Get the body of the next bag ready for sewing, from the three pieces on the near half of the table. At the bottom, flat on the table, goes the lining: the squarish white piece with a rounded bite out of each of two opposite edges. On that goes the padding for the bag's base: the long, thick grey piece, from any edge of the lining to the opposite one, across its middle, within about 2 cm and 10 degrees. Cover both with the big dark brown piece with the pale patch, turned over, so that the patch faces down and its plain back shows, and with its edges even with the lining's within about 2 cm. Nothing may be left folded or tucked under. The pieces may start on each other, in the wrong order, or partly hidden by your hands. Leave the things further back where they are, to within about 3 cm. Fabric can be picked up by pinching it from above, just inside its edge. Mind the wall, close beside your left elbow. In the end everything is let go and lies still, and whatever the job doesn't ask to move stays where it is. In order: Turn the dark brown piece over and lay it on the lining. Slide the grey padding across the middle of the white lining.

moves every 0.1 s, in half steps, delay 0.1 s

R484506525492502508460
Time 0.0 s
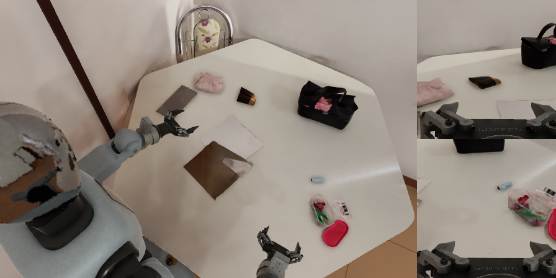C558 R564753314539557572587503450102e484705188 L482750433577531556558501419102e355743335

R471514550483506515460
R466502562485502513460e637436514
R465510554479498513465e655418529
R463514556477502517477
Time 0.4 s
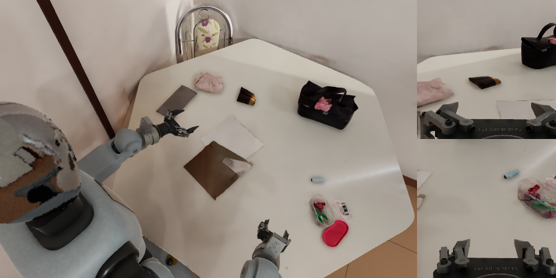C558 R558757323534570563584508446052e501700193 L482750433577531556558501419102e355743335

R471508552481502511487
R473506556483500511500e604476578
R468512560479502517500e606482597
R481506551481504513500
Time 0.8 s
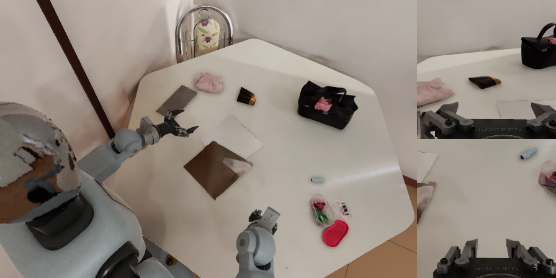C558 R551760333527582551581510442039e523695207 L482750433577531556558501419102e355743335

R476506559481504513500
R470510564479504515500
R477506557483502513500
R476506559485504513500
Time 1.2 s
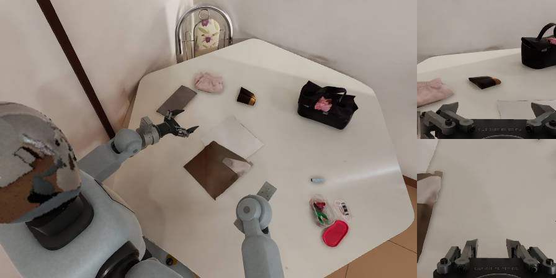C558 R544762343518590539578511439039e536697227 L482750433577531556558501419102e355743335

R474512559481506515500
R471510556485504515500e534494602
R475512555483504515500e532476600
R479514555479506515500
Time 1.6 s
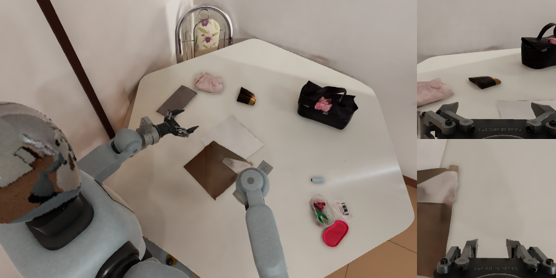C558 R538765352509596526575511435039e541698248 L482750433577531556558501419102e355743335

R477514557483506513500
R479522553483506511500e510480597
R475534553481506511500e508472601
R479534553481504509500
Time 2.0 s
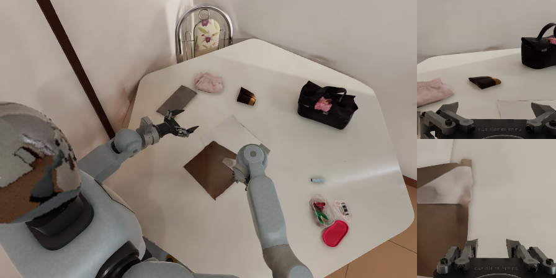C558 R531769363500599514571510431039e543696266 L482750433577531556558501419102e355743335

R490524533488504505500
R495524524490504503500
R493526520492504502500e503468546
R489526521492502502500e505458546
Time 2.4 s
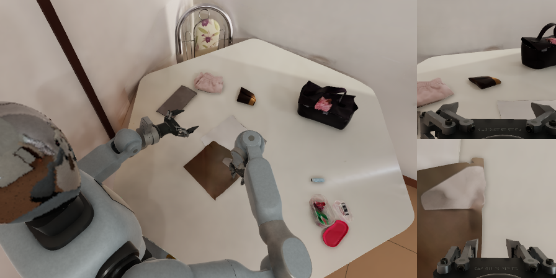C558 R527774369496600506569508428039e543694279 L482750433577531556558501419102e355743335

R501520514492500500500
R499518514
R497516510496502500500e500472526
R498514508e504462528
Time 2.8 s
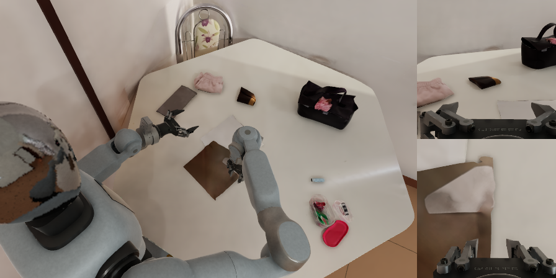C558 R526778372495600503569506428039e543689286 L482750433577531556558501419102e355743335

R504510508496500498500
R500510508496502500500
R496512508496502502500
R500508504e499486516
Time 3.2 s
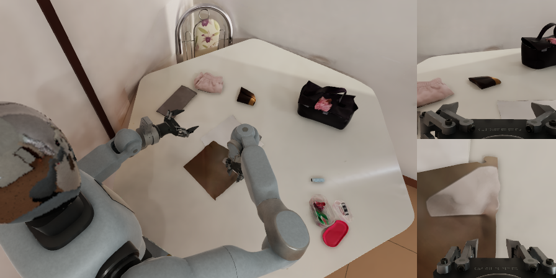C558 R526779374495600501568504427039e543685290 L482750433577531556558501419102e355743335

R502506500e501484510
R506500500
hold
hold
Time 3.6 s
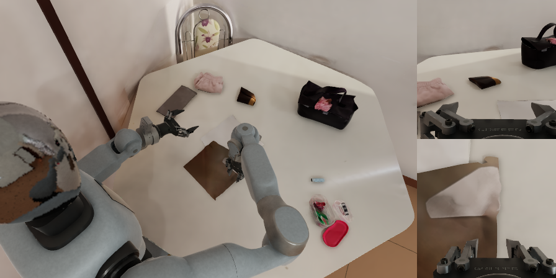C558 R526780374495600500568503427039e542684291 L482750433577531556558501419102e355743335

hold
R500506500
R500512498
R500512498
R498514498
R500514500e500492506
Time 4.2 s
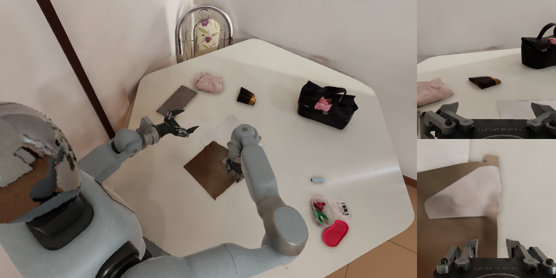C558 R526782374495600500568504427039e542684291 L482750433577531556558501419102e355743335

R500514498e500490506
R504512498
R502512500
R500512498
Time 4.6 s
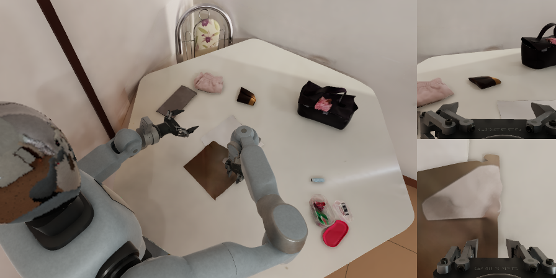C558 R526784374495600500568504427039e542684292 L482750433577531556558501419102e355743335

R500514498
R500500500
R500500500
R500500498
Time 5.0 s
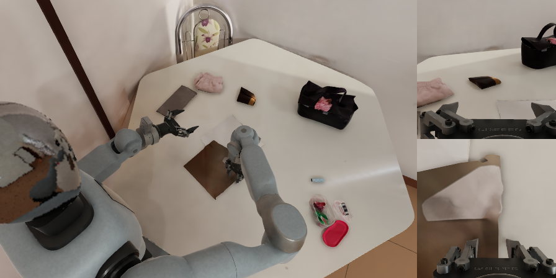C558 R526784375495600500568504427039e542684292 L482750433577531556558501419102e355743335

hold
R500500498500500500461
R500504498500500500461
R500506498500500500473
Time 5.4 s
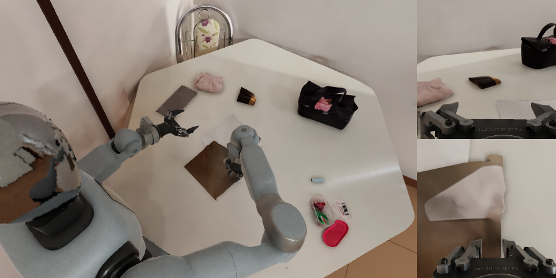C558 R526784375495600500568504427009e542684293 L482750433577531556558501419102e355743335

R500506498500500500492
R500504498500500500493
R500504498500500500493
R500504498500500500493
R500504498
R500504498
R500504498
R500500500
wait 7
R509470479500488500493
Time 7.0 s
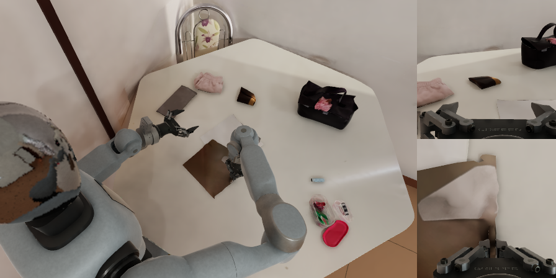C558 R526785375495600501568504427008e543682291 L482750433577531556558501419102e355743335

R518442459498476500493
R533442450500470498493
R533458450502464498493
R544478440498462496493e429180608
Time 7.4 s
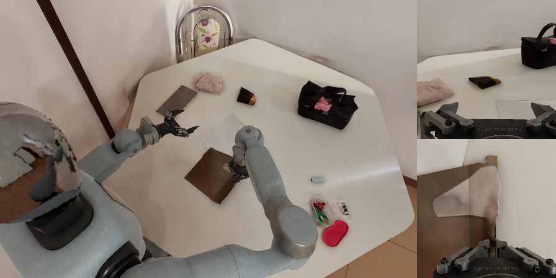C558 R528777368492600501580507441008e543666291 L482750433577531556558501419102e355743335

R564484428496458494493e393216620
R592484407495456490493e401290584
R604480400495456490493e427358540
R588482409494458492493e464422502
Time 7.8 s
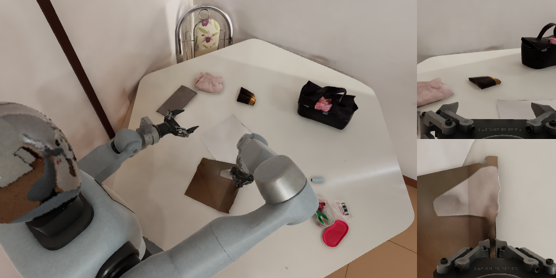C558 R536776359494600500594505466008e535634302 L482750433577531556558501419102e355743335

R556492431496464496493
R529498456498466502493
R528500464500466502493
R530500472500466500493e494486500
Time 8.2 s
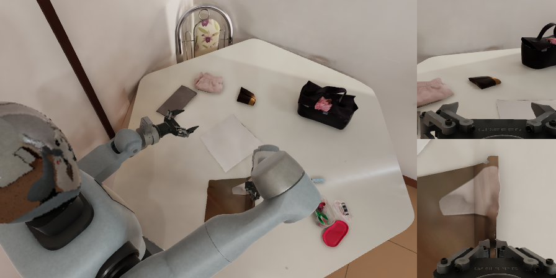C558 R546775349497600497600503493008e533626301 L482750433577531556558501419102e355743335

R530500474500466500493e487484509
R533498478498464500493
R533498482500464500493
R533500490502466500493
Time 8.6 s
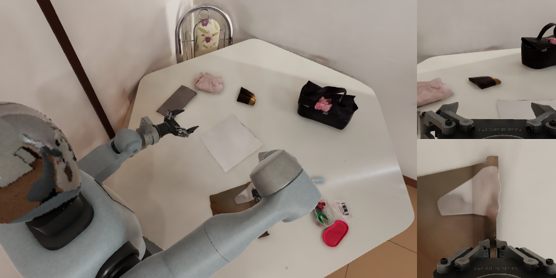C558 R553775345498600496598503519008e532625301 L482750433577531556558501419102e355743335

R529502492500466500493
R530502498500466500493
R526504502500464500493
R524506505500466500493
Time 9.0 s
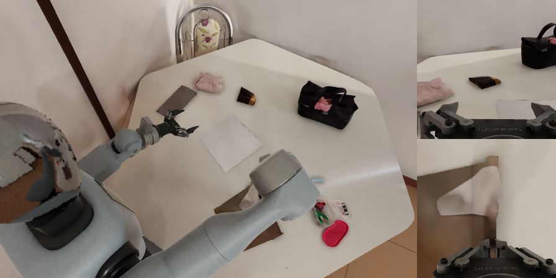C558 R558776345499600496590503544008e532626301 L482750433577531556558501419102e355743335

R515506509500472500493e514518493
R513506511500478500493e519520483
R507504512502482502493
R507504514502482500493
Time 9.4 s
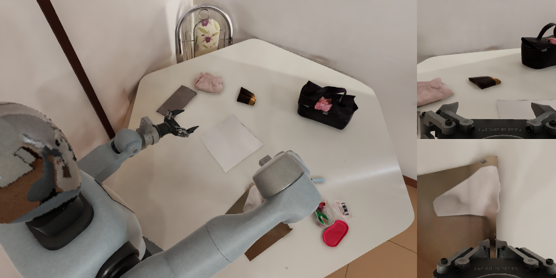C558 R561777347500600495581503559008e534628301 L482750433577531556558501419102e355743335

R509504513500482500493
R508504508498482500493e515518487
R506502504500490500493e517514481
R496500506
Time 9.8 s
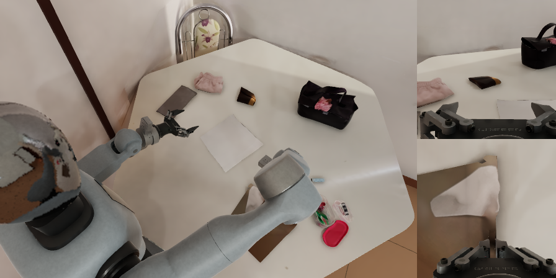C558 R563778349501600495574503567008e535630301 L482750433577531556558501419102e355743335

R496498502
hold
hold
R496498502
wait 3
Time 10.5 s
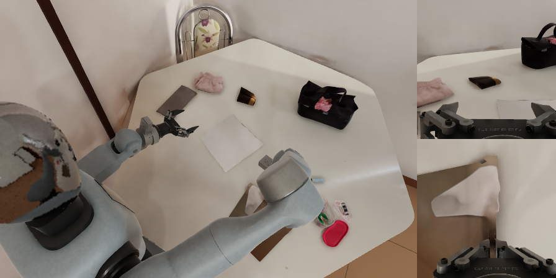C558 R563777349500600495574503567008e536631299 L482750433577531556558501419102e357743335

hold
L528510508496492502460
L553520515492482506460
L574524510490480505460e580524529
L550516507494488504467e538510542
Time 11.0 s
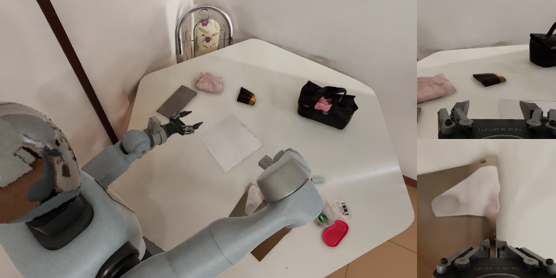C558 R563777349500600495574503567008e536631299 L491753436570536562567499426061e366746337

L548520507494490506478
L555526515492484508488
L576526511490482505500e597510522
L548522509492488504500e550502533
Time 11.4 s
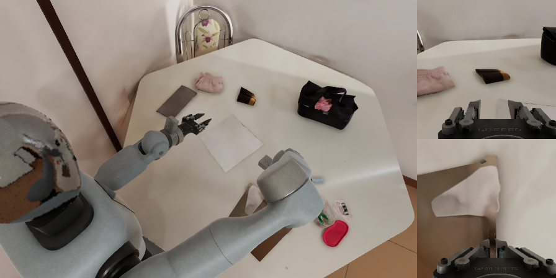C558 R563777349500600495574503567008e536631299 L502756438561541567575498433039e380748341

L548524509494490508500
L553528517493486514500
L573526514491486513500e600490536
L543520511493492510500e549490545
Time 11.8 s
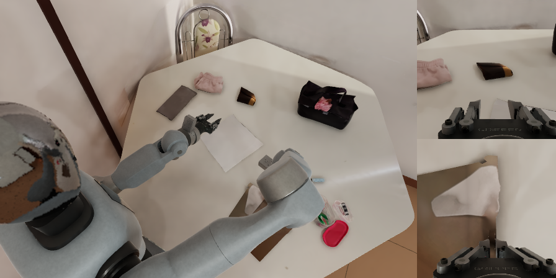C558 R563777349500600495574503567008e536631299 L512760441552549570581499441039e392747350

L527518514499502520500
L519522523500508534500
L514508527504516536500e474412733
L498504526506522538500e471388713
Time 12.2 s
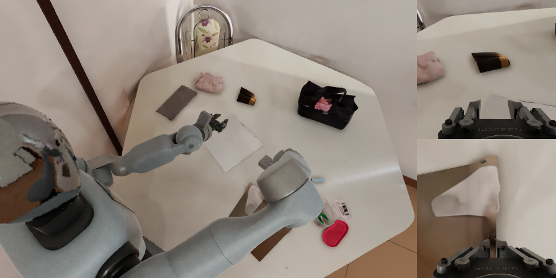C558 R563777349500600495574503567008e536631299 L518764443546559566576511436039e395738375

L486502525508524535500
L489496517508524533500
L481500515506524532500e493368618
L481494519508526531500
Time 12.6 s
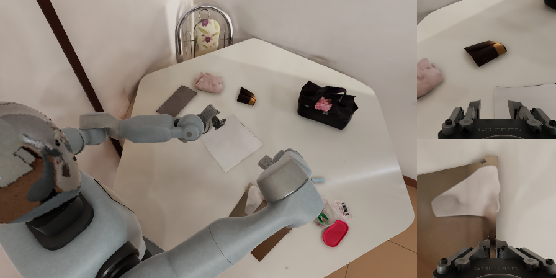C558 R563777349500600495574503567008e536631299 L515764446542568560559529425039e392714406

L477494519508526529500
L477496511504526528500
L475494513504526528500e519350555
L473494516506526530500e526350540
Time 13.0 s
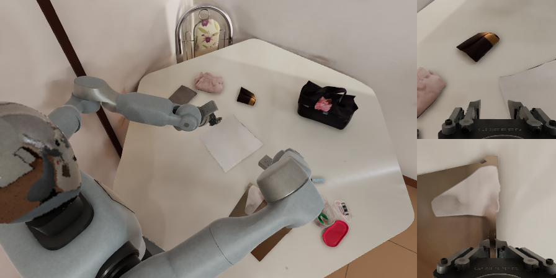C558 R563777349500600495574503567008e536631299 L510764448539575554537541417039e393687420

L471496518506526530500
L469496518504526530500
L467496516504526528500
L465494518504526528500
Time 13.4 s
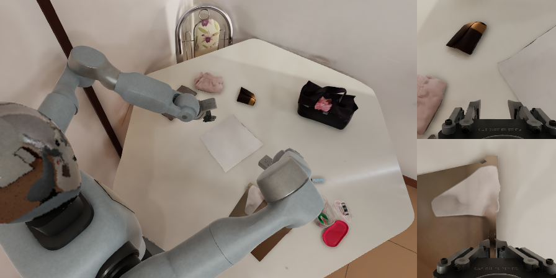C558 R563777349500600495574503567008e536631299 L504763451533581549511548413039e399661424

L463498516502526528500e537396484
L467496518502522526500e533414482
L473496516503514518500
L477498513501510514500
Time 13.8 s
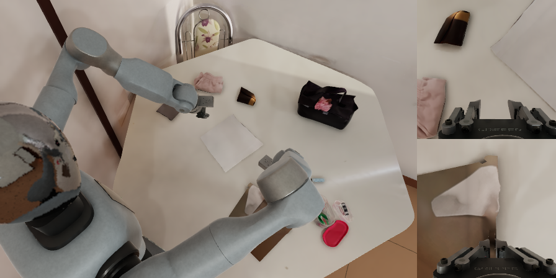C558 R563777349500600495574503567008e536631299 L498762453526586545489549413039e405644422

L480500507497510512500e521456485
L483498509499508510500e527452482
L485496511502506508500
L484502505500506508500
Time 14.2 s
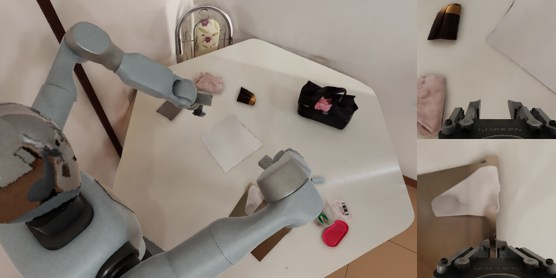C558 R563777349500600495574503567008e536631299 L494762454522588543481547414039e409637419

L486500505500508508500e527462480
L490498505500506506500e536458474
L496494508
L496500506
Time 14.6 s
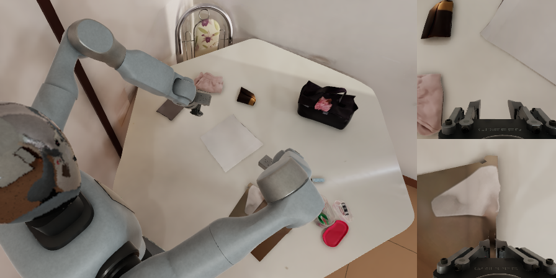C558 R563777349500600495574503567008e536631299 L492762455520589541475545414039e412632416

hold
hold
L470504506493506510500
L441508511487512517500
L451502519491508513500
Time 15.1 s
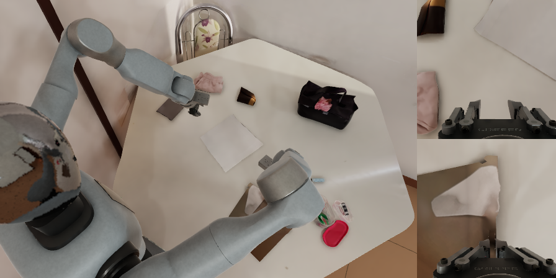C558 R563777349500600495574503567008e536631299 L486763455516592536468539414039e413629415

L449504517491510513500e519468479
L437508512487514519500e524466475
L447502519493508516500
L451502519491508513500
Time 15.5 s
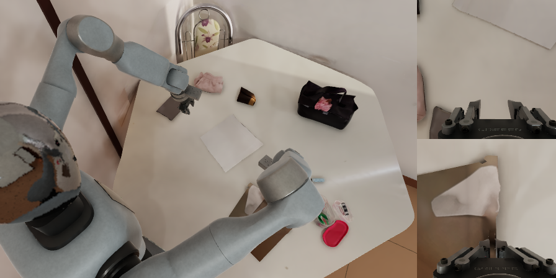C558 R563777349500600495574503567008e536631299 L476764458508596528459529414039e414625413

L439506510487514517500
L449504519493510514500e510494493
L451504515491510513500e510498495
L439506512487514519500
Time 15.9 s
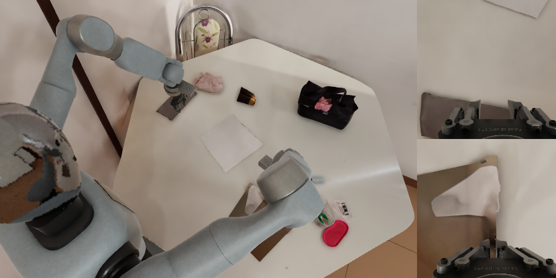C558 R563777349500600495574503567008e536631299 L466766458500598519448517416039e415625412

L451504519491508515500
L453508517493508514500
L447512513491512513500
L443514515491508513500
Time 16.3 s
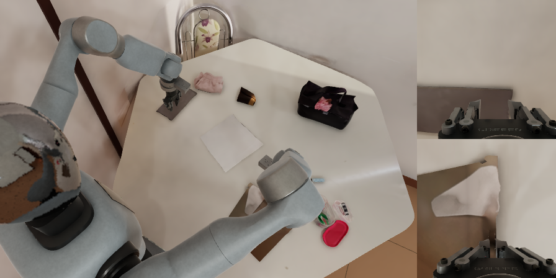C558 R563777349500600495574503567008e536631299 L455767461490599512440504420039e416626413

L461520514494504508500
L475524515
L477524511
L481518509
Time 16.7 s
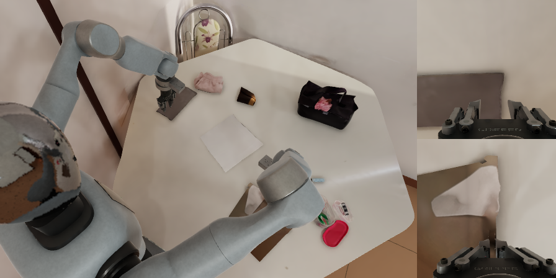C558 R563777350500600495574503567008e536631299 L449771463487599510439500421039e416630414

L486514507500500502500
L488514505
L490512505e487514509
L490512505e485512509
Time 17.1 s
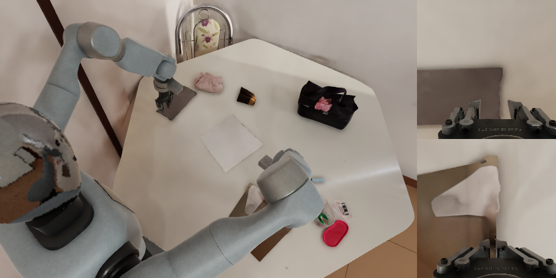C558 R563777350500600495574503567008e536631299 L446774465486599510439499421039e415632415

L490512503
L494508502
L498504502
hold
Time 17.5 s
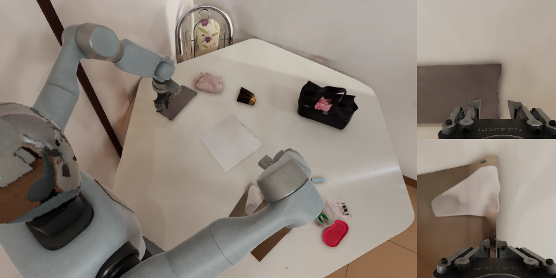C558 R563777350500600495574503567008e536631299 L445776465486599510439499421039e413634417

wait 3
L500506498492502494500
L500510494487502485500
L496508498489500487500
L500510498494500492500
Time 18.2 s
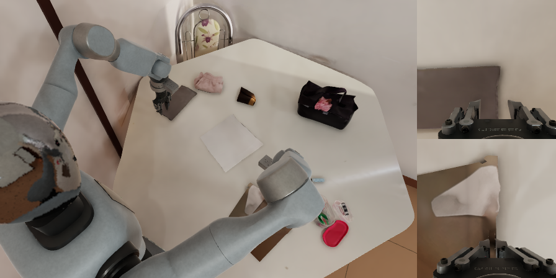C558 R563777350500600495574503567008e536631299 L444778464493600503438498421039e410635418

L504512496494500492500
L500510496496500494500
L498510500
L502512498
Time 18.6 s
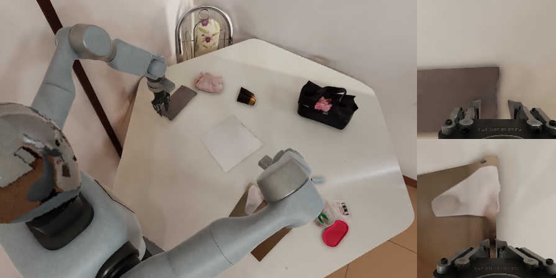C558 R563777350500600495574503567008e536631299 L445779464497600501438499422039e407637420

L500512498
L500500500
L500500500
L500498498
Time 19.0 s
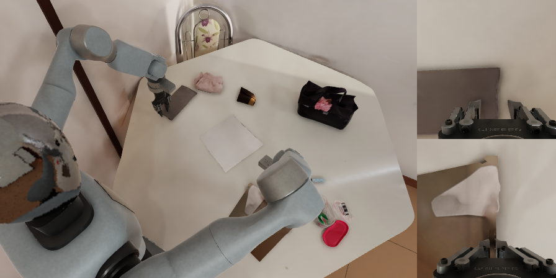C558 R563777350500600495574503567008e536631299 L445780464498600501438500422039e407637420

hold
L498500498500500500462
L498504498500500500462
L496510496500500500473
L496508498500500500492
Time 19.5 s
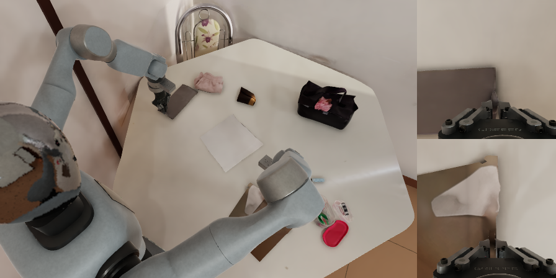C558 R563777350500600495574503567008e536631299 L445780465498600502438500422009e408637420

L498506498498500502492
L496506496498500502492
L496506498
L498506496
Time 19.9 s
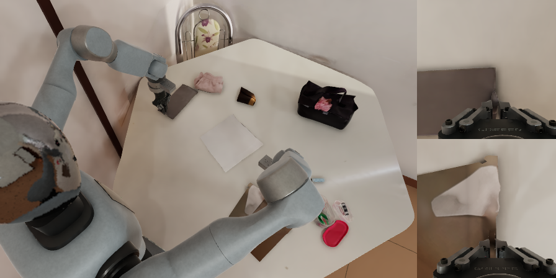C558 R563777350500600495574503567008e536631299 L445781465498600501438499422009e408638420

L498504496
L496504498
L500500500
hold
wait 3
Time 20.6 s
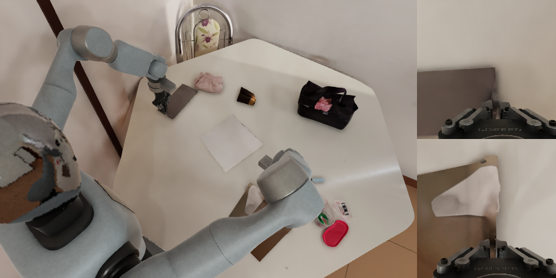C558 R563777350500600495574503567008e536631299 L445781465497600501438499422009e407637420

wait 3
L506464492498490498492
L513428485498482496492
L531414478498474494492
L542424468494470494492
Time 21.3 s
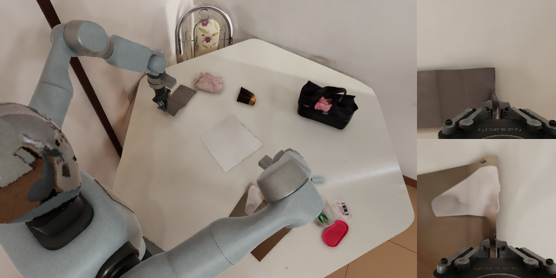C558 R563777350500600495574503567008e536631299 L448770463499600500448500415009e405632419

L554452463494470492492e478480497
L566474468498468492492e486496501
L548492471496478494492
L550492473496480494492
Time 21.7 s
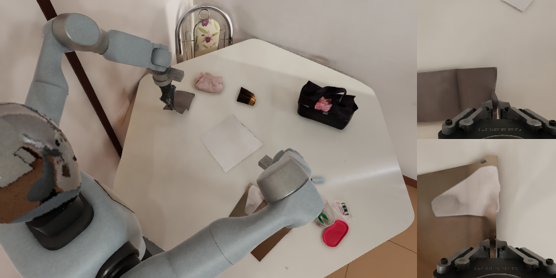C558 R563777350500600495574503567008e536631299 L459763456504600498466499406009e402628418

L558492473498472494492
L552492475498480494492
L552494473498480496492
L558494475500472496492e533492488
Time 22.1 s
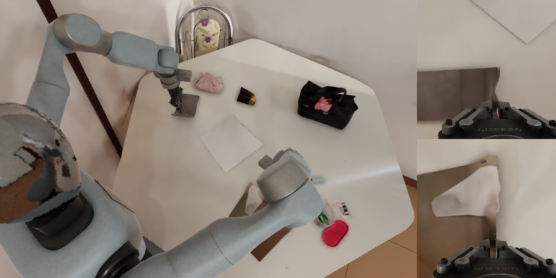C558 R563777350500600495574503567008e536631299 L469763451508600498484499401009e405628417

L556494475500480494492e541486484
L549494479500480496492
L553498479500474498492
L560496476500480496492
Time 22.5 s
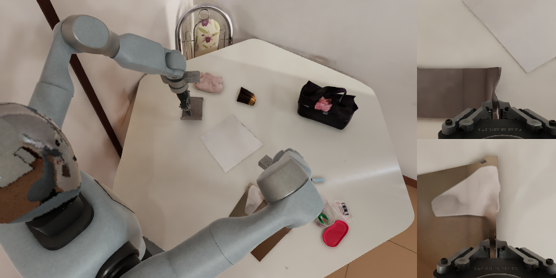C558 R563777350500600495574503567008e536631299 L481762446512599499503499400009e412627415

L561494480500480496492e549492479
L563496482500474496492e560490472
L559496485504478498492
L553498485502478498492
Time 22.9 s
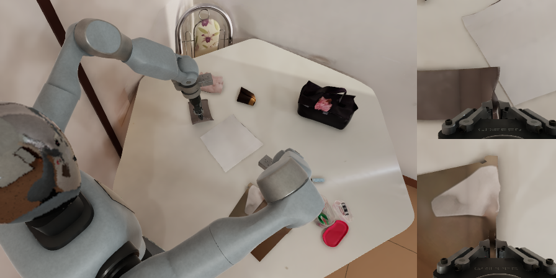C558 R563777350500600495574503567008e536631299 L493762441514599501519499402009e421628411

L564498476500478498492
L566496474502480496492e552498471
L562496468502482496492e552496467
L556496467502484500492
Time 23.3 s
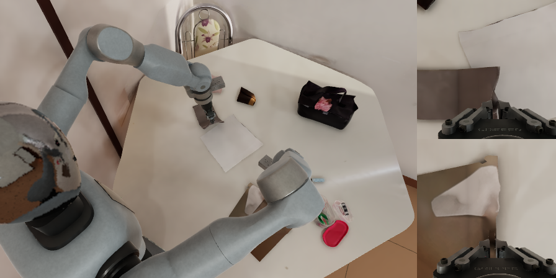C558 R563777350500600495574503567008e536631299 L505762434516599504534498406009e429629407

L550496469502486500492
L552496461502490498492
L553498455500490498492e514524501
L547498457500492498492e503530510
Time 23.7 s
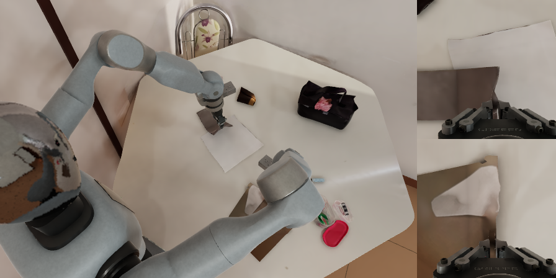C558 R563777350500600495574503567008e536631299 L515762426515599506542500409009e436630403

L547496457498492498492
L551496455500490500492
L549496457500494500492e512534503
L547504459500494498492e505548514
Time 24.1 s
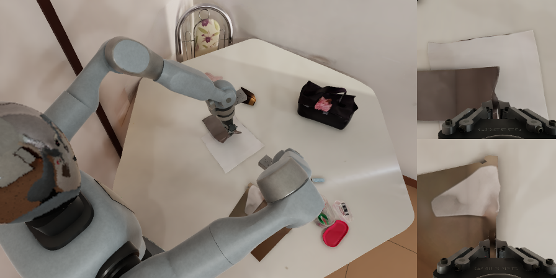C558 R563777350500600495574503567008e536631299 L524762416514599507547500412009e440636402

L545514457498490498492
L541512456
L534522466e514554503
L527532478502496500492e505568510
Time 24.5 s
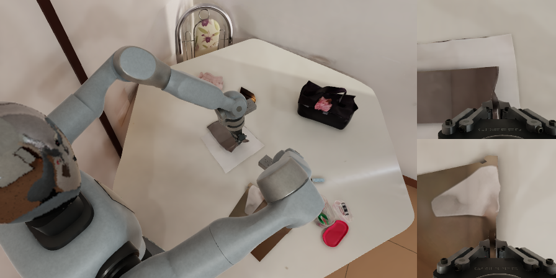C558 R563777350500600495574503567008e536631299 L532766409514599508550500413009e443644402

L522538469
L519518485
L514512493e498540506
L512514495e493550510
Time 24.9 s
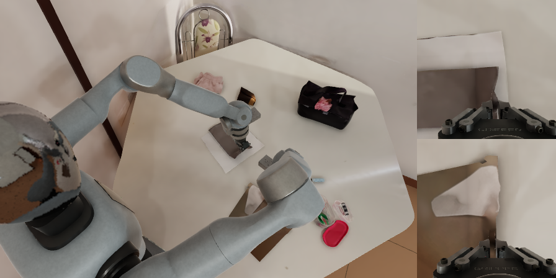C558 R563777350500600495574503567008e536631299 L535772405514599508551500414009e445654403

L511520485
L511512491498498500493
L510508495e498536502
L508508494e494542506
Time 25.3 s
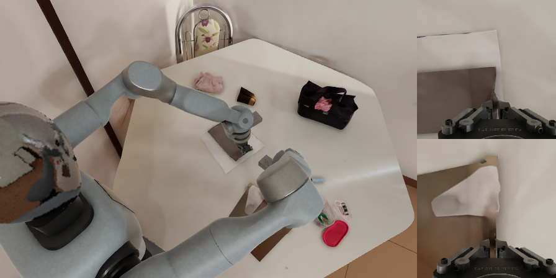C558 R563777350500600495574503567008e536631299 L536775402513599507552499414009e444661403

L506510492
L508508496
L508506498
L506502496e498520500
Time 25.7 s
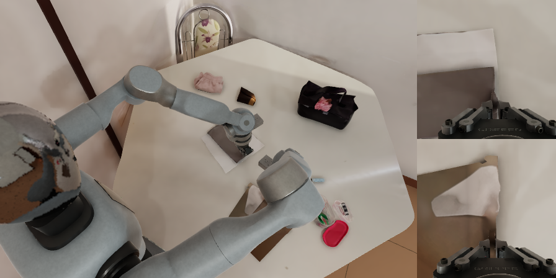C558 R563777350500600495574503567008e536631299 L537778401513599506552499415009e444666403

L504498500e496516502
L502496502
L502496506
L502496506
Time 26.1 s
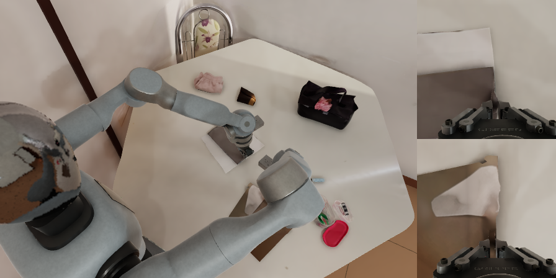C558 R563777350500600495574503567008e536631299 L538778400513599506552499415009e444667403

L502496504
L502496504
hold
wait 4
L502500498500510500493
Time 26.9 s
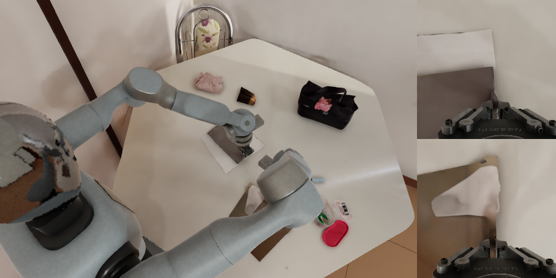C558 R563777350500600495574503567008e536631299 L538778401514599507552499415009e445665403

L506502498500522498493
L502502502502516500493
L496502508504504502493
L498502502
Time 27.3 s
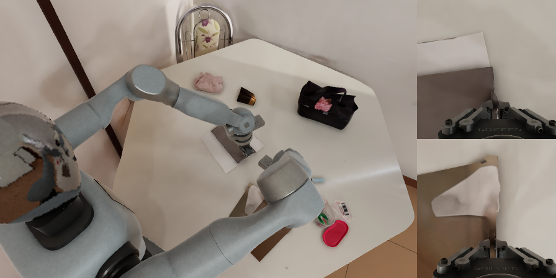C558 R563777350500600495574503567008e536631299 L538778401515599505544498410009e447659401

hold
hold
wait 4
L500496500500500500531
L500492500500500500531
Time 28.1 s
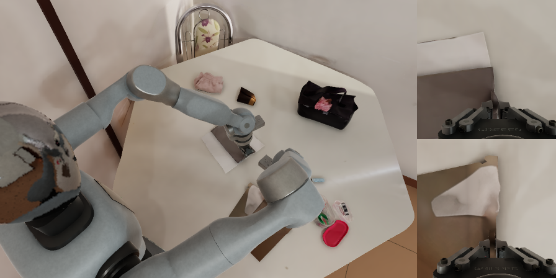C558 R563777350500600495574503567008e536631299 L538778401515599506544498410013e447658401

L488458505500502498526
L473428508502504496508
L463432524502510498500e454436533
L451460523502516502500e465436518
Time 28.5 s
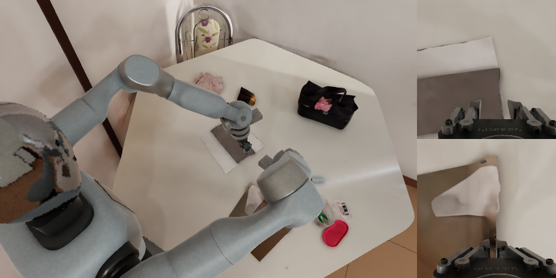C558 R563777350500600495574503567008e536631299 L535766404517598506541499409038e442650404

L446480533504514504500
L444488537502514504500
L440496538502518504500
L435498548504518506500
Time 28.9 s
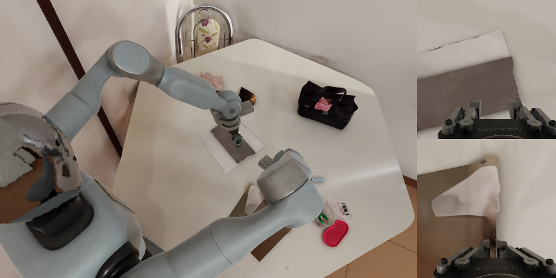C558 R563777350500600495574503567008e536631299 L524763412516598507531502405038e437639405

L437498544504516506500e478460501
L439496544504516506500
L439498542502516506500
L437498542502516506500
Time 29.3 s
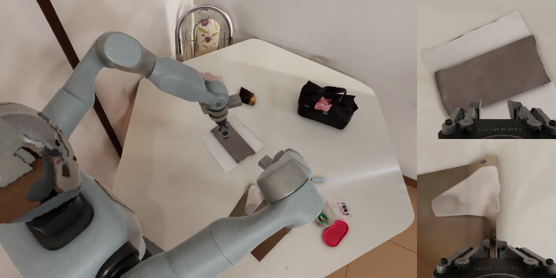C558 R563777350500600495574503567008e536631299 L513763421513599507519505402038e432632407

L437498544504518504500
L439498542502516504500
L440500538502516504500e486468493
L439498540502518504500e493464488
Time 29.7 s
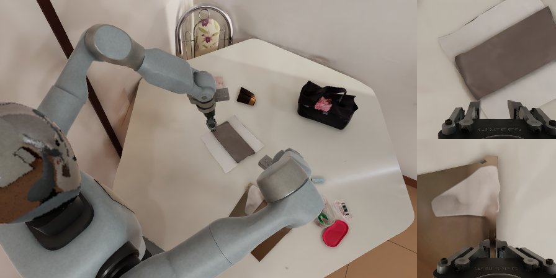C558 R563777350500600495574503567008e536631299 L501762430512599508506507400038e426628409

L435498542504518506500
L434502538502516506500
L434504534500518506500
L434502534500518506500e490482495
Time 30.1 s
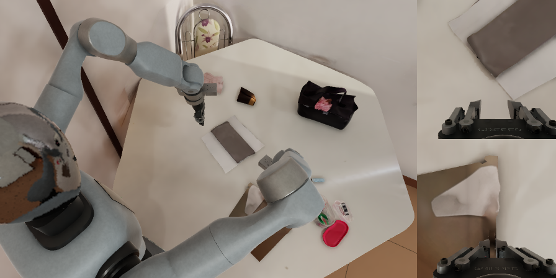C558 R563777350500600495574503567008e536631299 L489762439509599509492509401038e423623408

L434502534500518506500e492482494
L432502534500520508500
L432506530498518508500
L432504532500518506500
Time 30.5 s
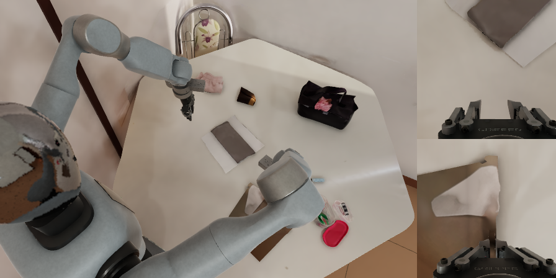C558 R563777350500600495574503567008e536631299 L476762446506600507478508403038e419621408

L434504534500518506500
L432504532498518506500
L432504532500518506500
L434502536500518506500
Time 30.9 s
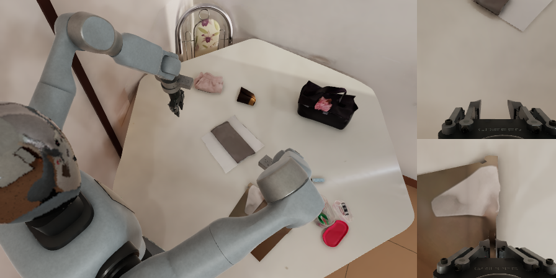C558 R563777350500600495574503567008e536631299 L462763454503600507464507407038e414620410

L440504528498516506500e461506518
L461502522500508502500e463508518
L471502514500506500500
L473500512500510502500
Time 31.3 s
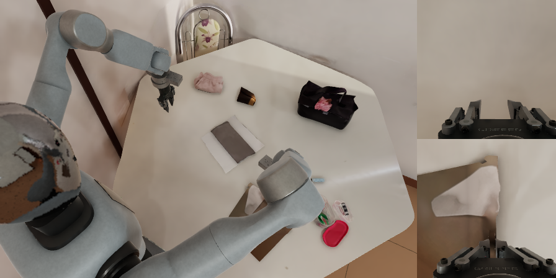C558 R563777350500600495574503567008e536631299 L454763458501600506455506411038e409621413

L467504512498508504500
L473502512500506502500e473508512
L479502511500506502500e471508512
L486502505
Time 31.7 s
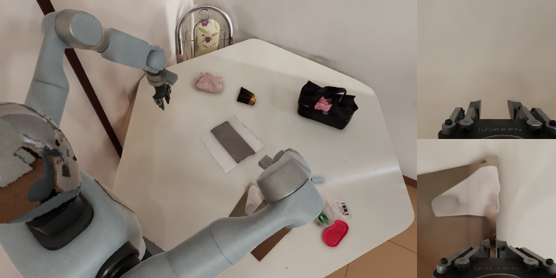C558 R563777350500600495574503567008e536631299 L447763461499600506451505413038e406621414

L492500504498504500500
L486502507500504502500
L484502507500504502500
L486502507e479506509
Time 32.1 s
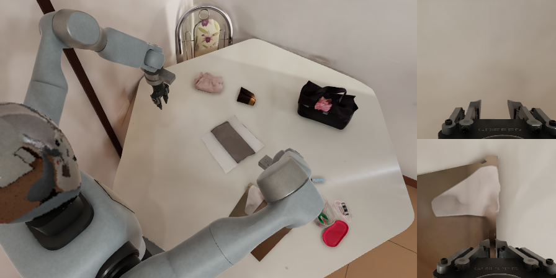C558 R563777350500600495574503567008e536631299 L446763462499600506448504415038e404622415

L490500503e480506507
hold
hold
hold
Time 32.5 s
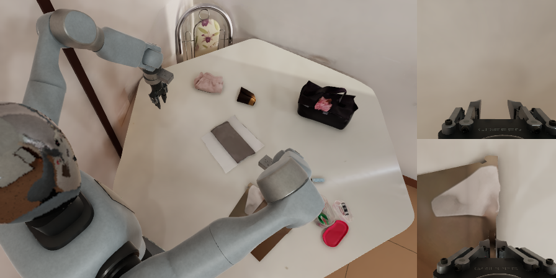C558 R563777350500600495574503567008e536630299 L445763463499600506448504415038e402623415

hold
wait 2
R492456498500492500493
R482412493500484500493
R482386499502476498493e487422441
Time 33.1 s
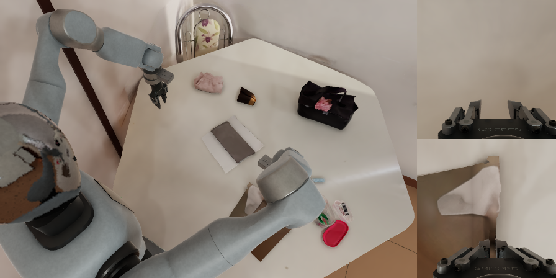C558 R561769349500600495570503571008e534625296 L445763463498600506448504415038e402623415

R480388499502470498493e490432433
R477404511506468498493
R481416519508464496493
R483428517508464496493
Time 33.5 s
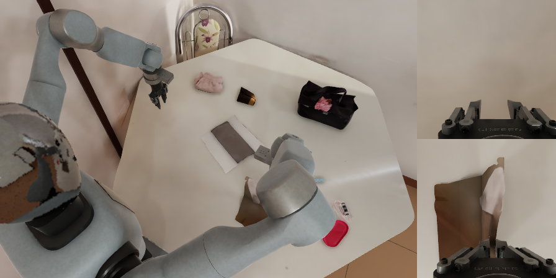C558 R557750351503600499551500586008e531612286 L445763463498600506448504415038e402623415

R485430519508464496493e491468455
R487434521508464496493e495476456
R484436525508464496493
R484442531508464496493
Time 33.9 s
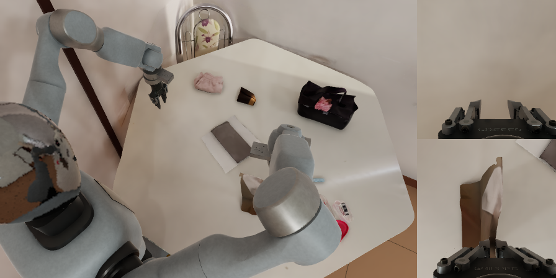C558 R554737355505600505527494596008e528606279 L445763463498600506448504415038e402623415

R482446539510464497493
R481454549512464499493
R478460559514464499493e507504486
R480474567514470499493e514516499
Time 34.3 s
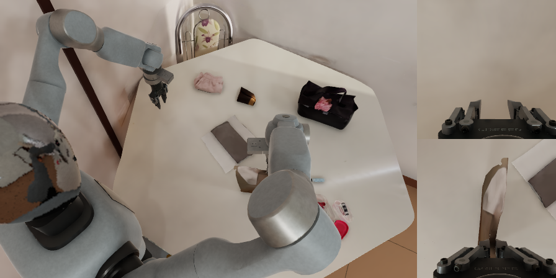C558 R550727365505599514501486599008e527603277 L445763463498600506448504415038e402623415

R478486573514474503493
R480494561512478503493
R484496561512480501493
R480500567512478501493
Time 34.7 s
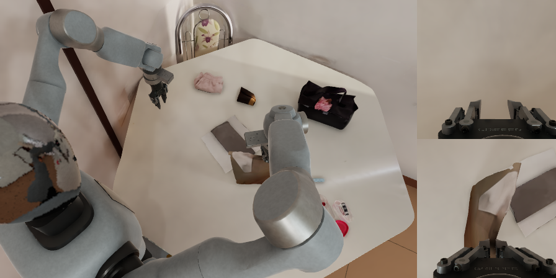C558 R545725377500597523485477596008e529607279 L445763463498600506448504415038e402623415

R480500567512478503493
R482500567512478503493e519534523
R482498571512478501493e523540523
R478498569512480503493
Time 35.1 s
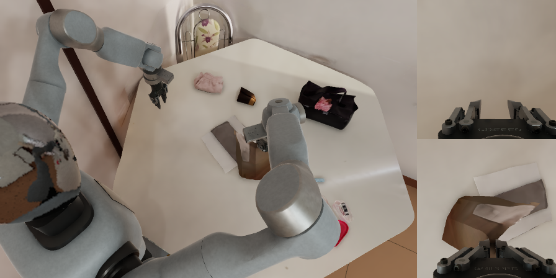C558 R540725391495595531469469590008e531611284 L445763463498600506448504415038e402623415

R478498569512480503493
R480500573512480503493
R478500573512480503493
R476500571512482503493e518550529
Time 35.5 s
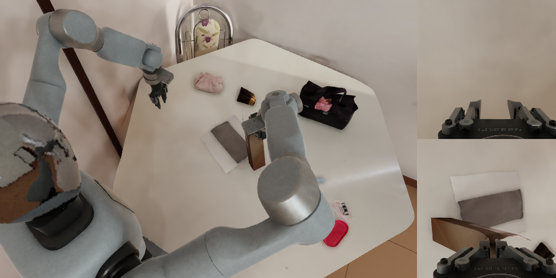C558 R535725404488592537457461582008e534618290 L445763463498600506448504415038e402623415

R472500570512486503493e520556527
R466502572514488507493
R479500547508492504493
R479502543506494502493
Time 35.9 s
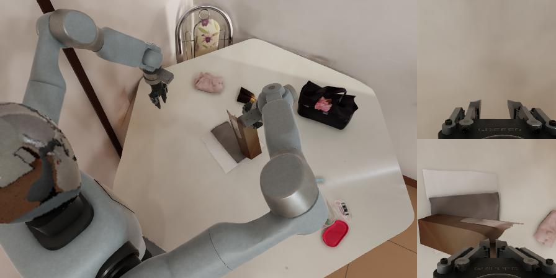C558 R529725416482589542451454575008e536627296 L445763463498600506448504415038e402623415

R471502556510496503493e506542526
R458506566510494505493e506554532
R471504542506498504493
R473502542506500504493
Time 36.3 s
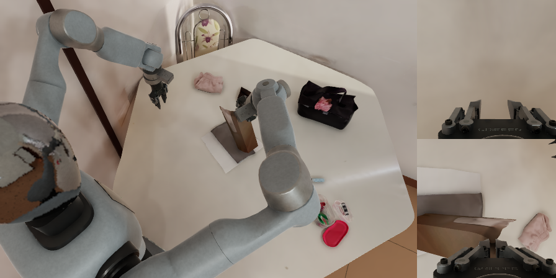C558 R523725426478586546450450571008e536634302 L445763463498600506448504415038e402623415

R467504554508500504493
R454508563510500505493e496548534
R472504540506500502493e503544516
R470502540506500506493
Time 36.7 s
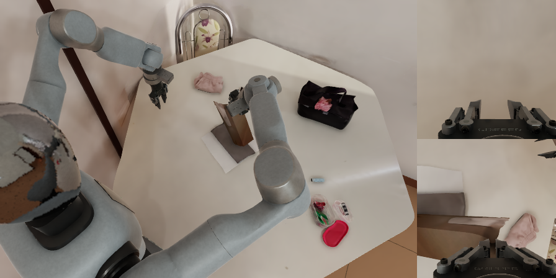C558 R517726436477583550451445568008e534639307 L445763463498600506448504415038e402623415

R465502552508500506493
R454508557510500507493
R472506540506500502493e495538522
R480504533504500502493e497540516
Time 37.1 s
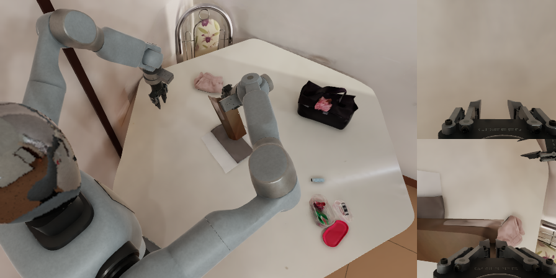C558 R510727444474580554453441565008e532645312 L445763463498600506448504415038e402623415

R478500535506502504493
R478502531506502504493
R482502525
R489502521
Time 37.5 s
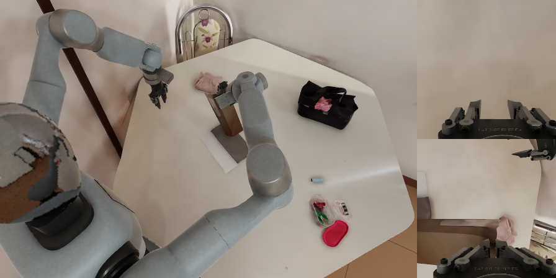C558 R507727450473578557455437564008e531651315 L445763463498600506448504415038e402623415

R489500517502500500493e498528508
R489500513e502532504
R489500513504500504493
R491500515
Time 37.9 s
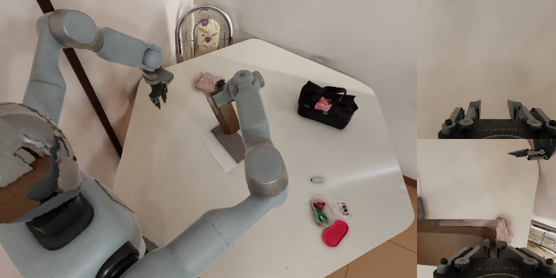C558 R505727453472577558455436563008e530654317 L445763463498600506448504415038e402623415

R491502513
R491500510
R498500504
Re504512498
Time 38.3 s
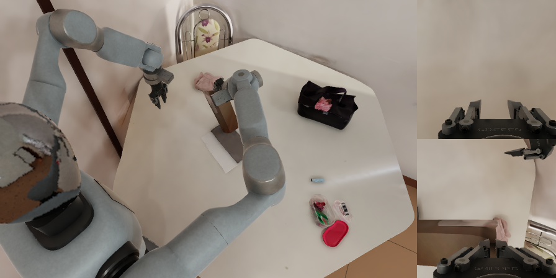C558 R504728455472576558455436562008e529655318 L445763463498600506448504415038e402623415

Re504512496
hold
hold
hold
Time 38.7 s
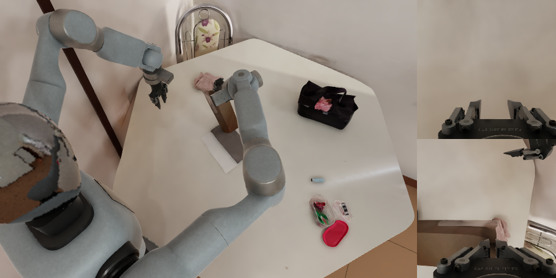C558 R503727455472576558455436562008e530657318 L445763463498600506448504415038e402623415

hold
hold
hold
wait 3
R496480508506502506493
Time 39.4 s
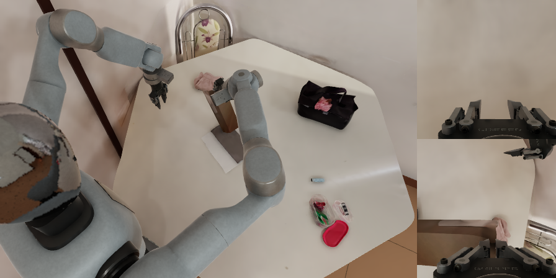C558 R503728455472576558455436562008e530657317 L445763463498600506448504415038e402623415

R491462513509502511493
R483464523513500513493
R476476529515498511493
R478490527511498511493
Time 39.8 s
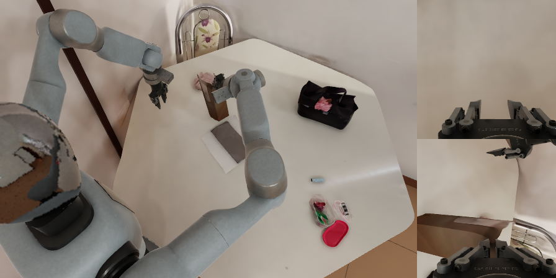C558 R501721459466568565461427556008e530658317 L445763463498600506448504415038e402623415

R481496521510500509493e498534504
R485496519510500507493e498532502
R483498515508500506493
R487498513506500504493
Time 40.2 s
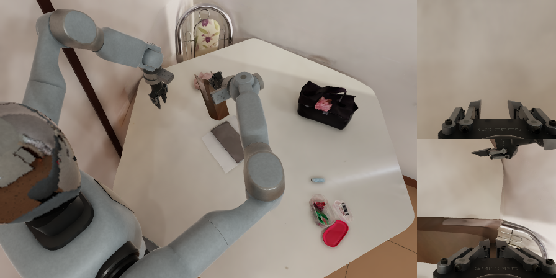C558 R498720462463563569464422552008e530663317 L445763463498600506448504415038e402623415

R487498513506500504493
R487498513506500504493
R489500513506500504493
R491498510
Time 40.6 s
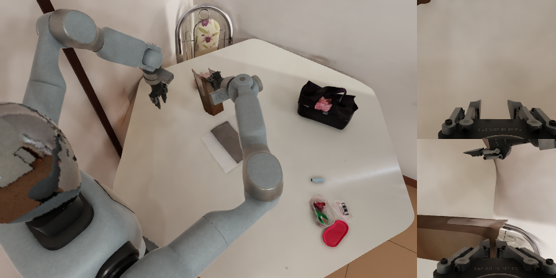C558 R496719465461559571466419548008e530665318 L445763463498600506448504415038e402623415

R496500502
hold
hold
hold
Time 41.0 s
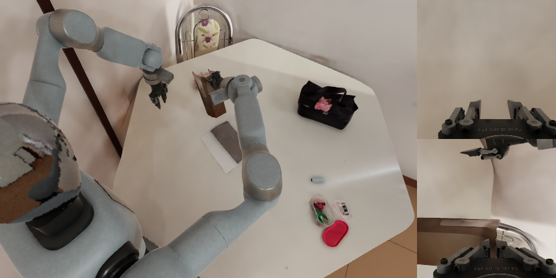C558 R496720465461558571467419548008e529665318 L445763463498600506448504415038e402623415

hold
hold
hold
hold
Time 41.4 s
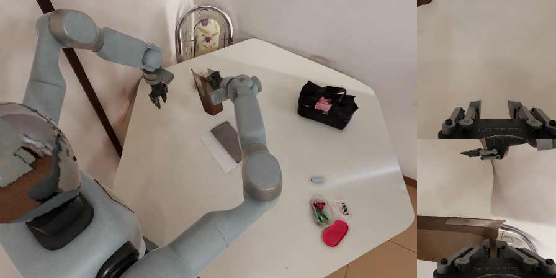C558 R496720465461558571467419548008e529665318 L445763463498600506448504415038e402623415

hold
hold
hold
hold
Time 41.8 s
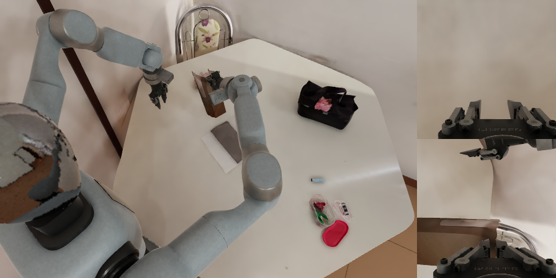C558 R496720465461558571467419548008e529665318 L445763463498600506448504415038e402623415

hold
hold
hold
hold
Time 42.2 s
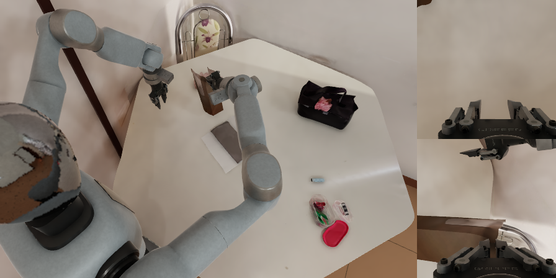C558 R496720465461558571467419548008e529665318 L445763463498600506448504415038e402623415

hold
hold
hold
hold
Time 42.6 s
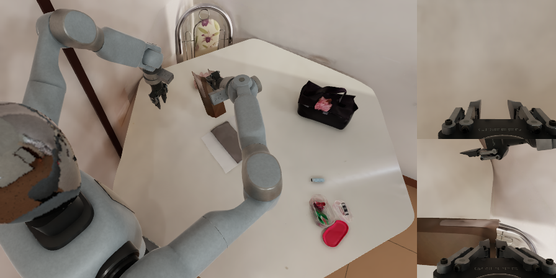C558 R496720465461558571467419548008e529665318 L445763463498600506448504415038e402623415

hold
hold
hold
hold
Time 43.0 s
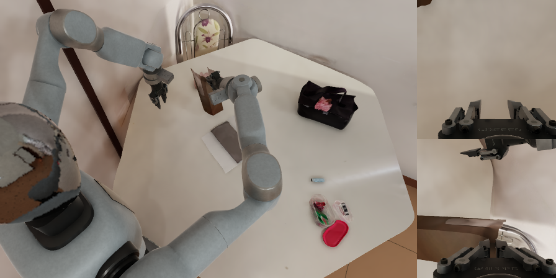C558 R496720465461558571467419548008e529665318 L445763463498600506448504415038e402623415

hold
hold
hold
hold
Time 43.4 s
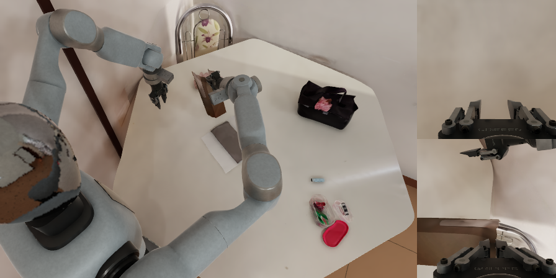C558 R496720465461558571467419548008e529665318 L445763463498600506448504415038e402623415

hold
hold
hold
hold
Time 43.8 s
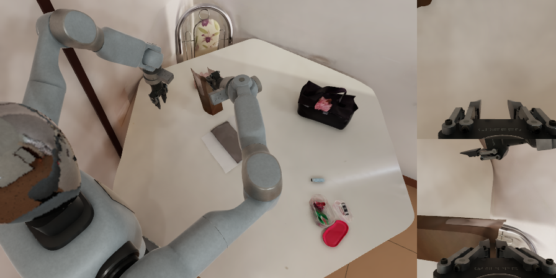C558 R496719465461558571467419548008e530665318 L445763463498600506448504415038e402623415

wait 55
R496502496505500490493
R494504492509500483493
R488504491507498486493
R487506489507498486493
R491504489511498481493
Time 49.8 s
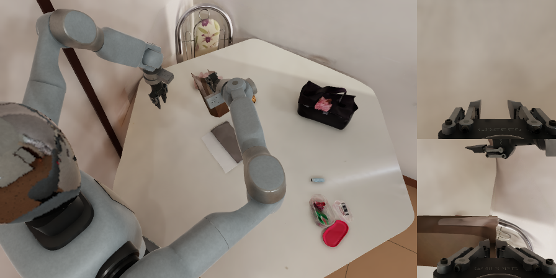C558 R495720464468558575458420543008e532664316 L445763463498600506448504415038e402623415

R491506489507498486493e511510487
R492504494e504514494
hold
hold
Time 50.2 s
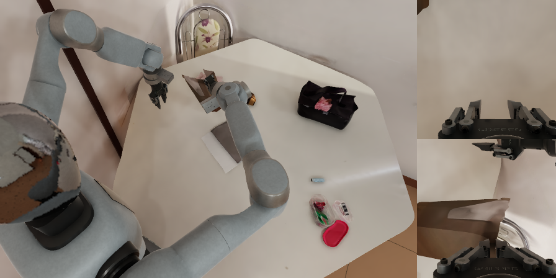C558 R494720463470557577453421540008e533665314 L445763463498600506448504415038e402623415

hold
hold
hold
hold
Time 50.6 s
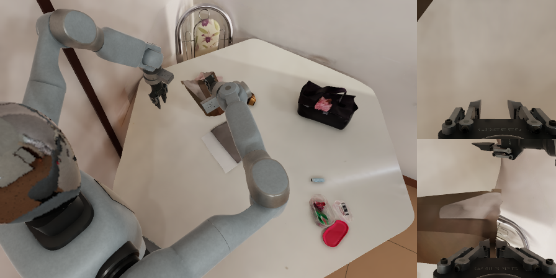C558 R494720463471557577453421540008e533665314 L445763463498600506448504415038e402623415

hold
hold
hold
hold
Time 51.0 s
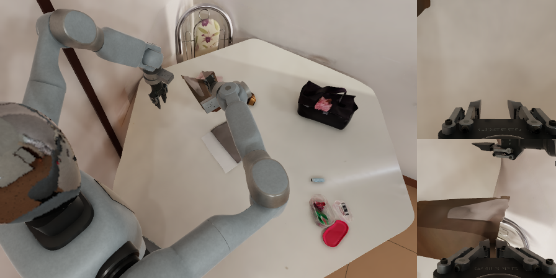C558 R494720463471557577453421540008e533665314 L445763463498600506448504415038e402623415

hold
hold
hold
hold
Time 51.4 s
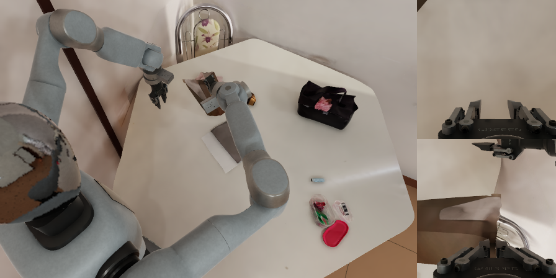C558 R494720463471557577453421541008e533665314 L445763463498600506448504415038e402623415

hold
hold
hold
hold
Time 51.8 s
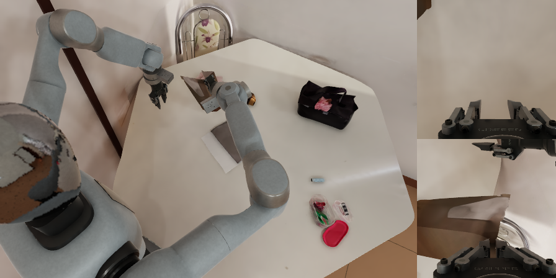C558 R494720463471557577453421541008e533665314 L445763463498600506448504415038e402623415

hold
hold
hold
hold
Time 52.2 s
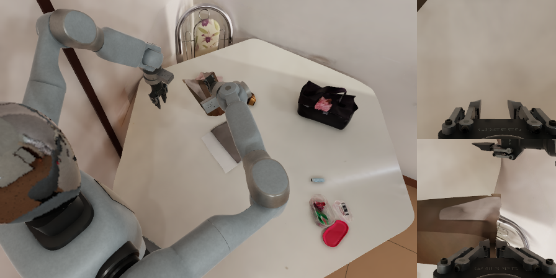C558 R494720463471557577453421541008e533665314 L445763463498600506448504415038e402623415

hold
hold
hold
hold
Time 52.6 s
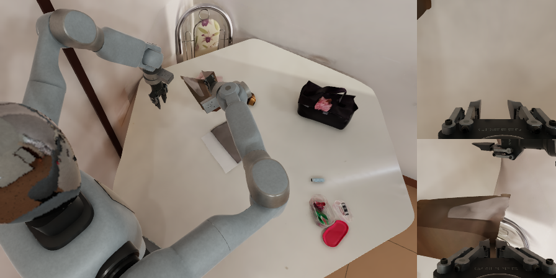C558 R494720463471557577453421541008e533665314 L445763463498600506448504415038e402623415

hold
hold
hold
hold
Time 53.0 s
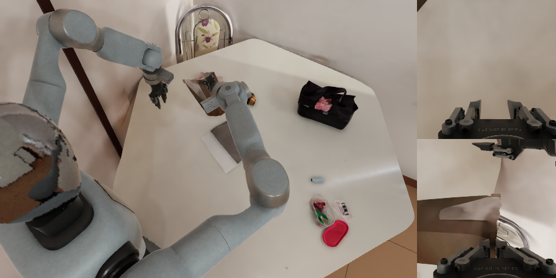C558 R494720463471557577453421541008e533665314 L445763463498600506448504415038e402623415

hold
hold
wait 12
R489504483493498510493
R478508465489496521493
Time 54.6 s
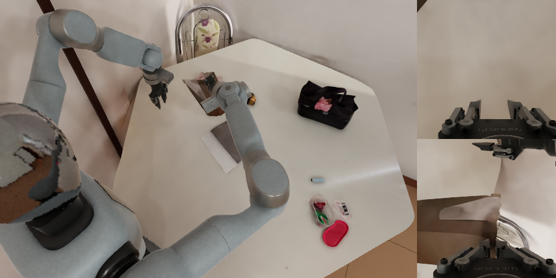C558 R493721462469558575455421542008e533666313 L445763463498600506448504415038e402623415

R477512457486498525493
R477514457487498523493
R472512458487496521493
R474512460487498521493
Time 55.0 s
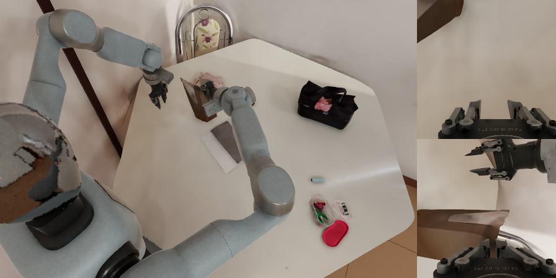C558 R488723453458559569468419549008e536668310 L445763463498600506448504415038e402623415

R487510481491498515493e502528492
R496510500495496510493e494526506
R503506512498498508493
R505506514496498508493
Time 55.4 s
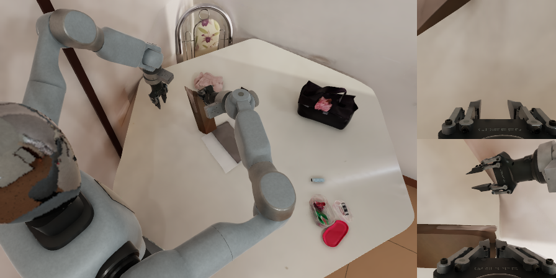C558 R487725451451558565473419552008e535672309 L445763463498600506448504415038e402623415

R509508515496498506493
R515508517498498504493
R541508516502498496493
R565506516507500488493
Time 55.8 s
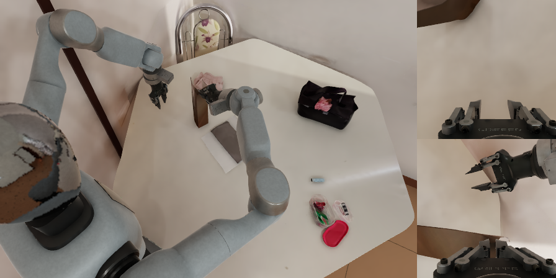C558 R490727454449558563473419552008e533673312 L445763463498600506448504415038e402623415

R561506512505502488493
R560506508505502488493
R568508508507500486493
R562508506505502488493
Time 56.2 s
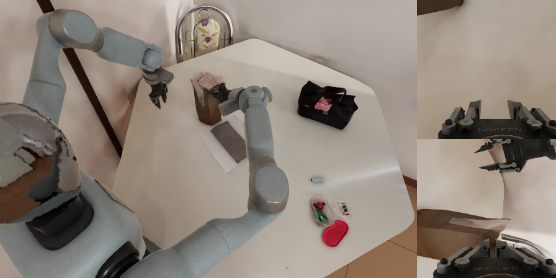C558 R502728456454559566466420549008e534672312 L445763463498600506448504415038e402623415

R557512483498508492493
R550516461494510494493
R549518449494508494493
R541518446492508494493
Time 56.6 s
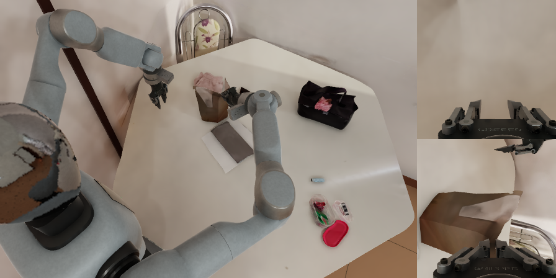C558 R514731450462563567465422553008e537671307 L445763463498600506448504415038e402623415

R539520444492508494493
R537520446492508494493e525508451
R531530450490500493493e516510465
R516530461492494498493
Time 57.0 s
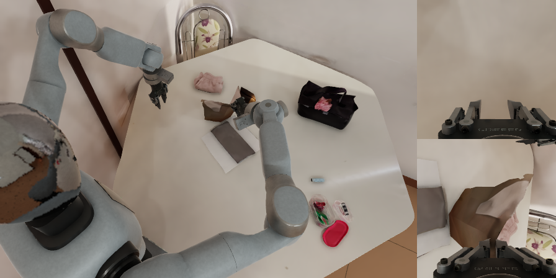C558 R522736440468569565464428559008e542671298 L445763463498600506448504415038e402623415

R514528469492494496493
R513520481494498498493
R509516485496496498493
R509516485
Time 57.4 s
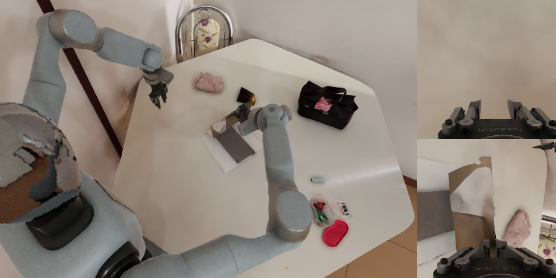C558 R523740435467572561460431560008e543671296 L445763463498600506448504415038e402623415

R511518485496496498493
R509516487
R507512490496498498493
R505512490
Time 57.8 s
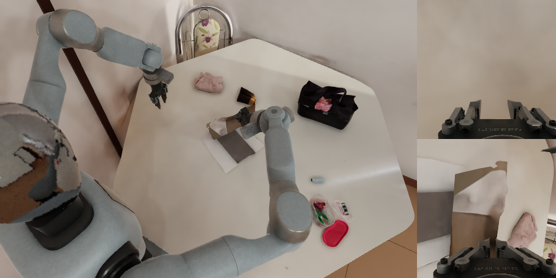C558 R525743433466573559458432561008e543672296 L445763463498600506448504415038e402623415

R507512488496498498493
R507512488496496498493
R504508492
hold
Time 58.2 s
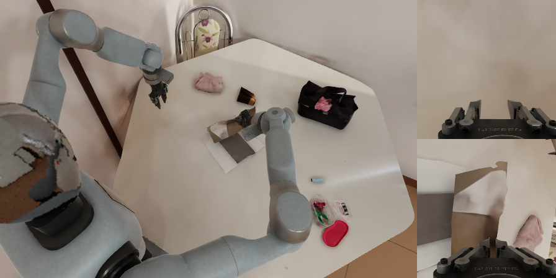C558 R526745431466575557456434561008e543671296 L445763463498600506448504415038e402623415

Re500488502
Re500488502
hold
hold
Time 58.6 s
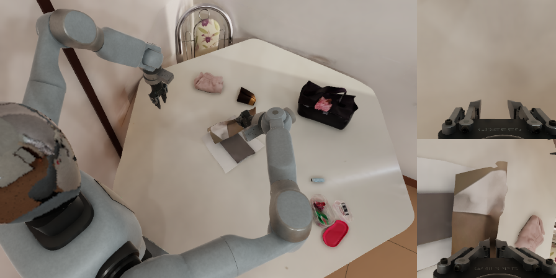C558 R526745430466575557456434561008e543670296 L445763463498600506448504415038e402623415

hold
hold
hold
hold
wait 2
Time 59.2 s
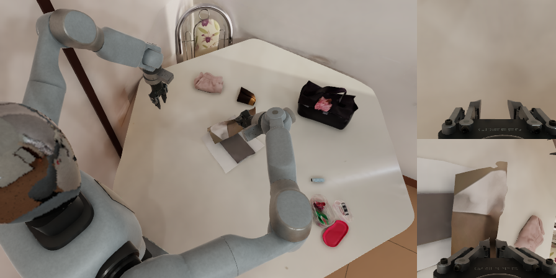C558 R526745430466575557456434561008e543671295 L445763463498600506448504415038e402623415

hold
R507522482
R514546463
R514544465496500498493
R510544465
R508544464
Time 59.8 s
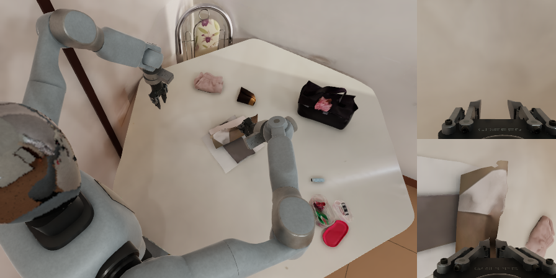C558 R528752425467576557455435561008e545673291 L445763463498600506448504415038e402623415

R510542465
R512544463496502500493
R512546461
R510540467
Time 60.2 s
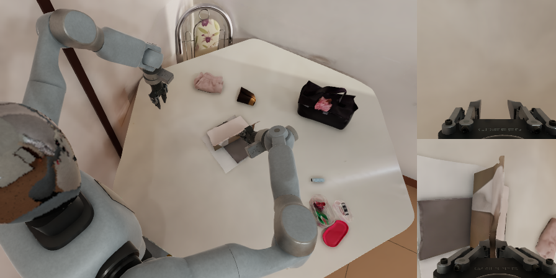C558 R531759419467576557456435562008e546675288 L445763463498600506448504415039e402623415

R512544465496500498493e503500488
R514556459494498496493e503502488
R515554457492498496493
R515562455490500495493
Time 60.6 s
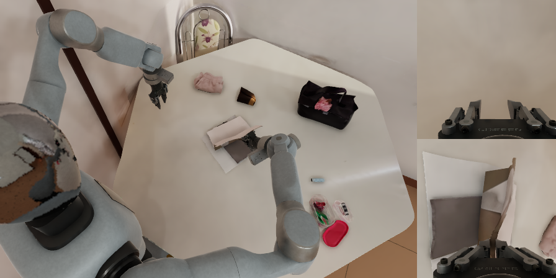C558 R534761417468574559456434560008e546676285 L445763463498600506448504415039e402623415

R511568453490500497493
R511572449488500497493
R507566454488498497493
R503526480
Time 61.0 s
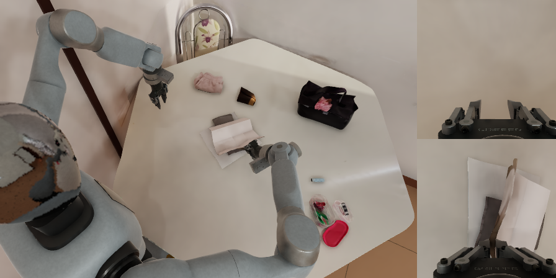C558 R535772409469578555455437564008e547677283 L445763463498600506448504415039e402623415

R509510490e502490500
R509516487e502488500
R511516487498500498493
R509516487
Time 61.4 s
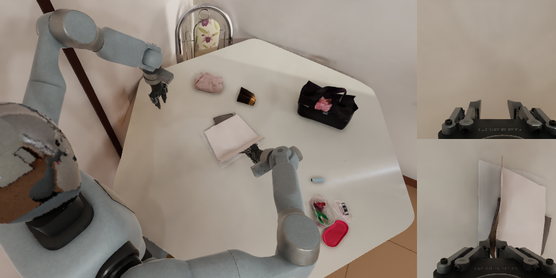C558 R536773409469577555455437563008e547677283 L445763463498600506448504415039e402623415

R509518485
R509520485
R509520487
R507518486
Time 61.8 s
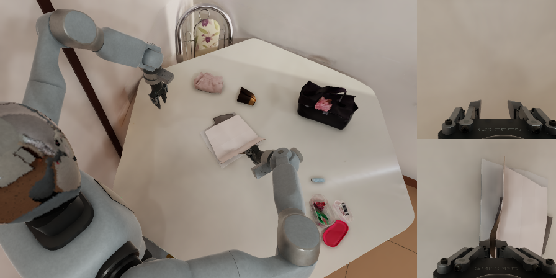C558 R537774408469577556455436562008e547677282 L445763463498600506448504415039e402623415

R505516486
R505516486
R505516486
R505516486
R503514488
R503514488
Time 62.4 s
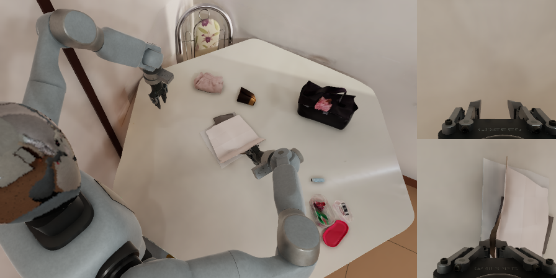C558 R537774408469577556455436562008e547677282 L445763463498600506448504415039e402623415

R503514488
R500510492
R500492504
R500490506
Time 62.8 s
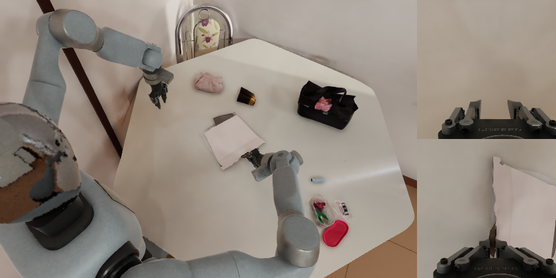C558 R538777406470578554454438564008e547677282 L445763463498600506448504415039e402623415

R500494506
R498498502
hold
hold
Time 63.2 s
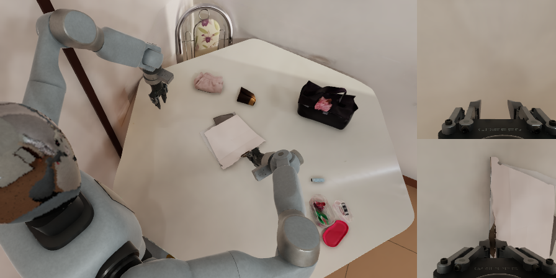C558 R538776406470578555454438564008e547677282 L445763463498600506448504415039e403623415

R502498496 L530502498498492496494
R505498490 L560504498496482492494
R509498488 L570504498498480492500
R509498488 L572502502498478492500
R507498486 L574502500496476492500
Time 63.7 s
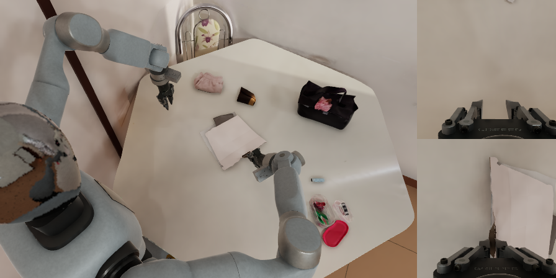C558 R539776405469578555455437564008e547676281 L456765461503600503461504408033e406627416

R507500486e504482494 L570502502498480492500
R509500487e504480496 L570502502498480492500e516526507
R511500485 L574502500499476490500e518528505
R507500486 L572502500499478490500
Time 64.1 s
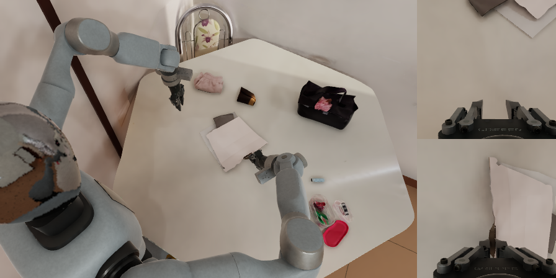C558 R540775403469578555455437563008e548674279 L471765460509600502477504403033e410632417

R507502484 L570502500498480492500
R507500484 L574502498497478490500
R509500487 L570502500498478492500
R506502492 L568502502498478492500
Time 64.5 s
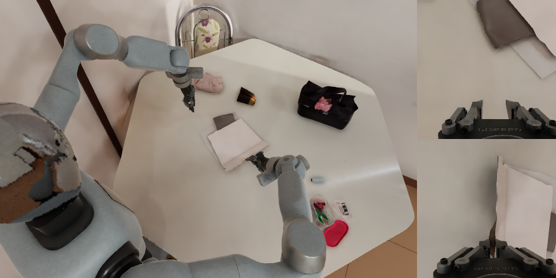C558 R542775400469578555455437563008e548673278 L484766459514599502493503400033e415637417

R502502496e502484504 L574502498497478490500
R502502496e502482506 L570502500498480492500e545516485
R502502496 L570506500498478492500e551516481
L568510504500478492500
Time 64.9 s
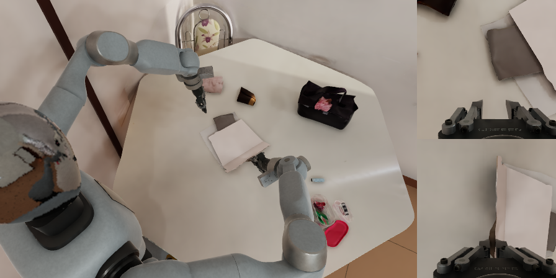C558 R542775400469578555455437563008e549672278 L499767458521598502509500400033e422642416

L558514505500480494500
L542506501498488496500
L534510500500492496500
Re500484508 L528518504502490496500e531516486
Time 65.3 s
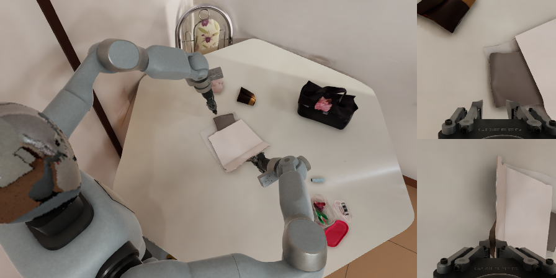C558 R542775400469578555455438564008e549671279 L507770459524597504520499402033e428646414

Re499482510 L528522496500492498500e535516484
L520516503502496498500
L516512507502494498500
L516510501
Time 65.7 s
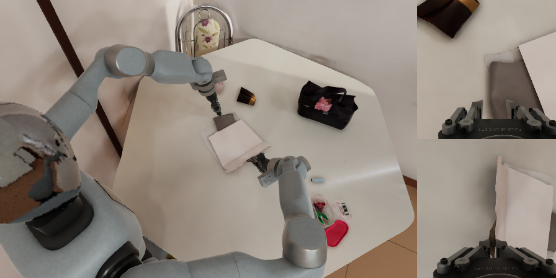C558 R542775400469578555454438564008e549670279 L512774458525597505525499403033e432649412

L518508497500496498500
L516508501
L514510499500496498500e519508489
Re500484508 L514508499e521506487
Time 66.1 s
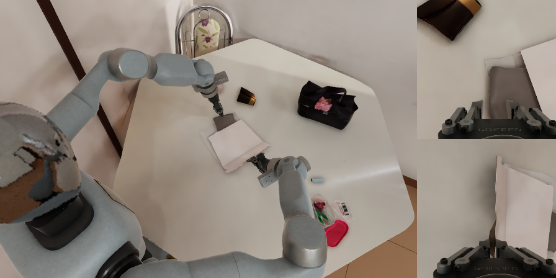C558 R542775399469578555455438564008e549669280 L515776457526596505528498404033e433651411

Re500486508 L506504502
L502500504
hold
hold
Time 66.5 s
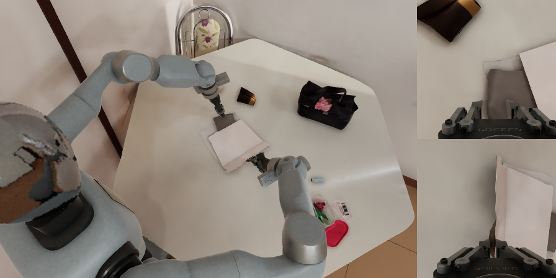C558 R542775400469578555454438563008e548668281 L515776457526596506528498404033e435652410

hold
hold
hold
hold
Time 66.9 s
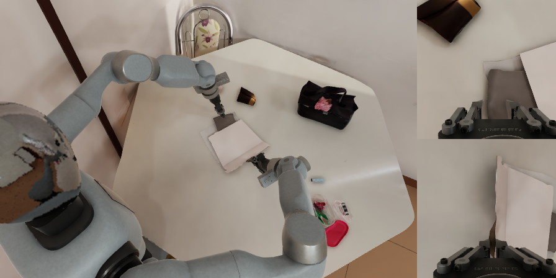C558 R542775399469578555455438564008e548668281 L515776457526596506528498404033e435652410

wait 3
L496502500500498500493
L490504497500498500493
L488504495500500500495
L486504495
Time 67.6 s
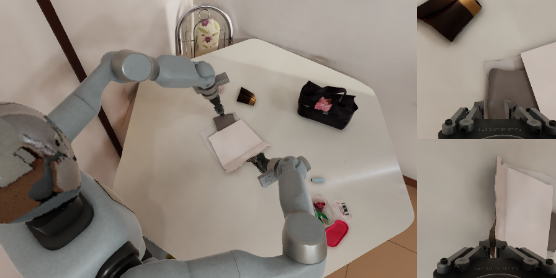C558 R542775399469578555455438564008e548668281 L515777457526596507528499404027e434651410

L484506497
L484506497
L484506497
L484506497500498502500
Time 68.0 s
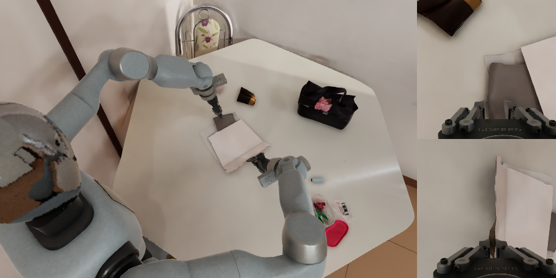C558 R542775400469578555455438564008e548668281 L513777457527596507528499404027e433650411

L484506499
L484506497
L484506497
L486506497e502492498
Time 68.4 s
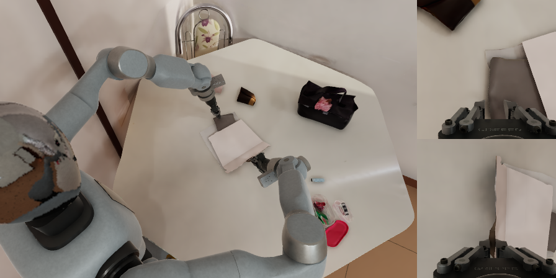C558 R542775400469578555455438564008e548668281 L510778457526596507529499404027e432649411

L490510497e506498496
L494514498
L498514496
L498514496
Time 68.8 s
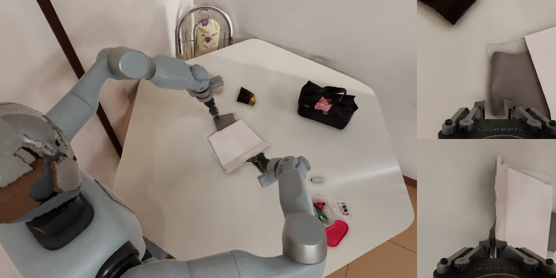C558 R542775400469578555455438564008e548668281 L509780457526596507529499404027e433650411

L498516498
L498516496
L500500500
L500500500
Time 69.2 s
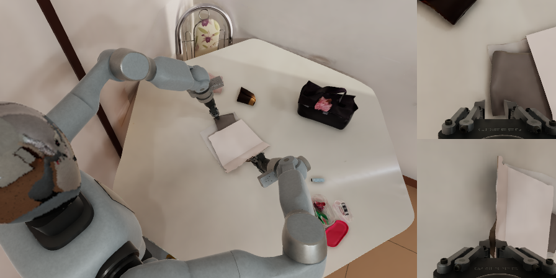C558 R542775400469578555455438564008e548668281 L510781457526596507529499404027e433651411

hold
L498504498
L496504498
L496504498
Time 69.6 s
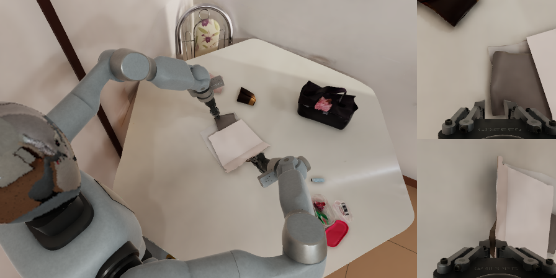C558 R542775400469578555455438564008e548668281 L510781457526596507529499404027e433651411

L496504498500500500474
L498508498500500500474
L498510498500500500483
L498508496500500500493
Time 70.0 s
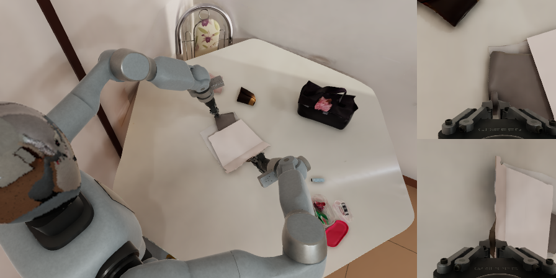C558 R542775400469578555455438564008e548668281 L510781458526596508529499404009e433651411

L498506496500500500493
L498506496500500500493
L498504496
L498504496
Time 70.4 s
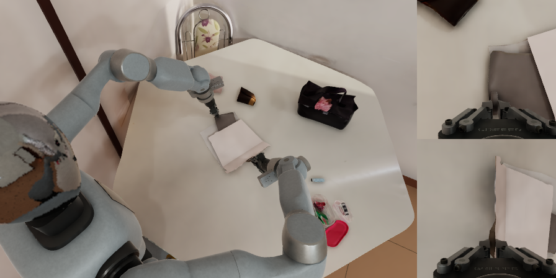C558 R542775400469578555455438564008e548668281 L510781458526596508529500404009e433651411

L498504496
L498506496
L500500500
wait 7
L496494494500498500493
L495488488500494500493
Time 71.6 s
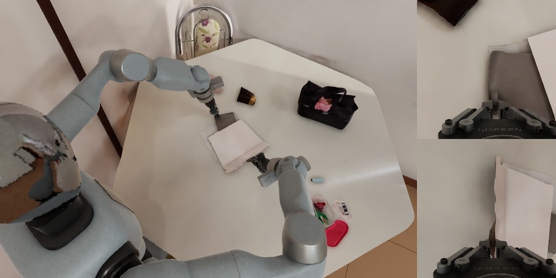C558 R542775400469578555455438564008e548668281 L510781458526596508530500404009e433650411

L491490475500490500493
L492494469500486498493
L492496463498486498493
L490498463498488500493
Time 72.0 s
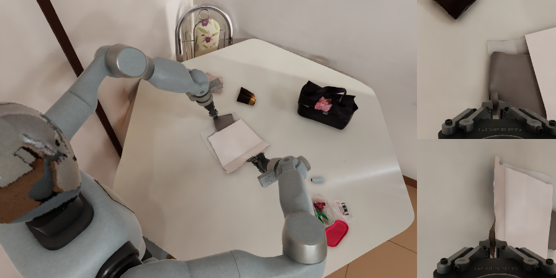C558 R542775400469578555455438564008e548668281 L508780453525596511538501408009e431646412

L492496467498488500493
L494496472498490498493
L493498478500492498493
L497498486
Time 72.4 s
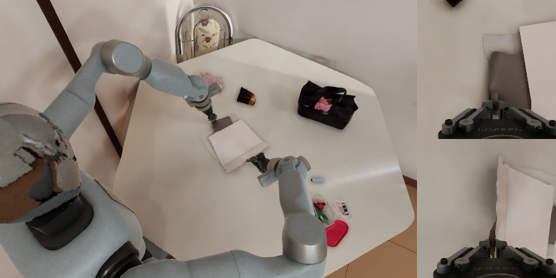C558 R542775400469578555455438564008e548668281 L506780448524596513545501411009e430643412

L499496486498496500493
L499496488498494498493
L497496486500492498493
L497496486500492500493
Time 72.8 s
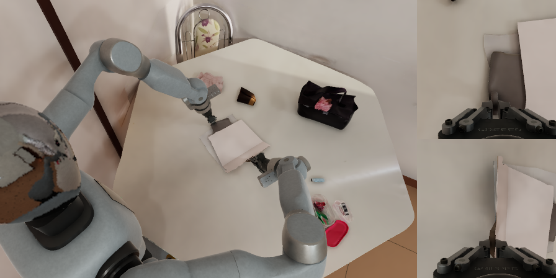C558 R542775400469578555455438564008e548668281 L505780446524596514548501412009e429642412

L499496486e483502511
L502496492e483506511
L502496496
L502496498
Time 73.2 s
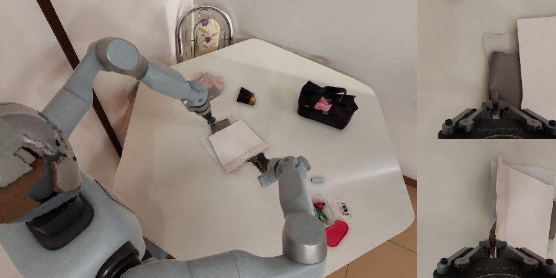C558 R542775400469578555455438564008e548668281 L505780444523596514550501413009e427642413

L502496500
L502496502
L504496502
L502496500
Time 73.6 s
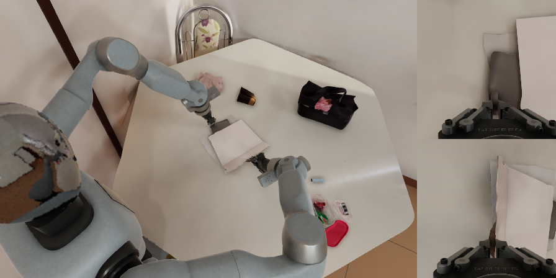C558 R542775400469578555455438564008e548668281 L505780444523596514550500413009e427642413

L502496500
hold
hold
hold
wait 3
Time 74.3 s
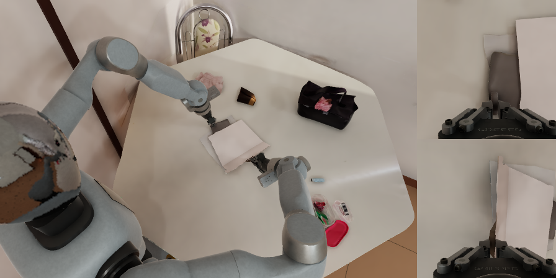C558 R542775400469578555455438564008e548668281 L505780444523596514550500413009e427642413

hold
hold
hold
hold
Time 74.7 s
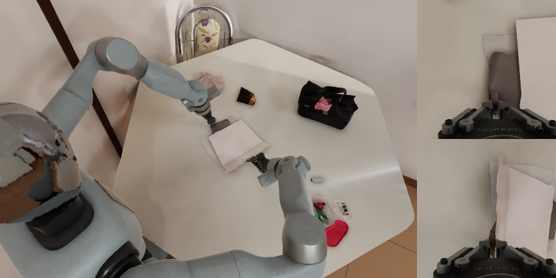C558 R542775400469578555455438564008e548668281 L505780444524596514550500413009e427642413

hold
hold
hold
hold
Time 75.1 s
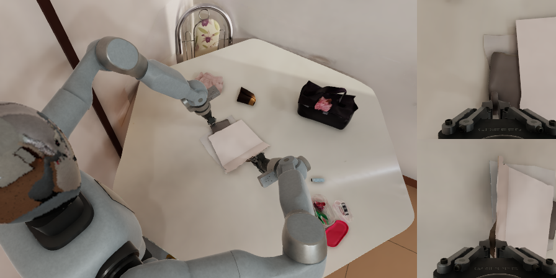C558 R542775400469578555455438564008e548668281 L505780444524596514550500413009e427641413

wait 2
L500486500
L500472498
L497470486500494500493
L492478473500488500493
L488492459498486500493e475494511
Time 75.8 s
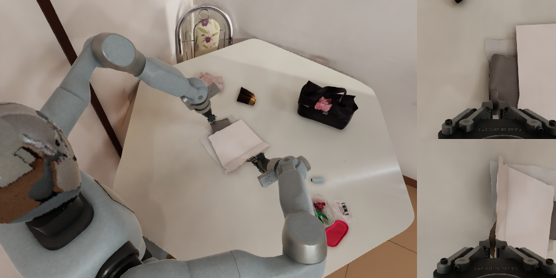C558 R542775400469578555455438564008e548668281 L504774442523596516554500416009e425639413

L488500459498486500493e473508516
L492506465498490500493
L496514474498494500493
L495518484
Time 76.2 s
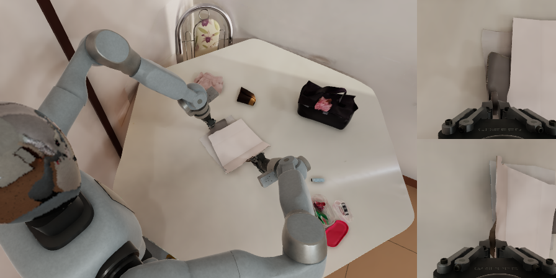C558 R542775400469578555455438564008e548668281 L503775437522596517561500421009e421639415

L495518488500496502493e483530515
L497512490e479532517
L499514490
L498516494
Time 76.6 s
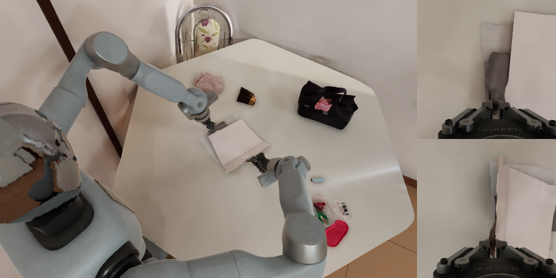C558 R542775400469578555455438564008e548668281 L503777435521596517563500422009e419643417

L498518498
L500514500e489524509
L502508500e487520509
L500504500
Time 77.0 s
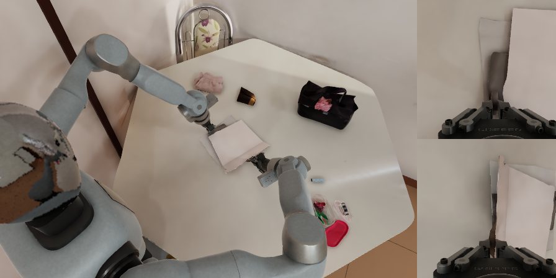C558 R542775400469578555455438564008e548668281 L502780434521596517562500422009e419646418

hold
hold
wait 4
L502496504500496500493
L504492506500494500493
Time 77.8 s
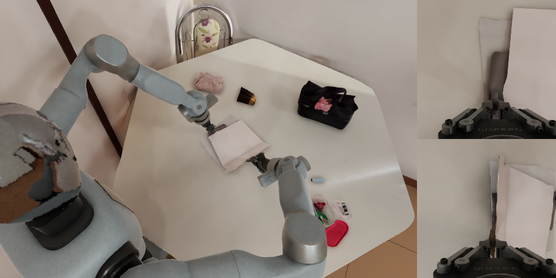C558 R542775400469578555455438564008e548668281 L502780435521596517563500422009e418647419

L506498508500492498493
L506506508500492498493e492524508
L504508506e490526507
hold
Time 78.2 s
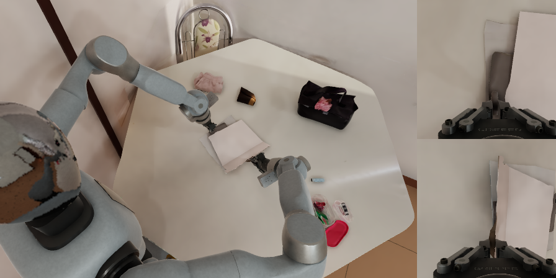C558 R542775400469578555455438564008e548668281 L503780436521596518567500425009e417649419

hold
hold
hold
L498496502500500502519
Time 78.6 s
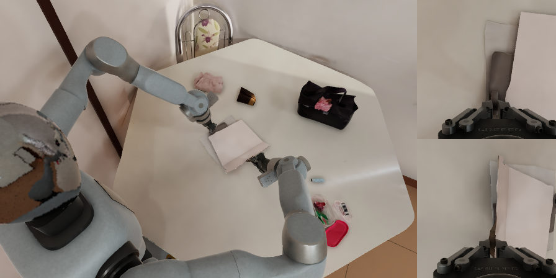C558 R542775400469578555455438564008e548668281 L503780436521596518567500425009e417650419

L496494502500500500519
L494476508500500500516
L487464509500500500505
L481448517500504502500e455484511
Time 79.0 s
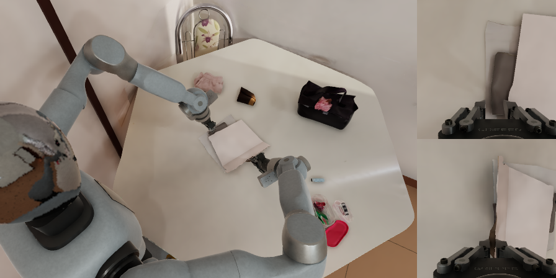C558 R542775400469578555455438564008e548668281 L502776438521596519567500426026e413648420

L471446520498508504500e447482513
L462442532494514504500
L458438540494520504500
L447440549494520506500
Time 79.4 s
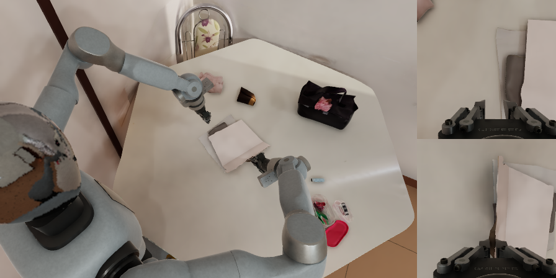C558 R542775400469578555455438564008e548668281 L494765444519597513559500419026e405642421

L447440549494520506500
L470462532498510502500e516426475
L485484521e515464485
L496504498
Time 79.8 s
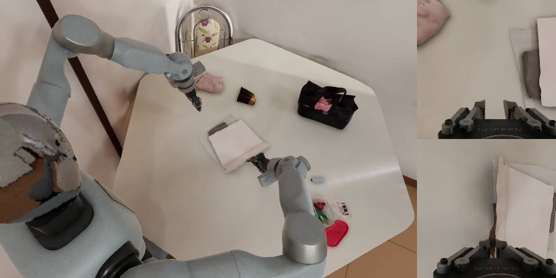C558 R542775400469578555455438564008e548668281 L487757451518598510552499414026e402633419

L500502494
L502500496
L502500496
hold
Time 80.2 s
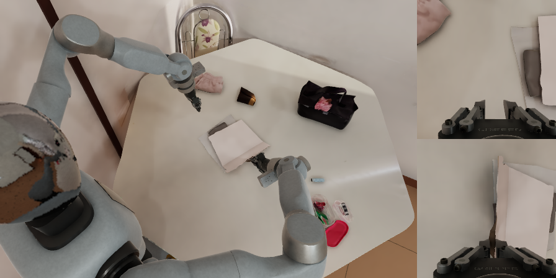C558 R542775400469578555455438564008e548668281 L487757450518598510552499414026e402632419

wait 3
R500506500
R502512498
R502514496
R498512502
R494510508500498498493
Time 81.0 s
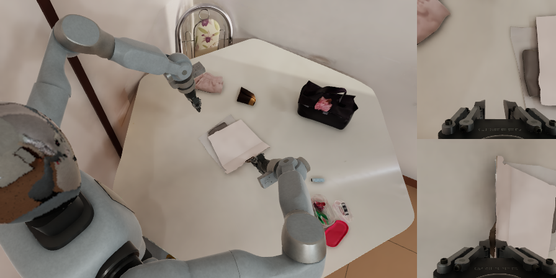C558 R542777400469578555455437563008e548669282 L487757450518598510552499414026e402632419

R494506508
R496504508498496500493e495492520
R496502508498496500493e495490524
R495500510500496498493
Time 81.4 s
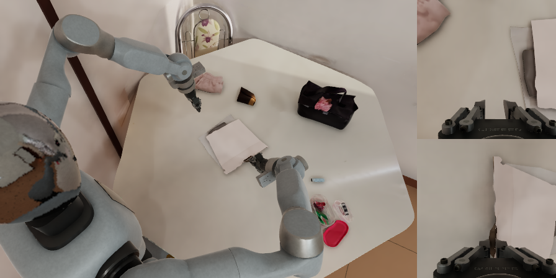C558 R540778401468578553453438563008e547669284 L487757450518598510552499414026e402632419

R495500510500496500493
R493502510500496500493
R493502510
R493502510500496500493
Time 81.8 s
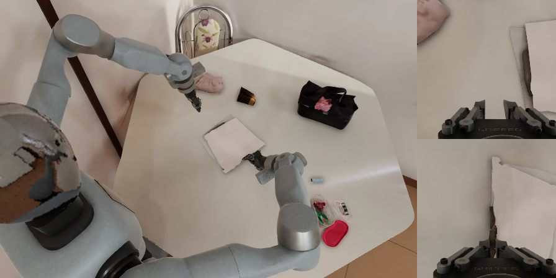C558 R539778403467578553451438561008e546668288 L487757450518598510552499414026e402632419

R493500512500494500493e493492524
R493500510e493490524
R496502508498496498493
R495500510500496498493
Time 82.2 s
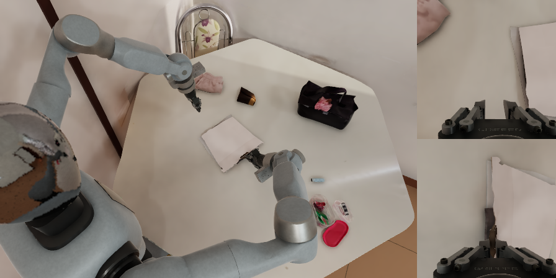C558 R537778405465578552449438560008e545668291 L487757450518598510552499414026e402632419

R493498512
R498500504
hold
hold
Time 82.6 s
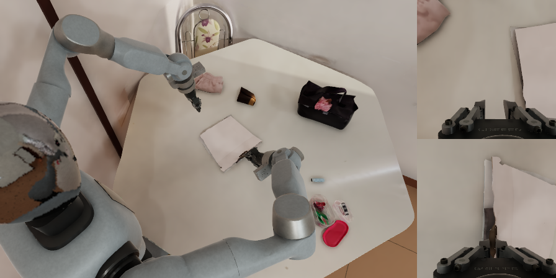C558 R536777406465578552448438559008e545668292 L487757450518598510552499414026e402632419

hold
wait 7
R502500498500498500530
R504500496500498500530
R515488481500500500524
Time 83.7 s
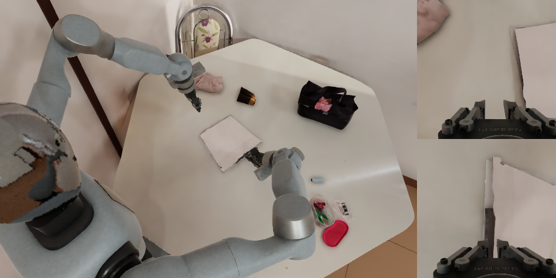C558 R536777406465578551448438558029e545667291 L487757450518598510552499414026e402632419

R524478463498500500508
R535448452496506498500
R531424452494512496500
R527404454494514494500e514412433
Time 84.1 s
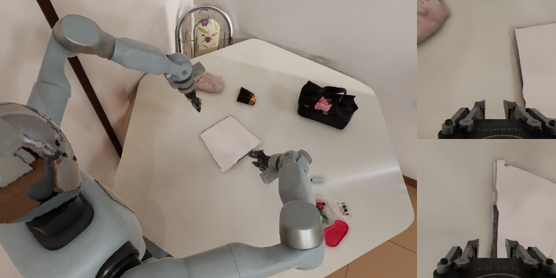C558 R543769398469580551450441563037e548660283 L487757450518598510552499414026e402632419

R521402451492514494500e506414434
R510440469496506496500
R499478490
R492502496
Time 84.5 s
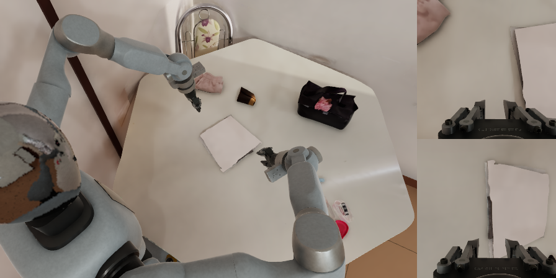C558 R547756392474582551452444567037e549649275 L487757450518598510552499414026e402632419

R496502498
hold
hold
hold
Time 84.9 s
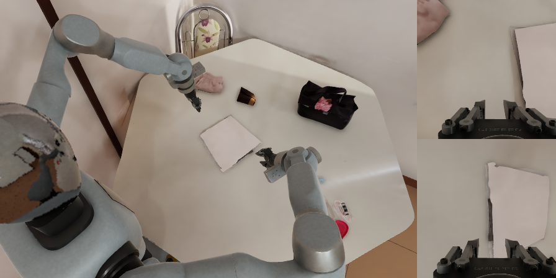C558 R546757392474582550452444567037e549649274 L487757450518598510552499414026e402632419

hold
hold
hold
hold
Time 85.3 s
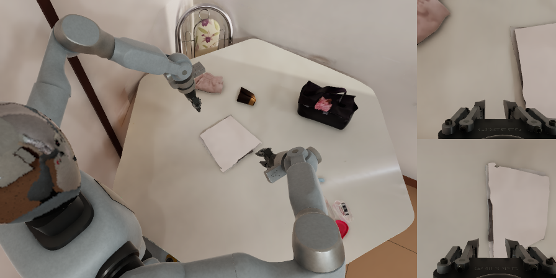C558 R546757392474582550452444567037e549649274 L487757450518598510552499414026e402632419

hold
hold
hold
hold
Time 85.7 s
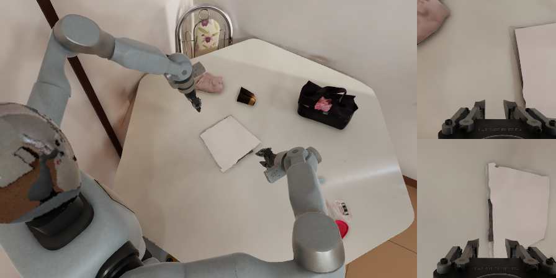C558 R546757392474582550452444567037e549649274 L487757450518598510552499414026e402632419

hold
hold
hold
hold
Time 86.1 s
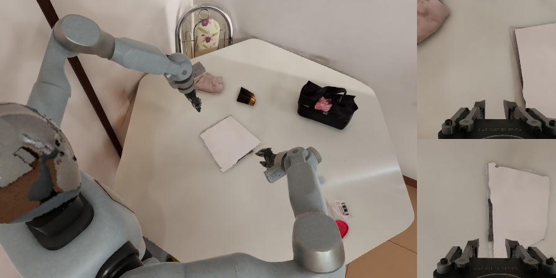C558 R546757392474582550452444567037e549649274 L487757450518598510552499414026e402632419

done
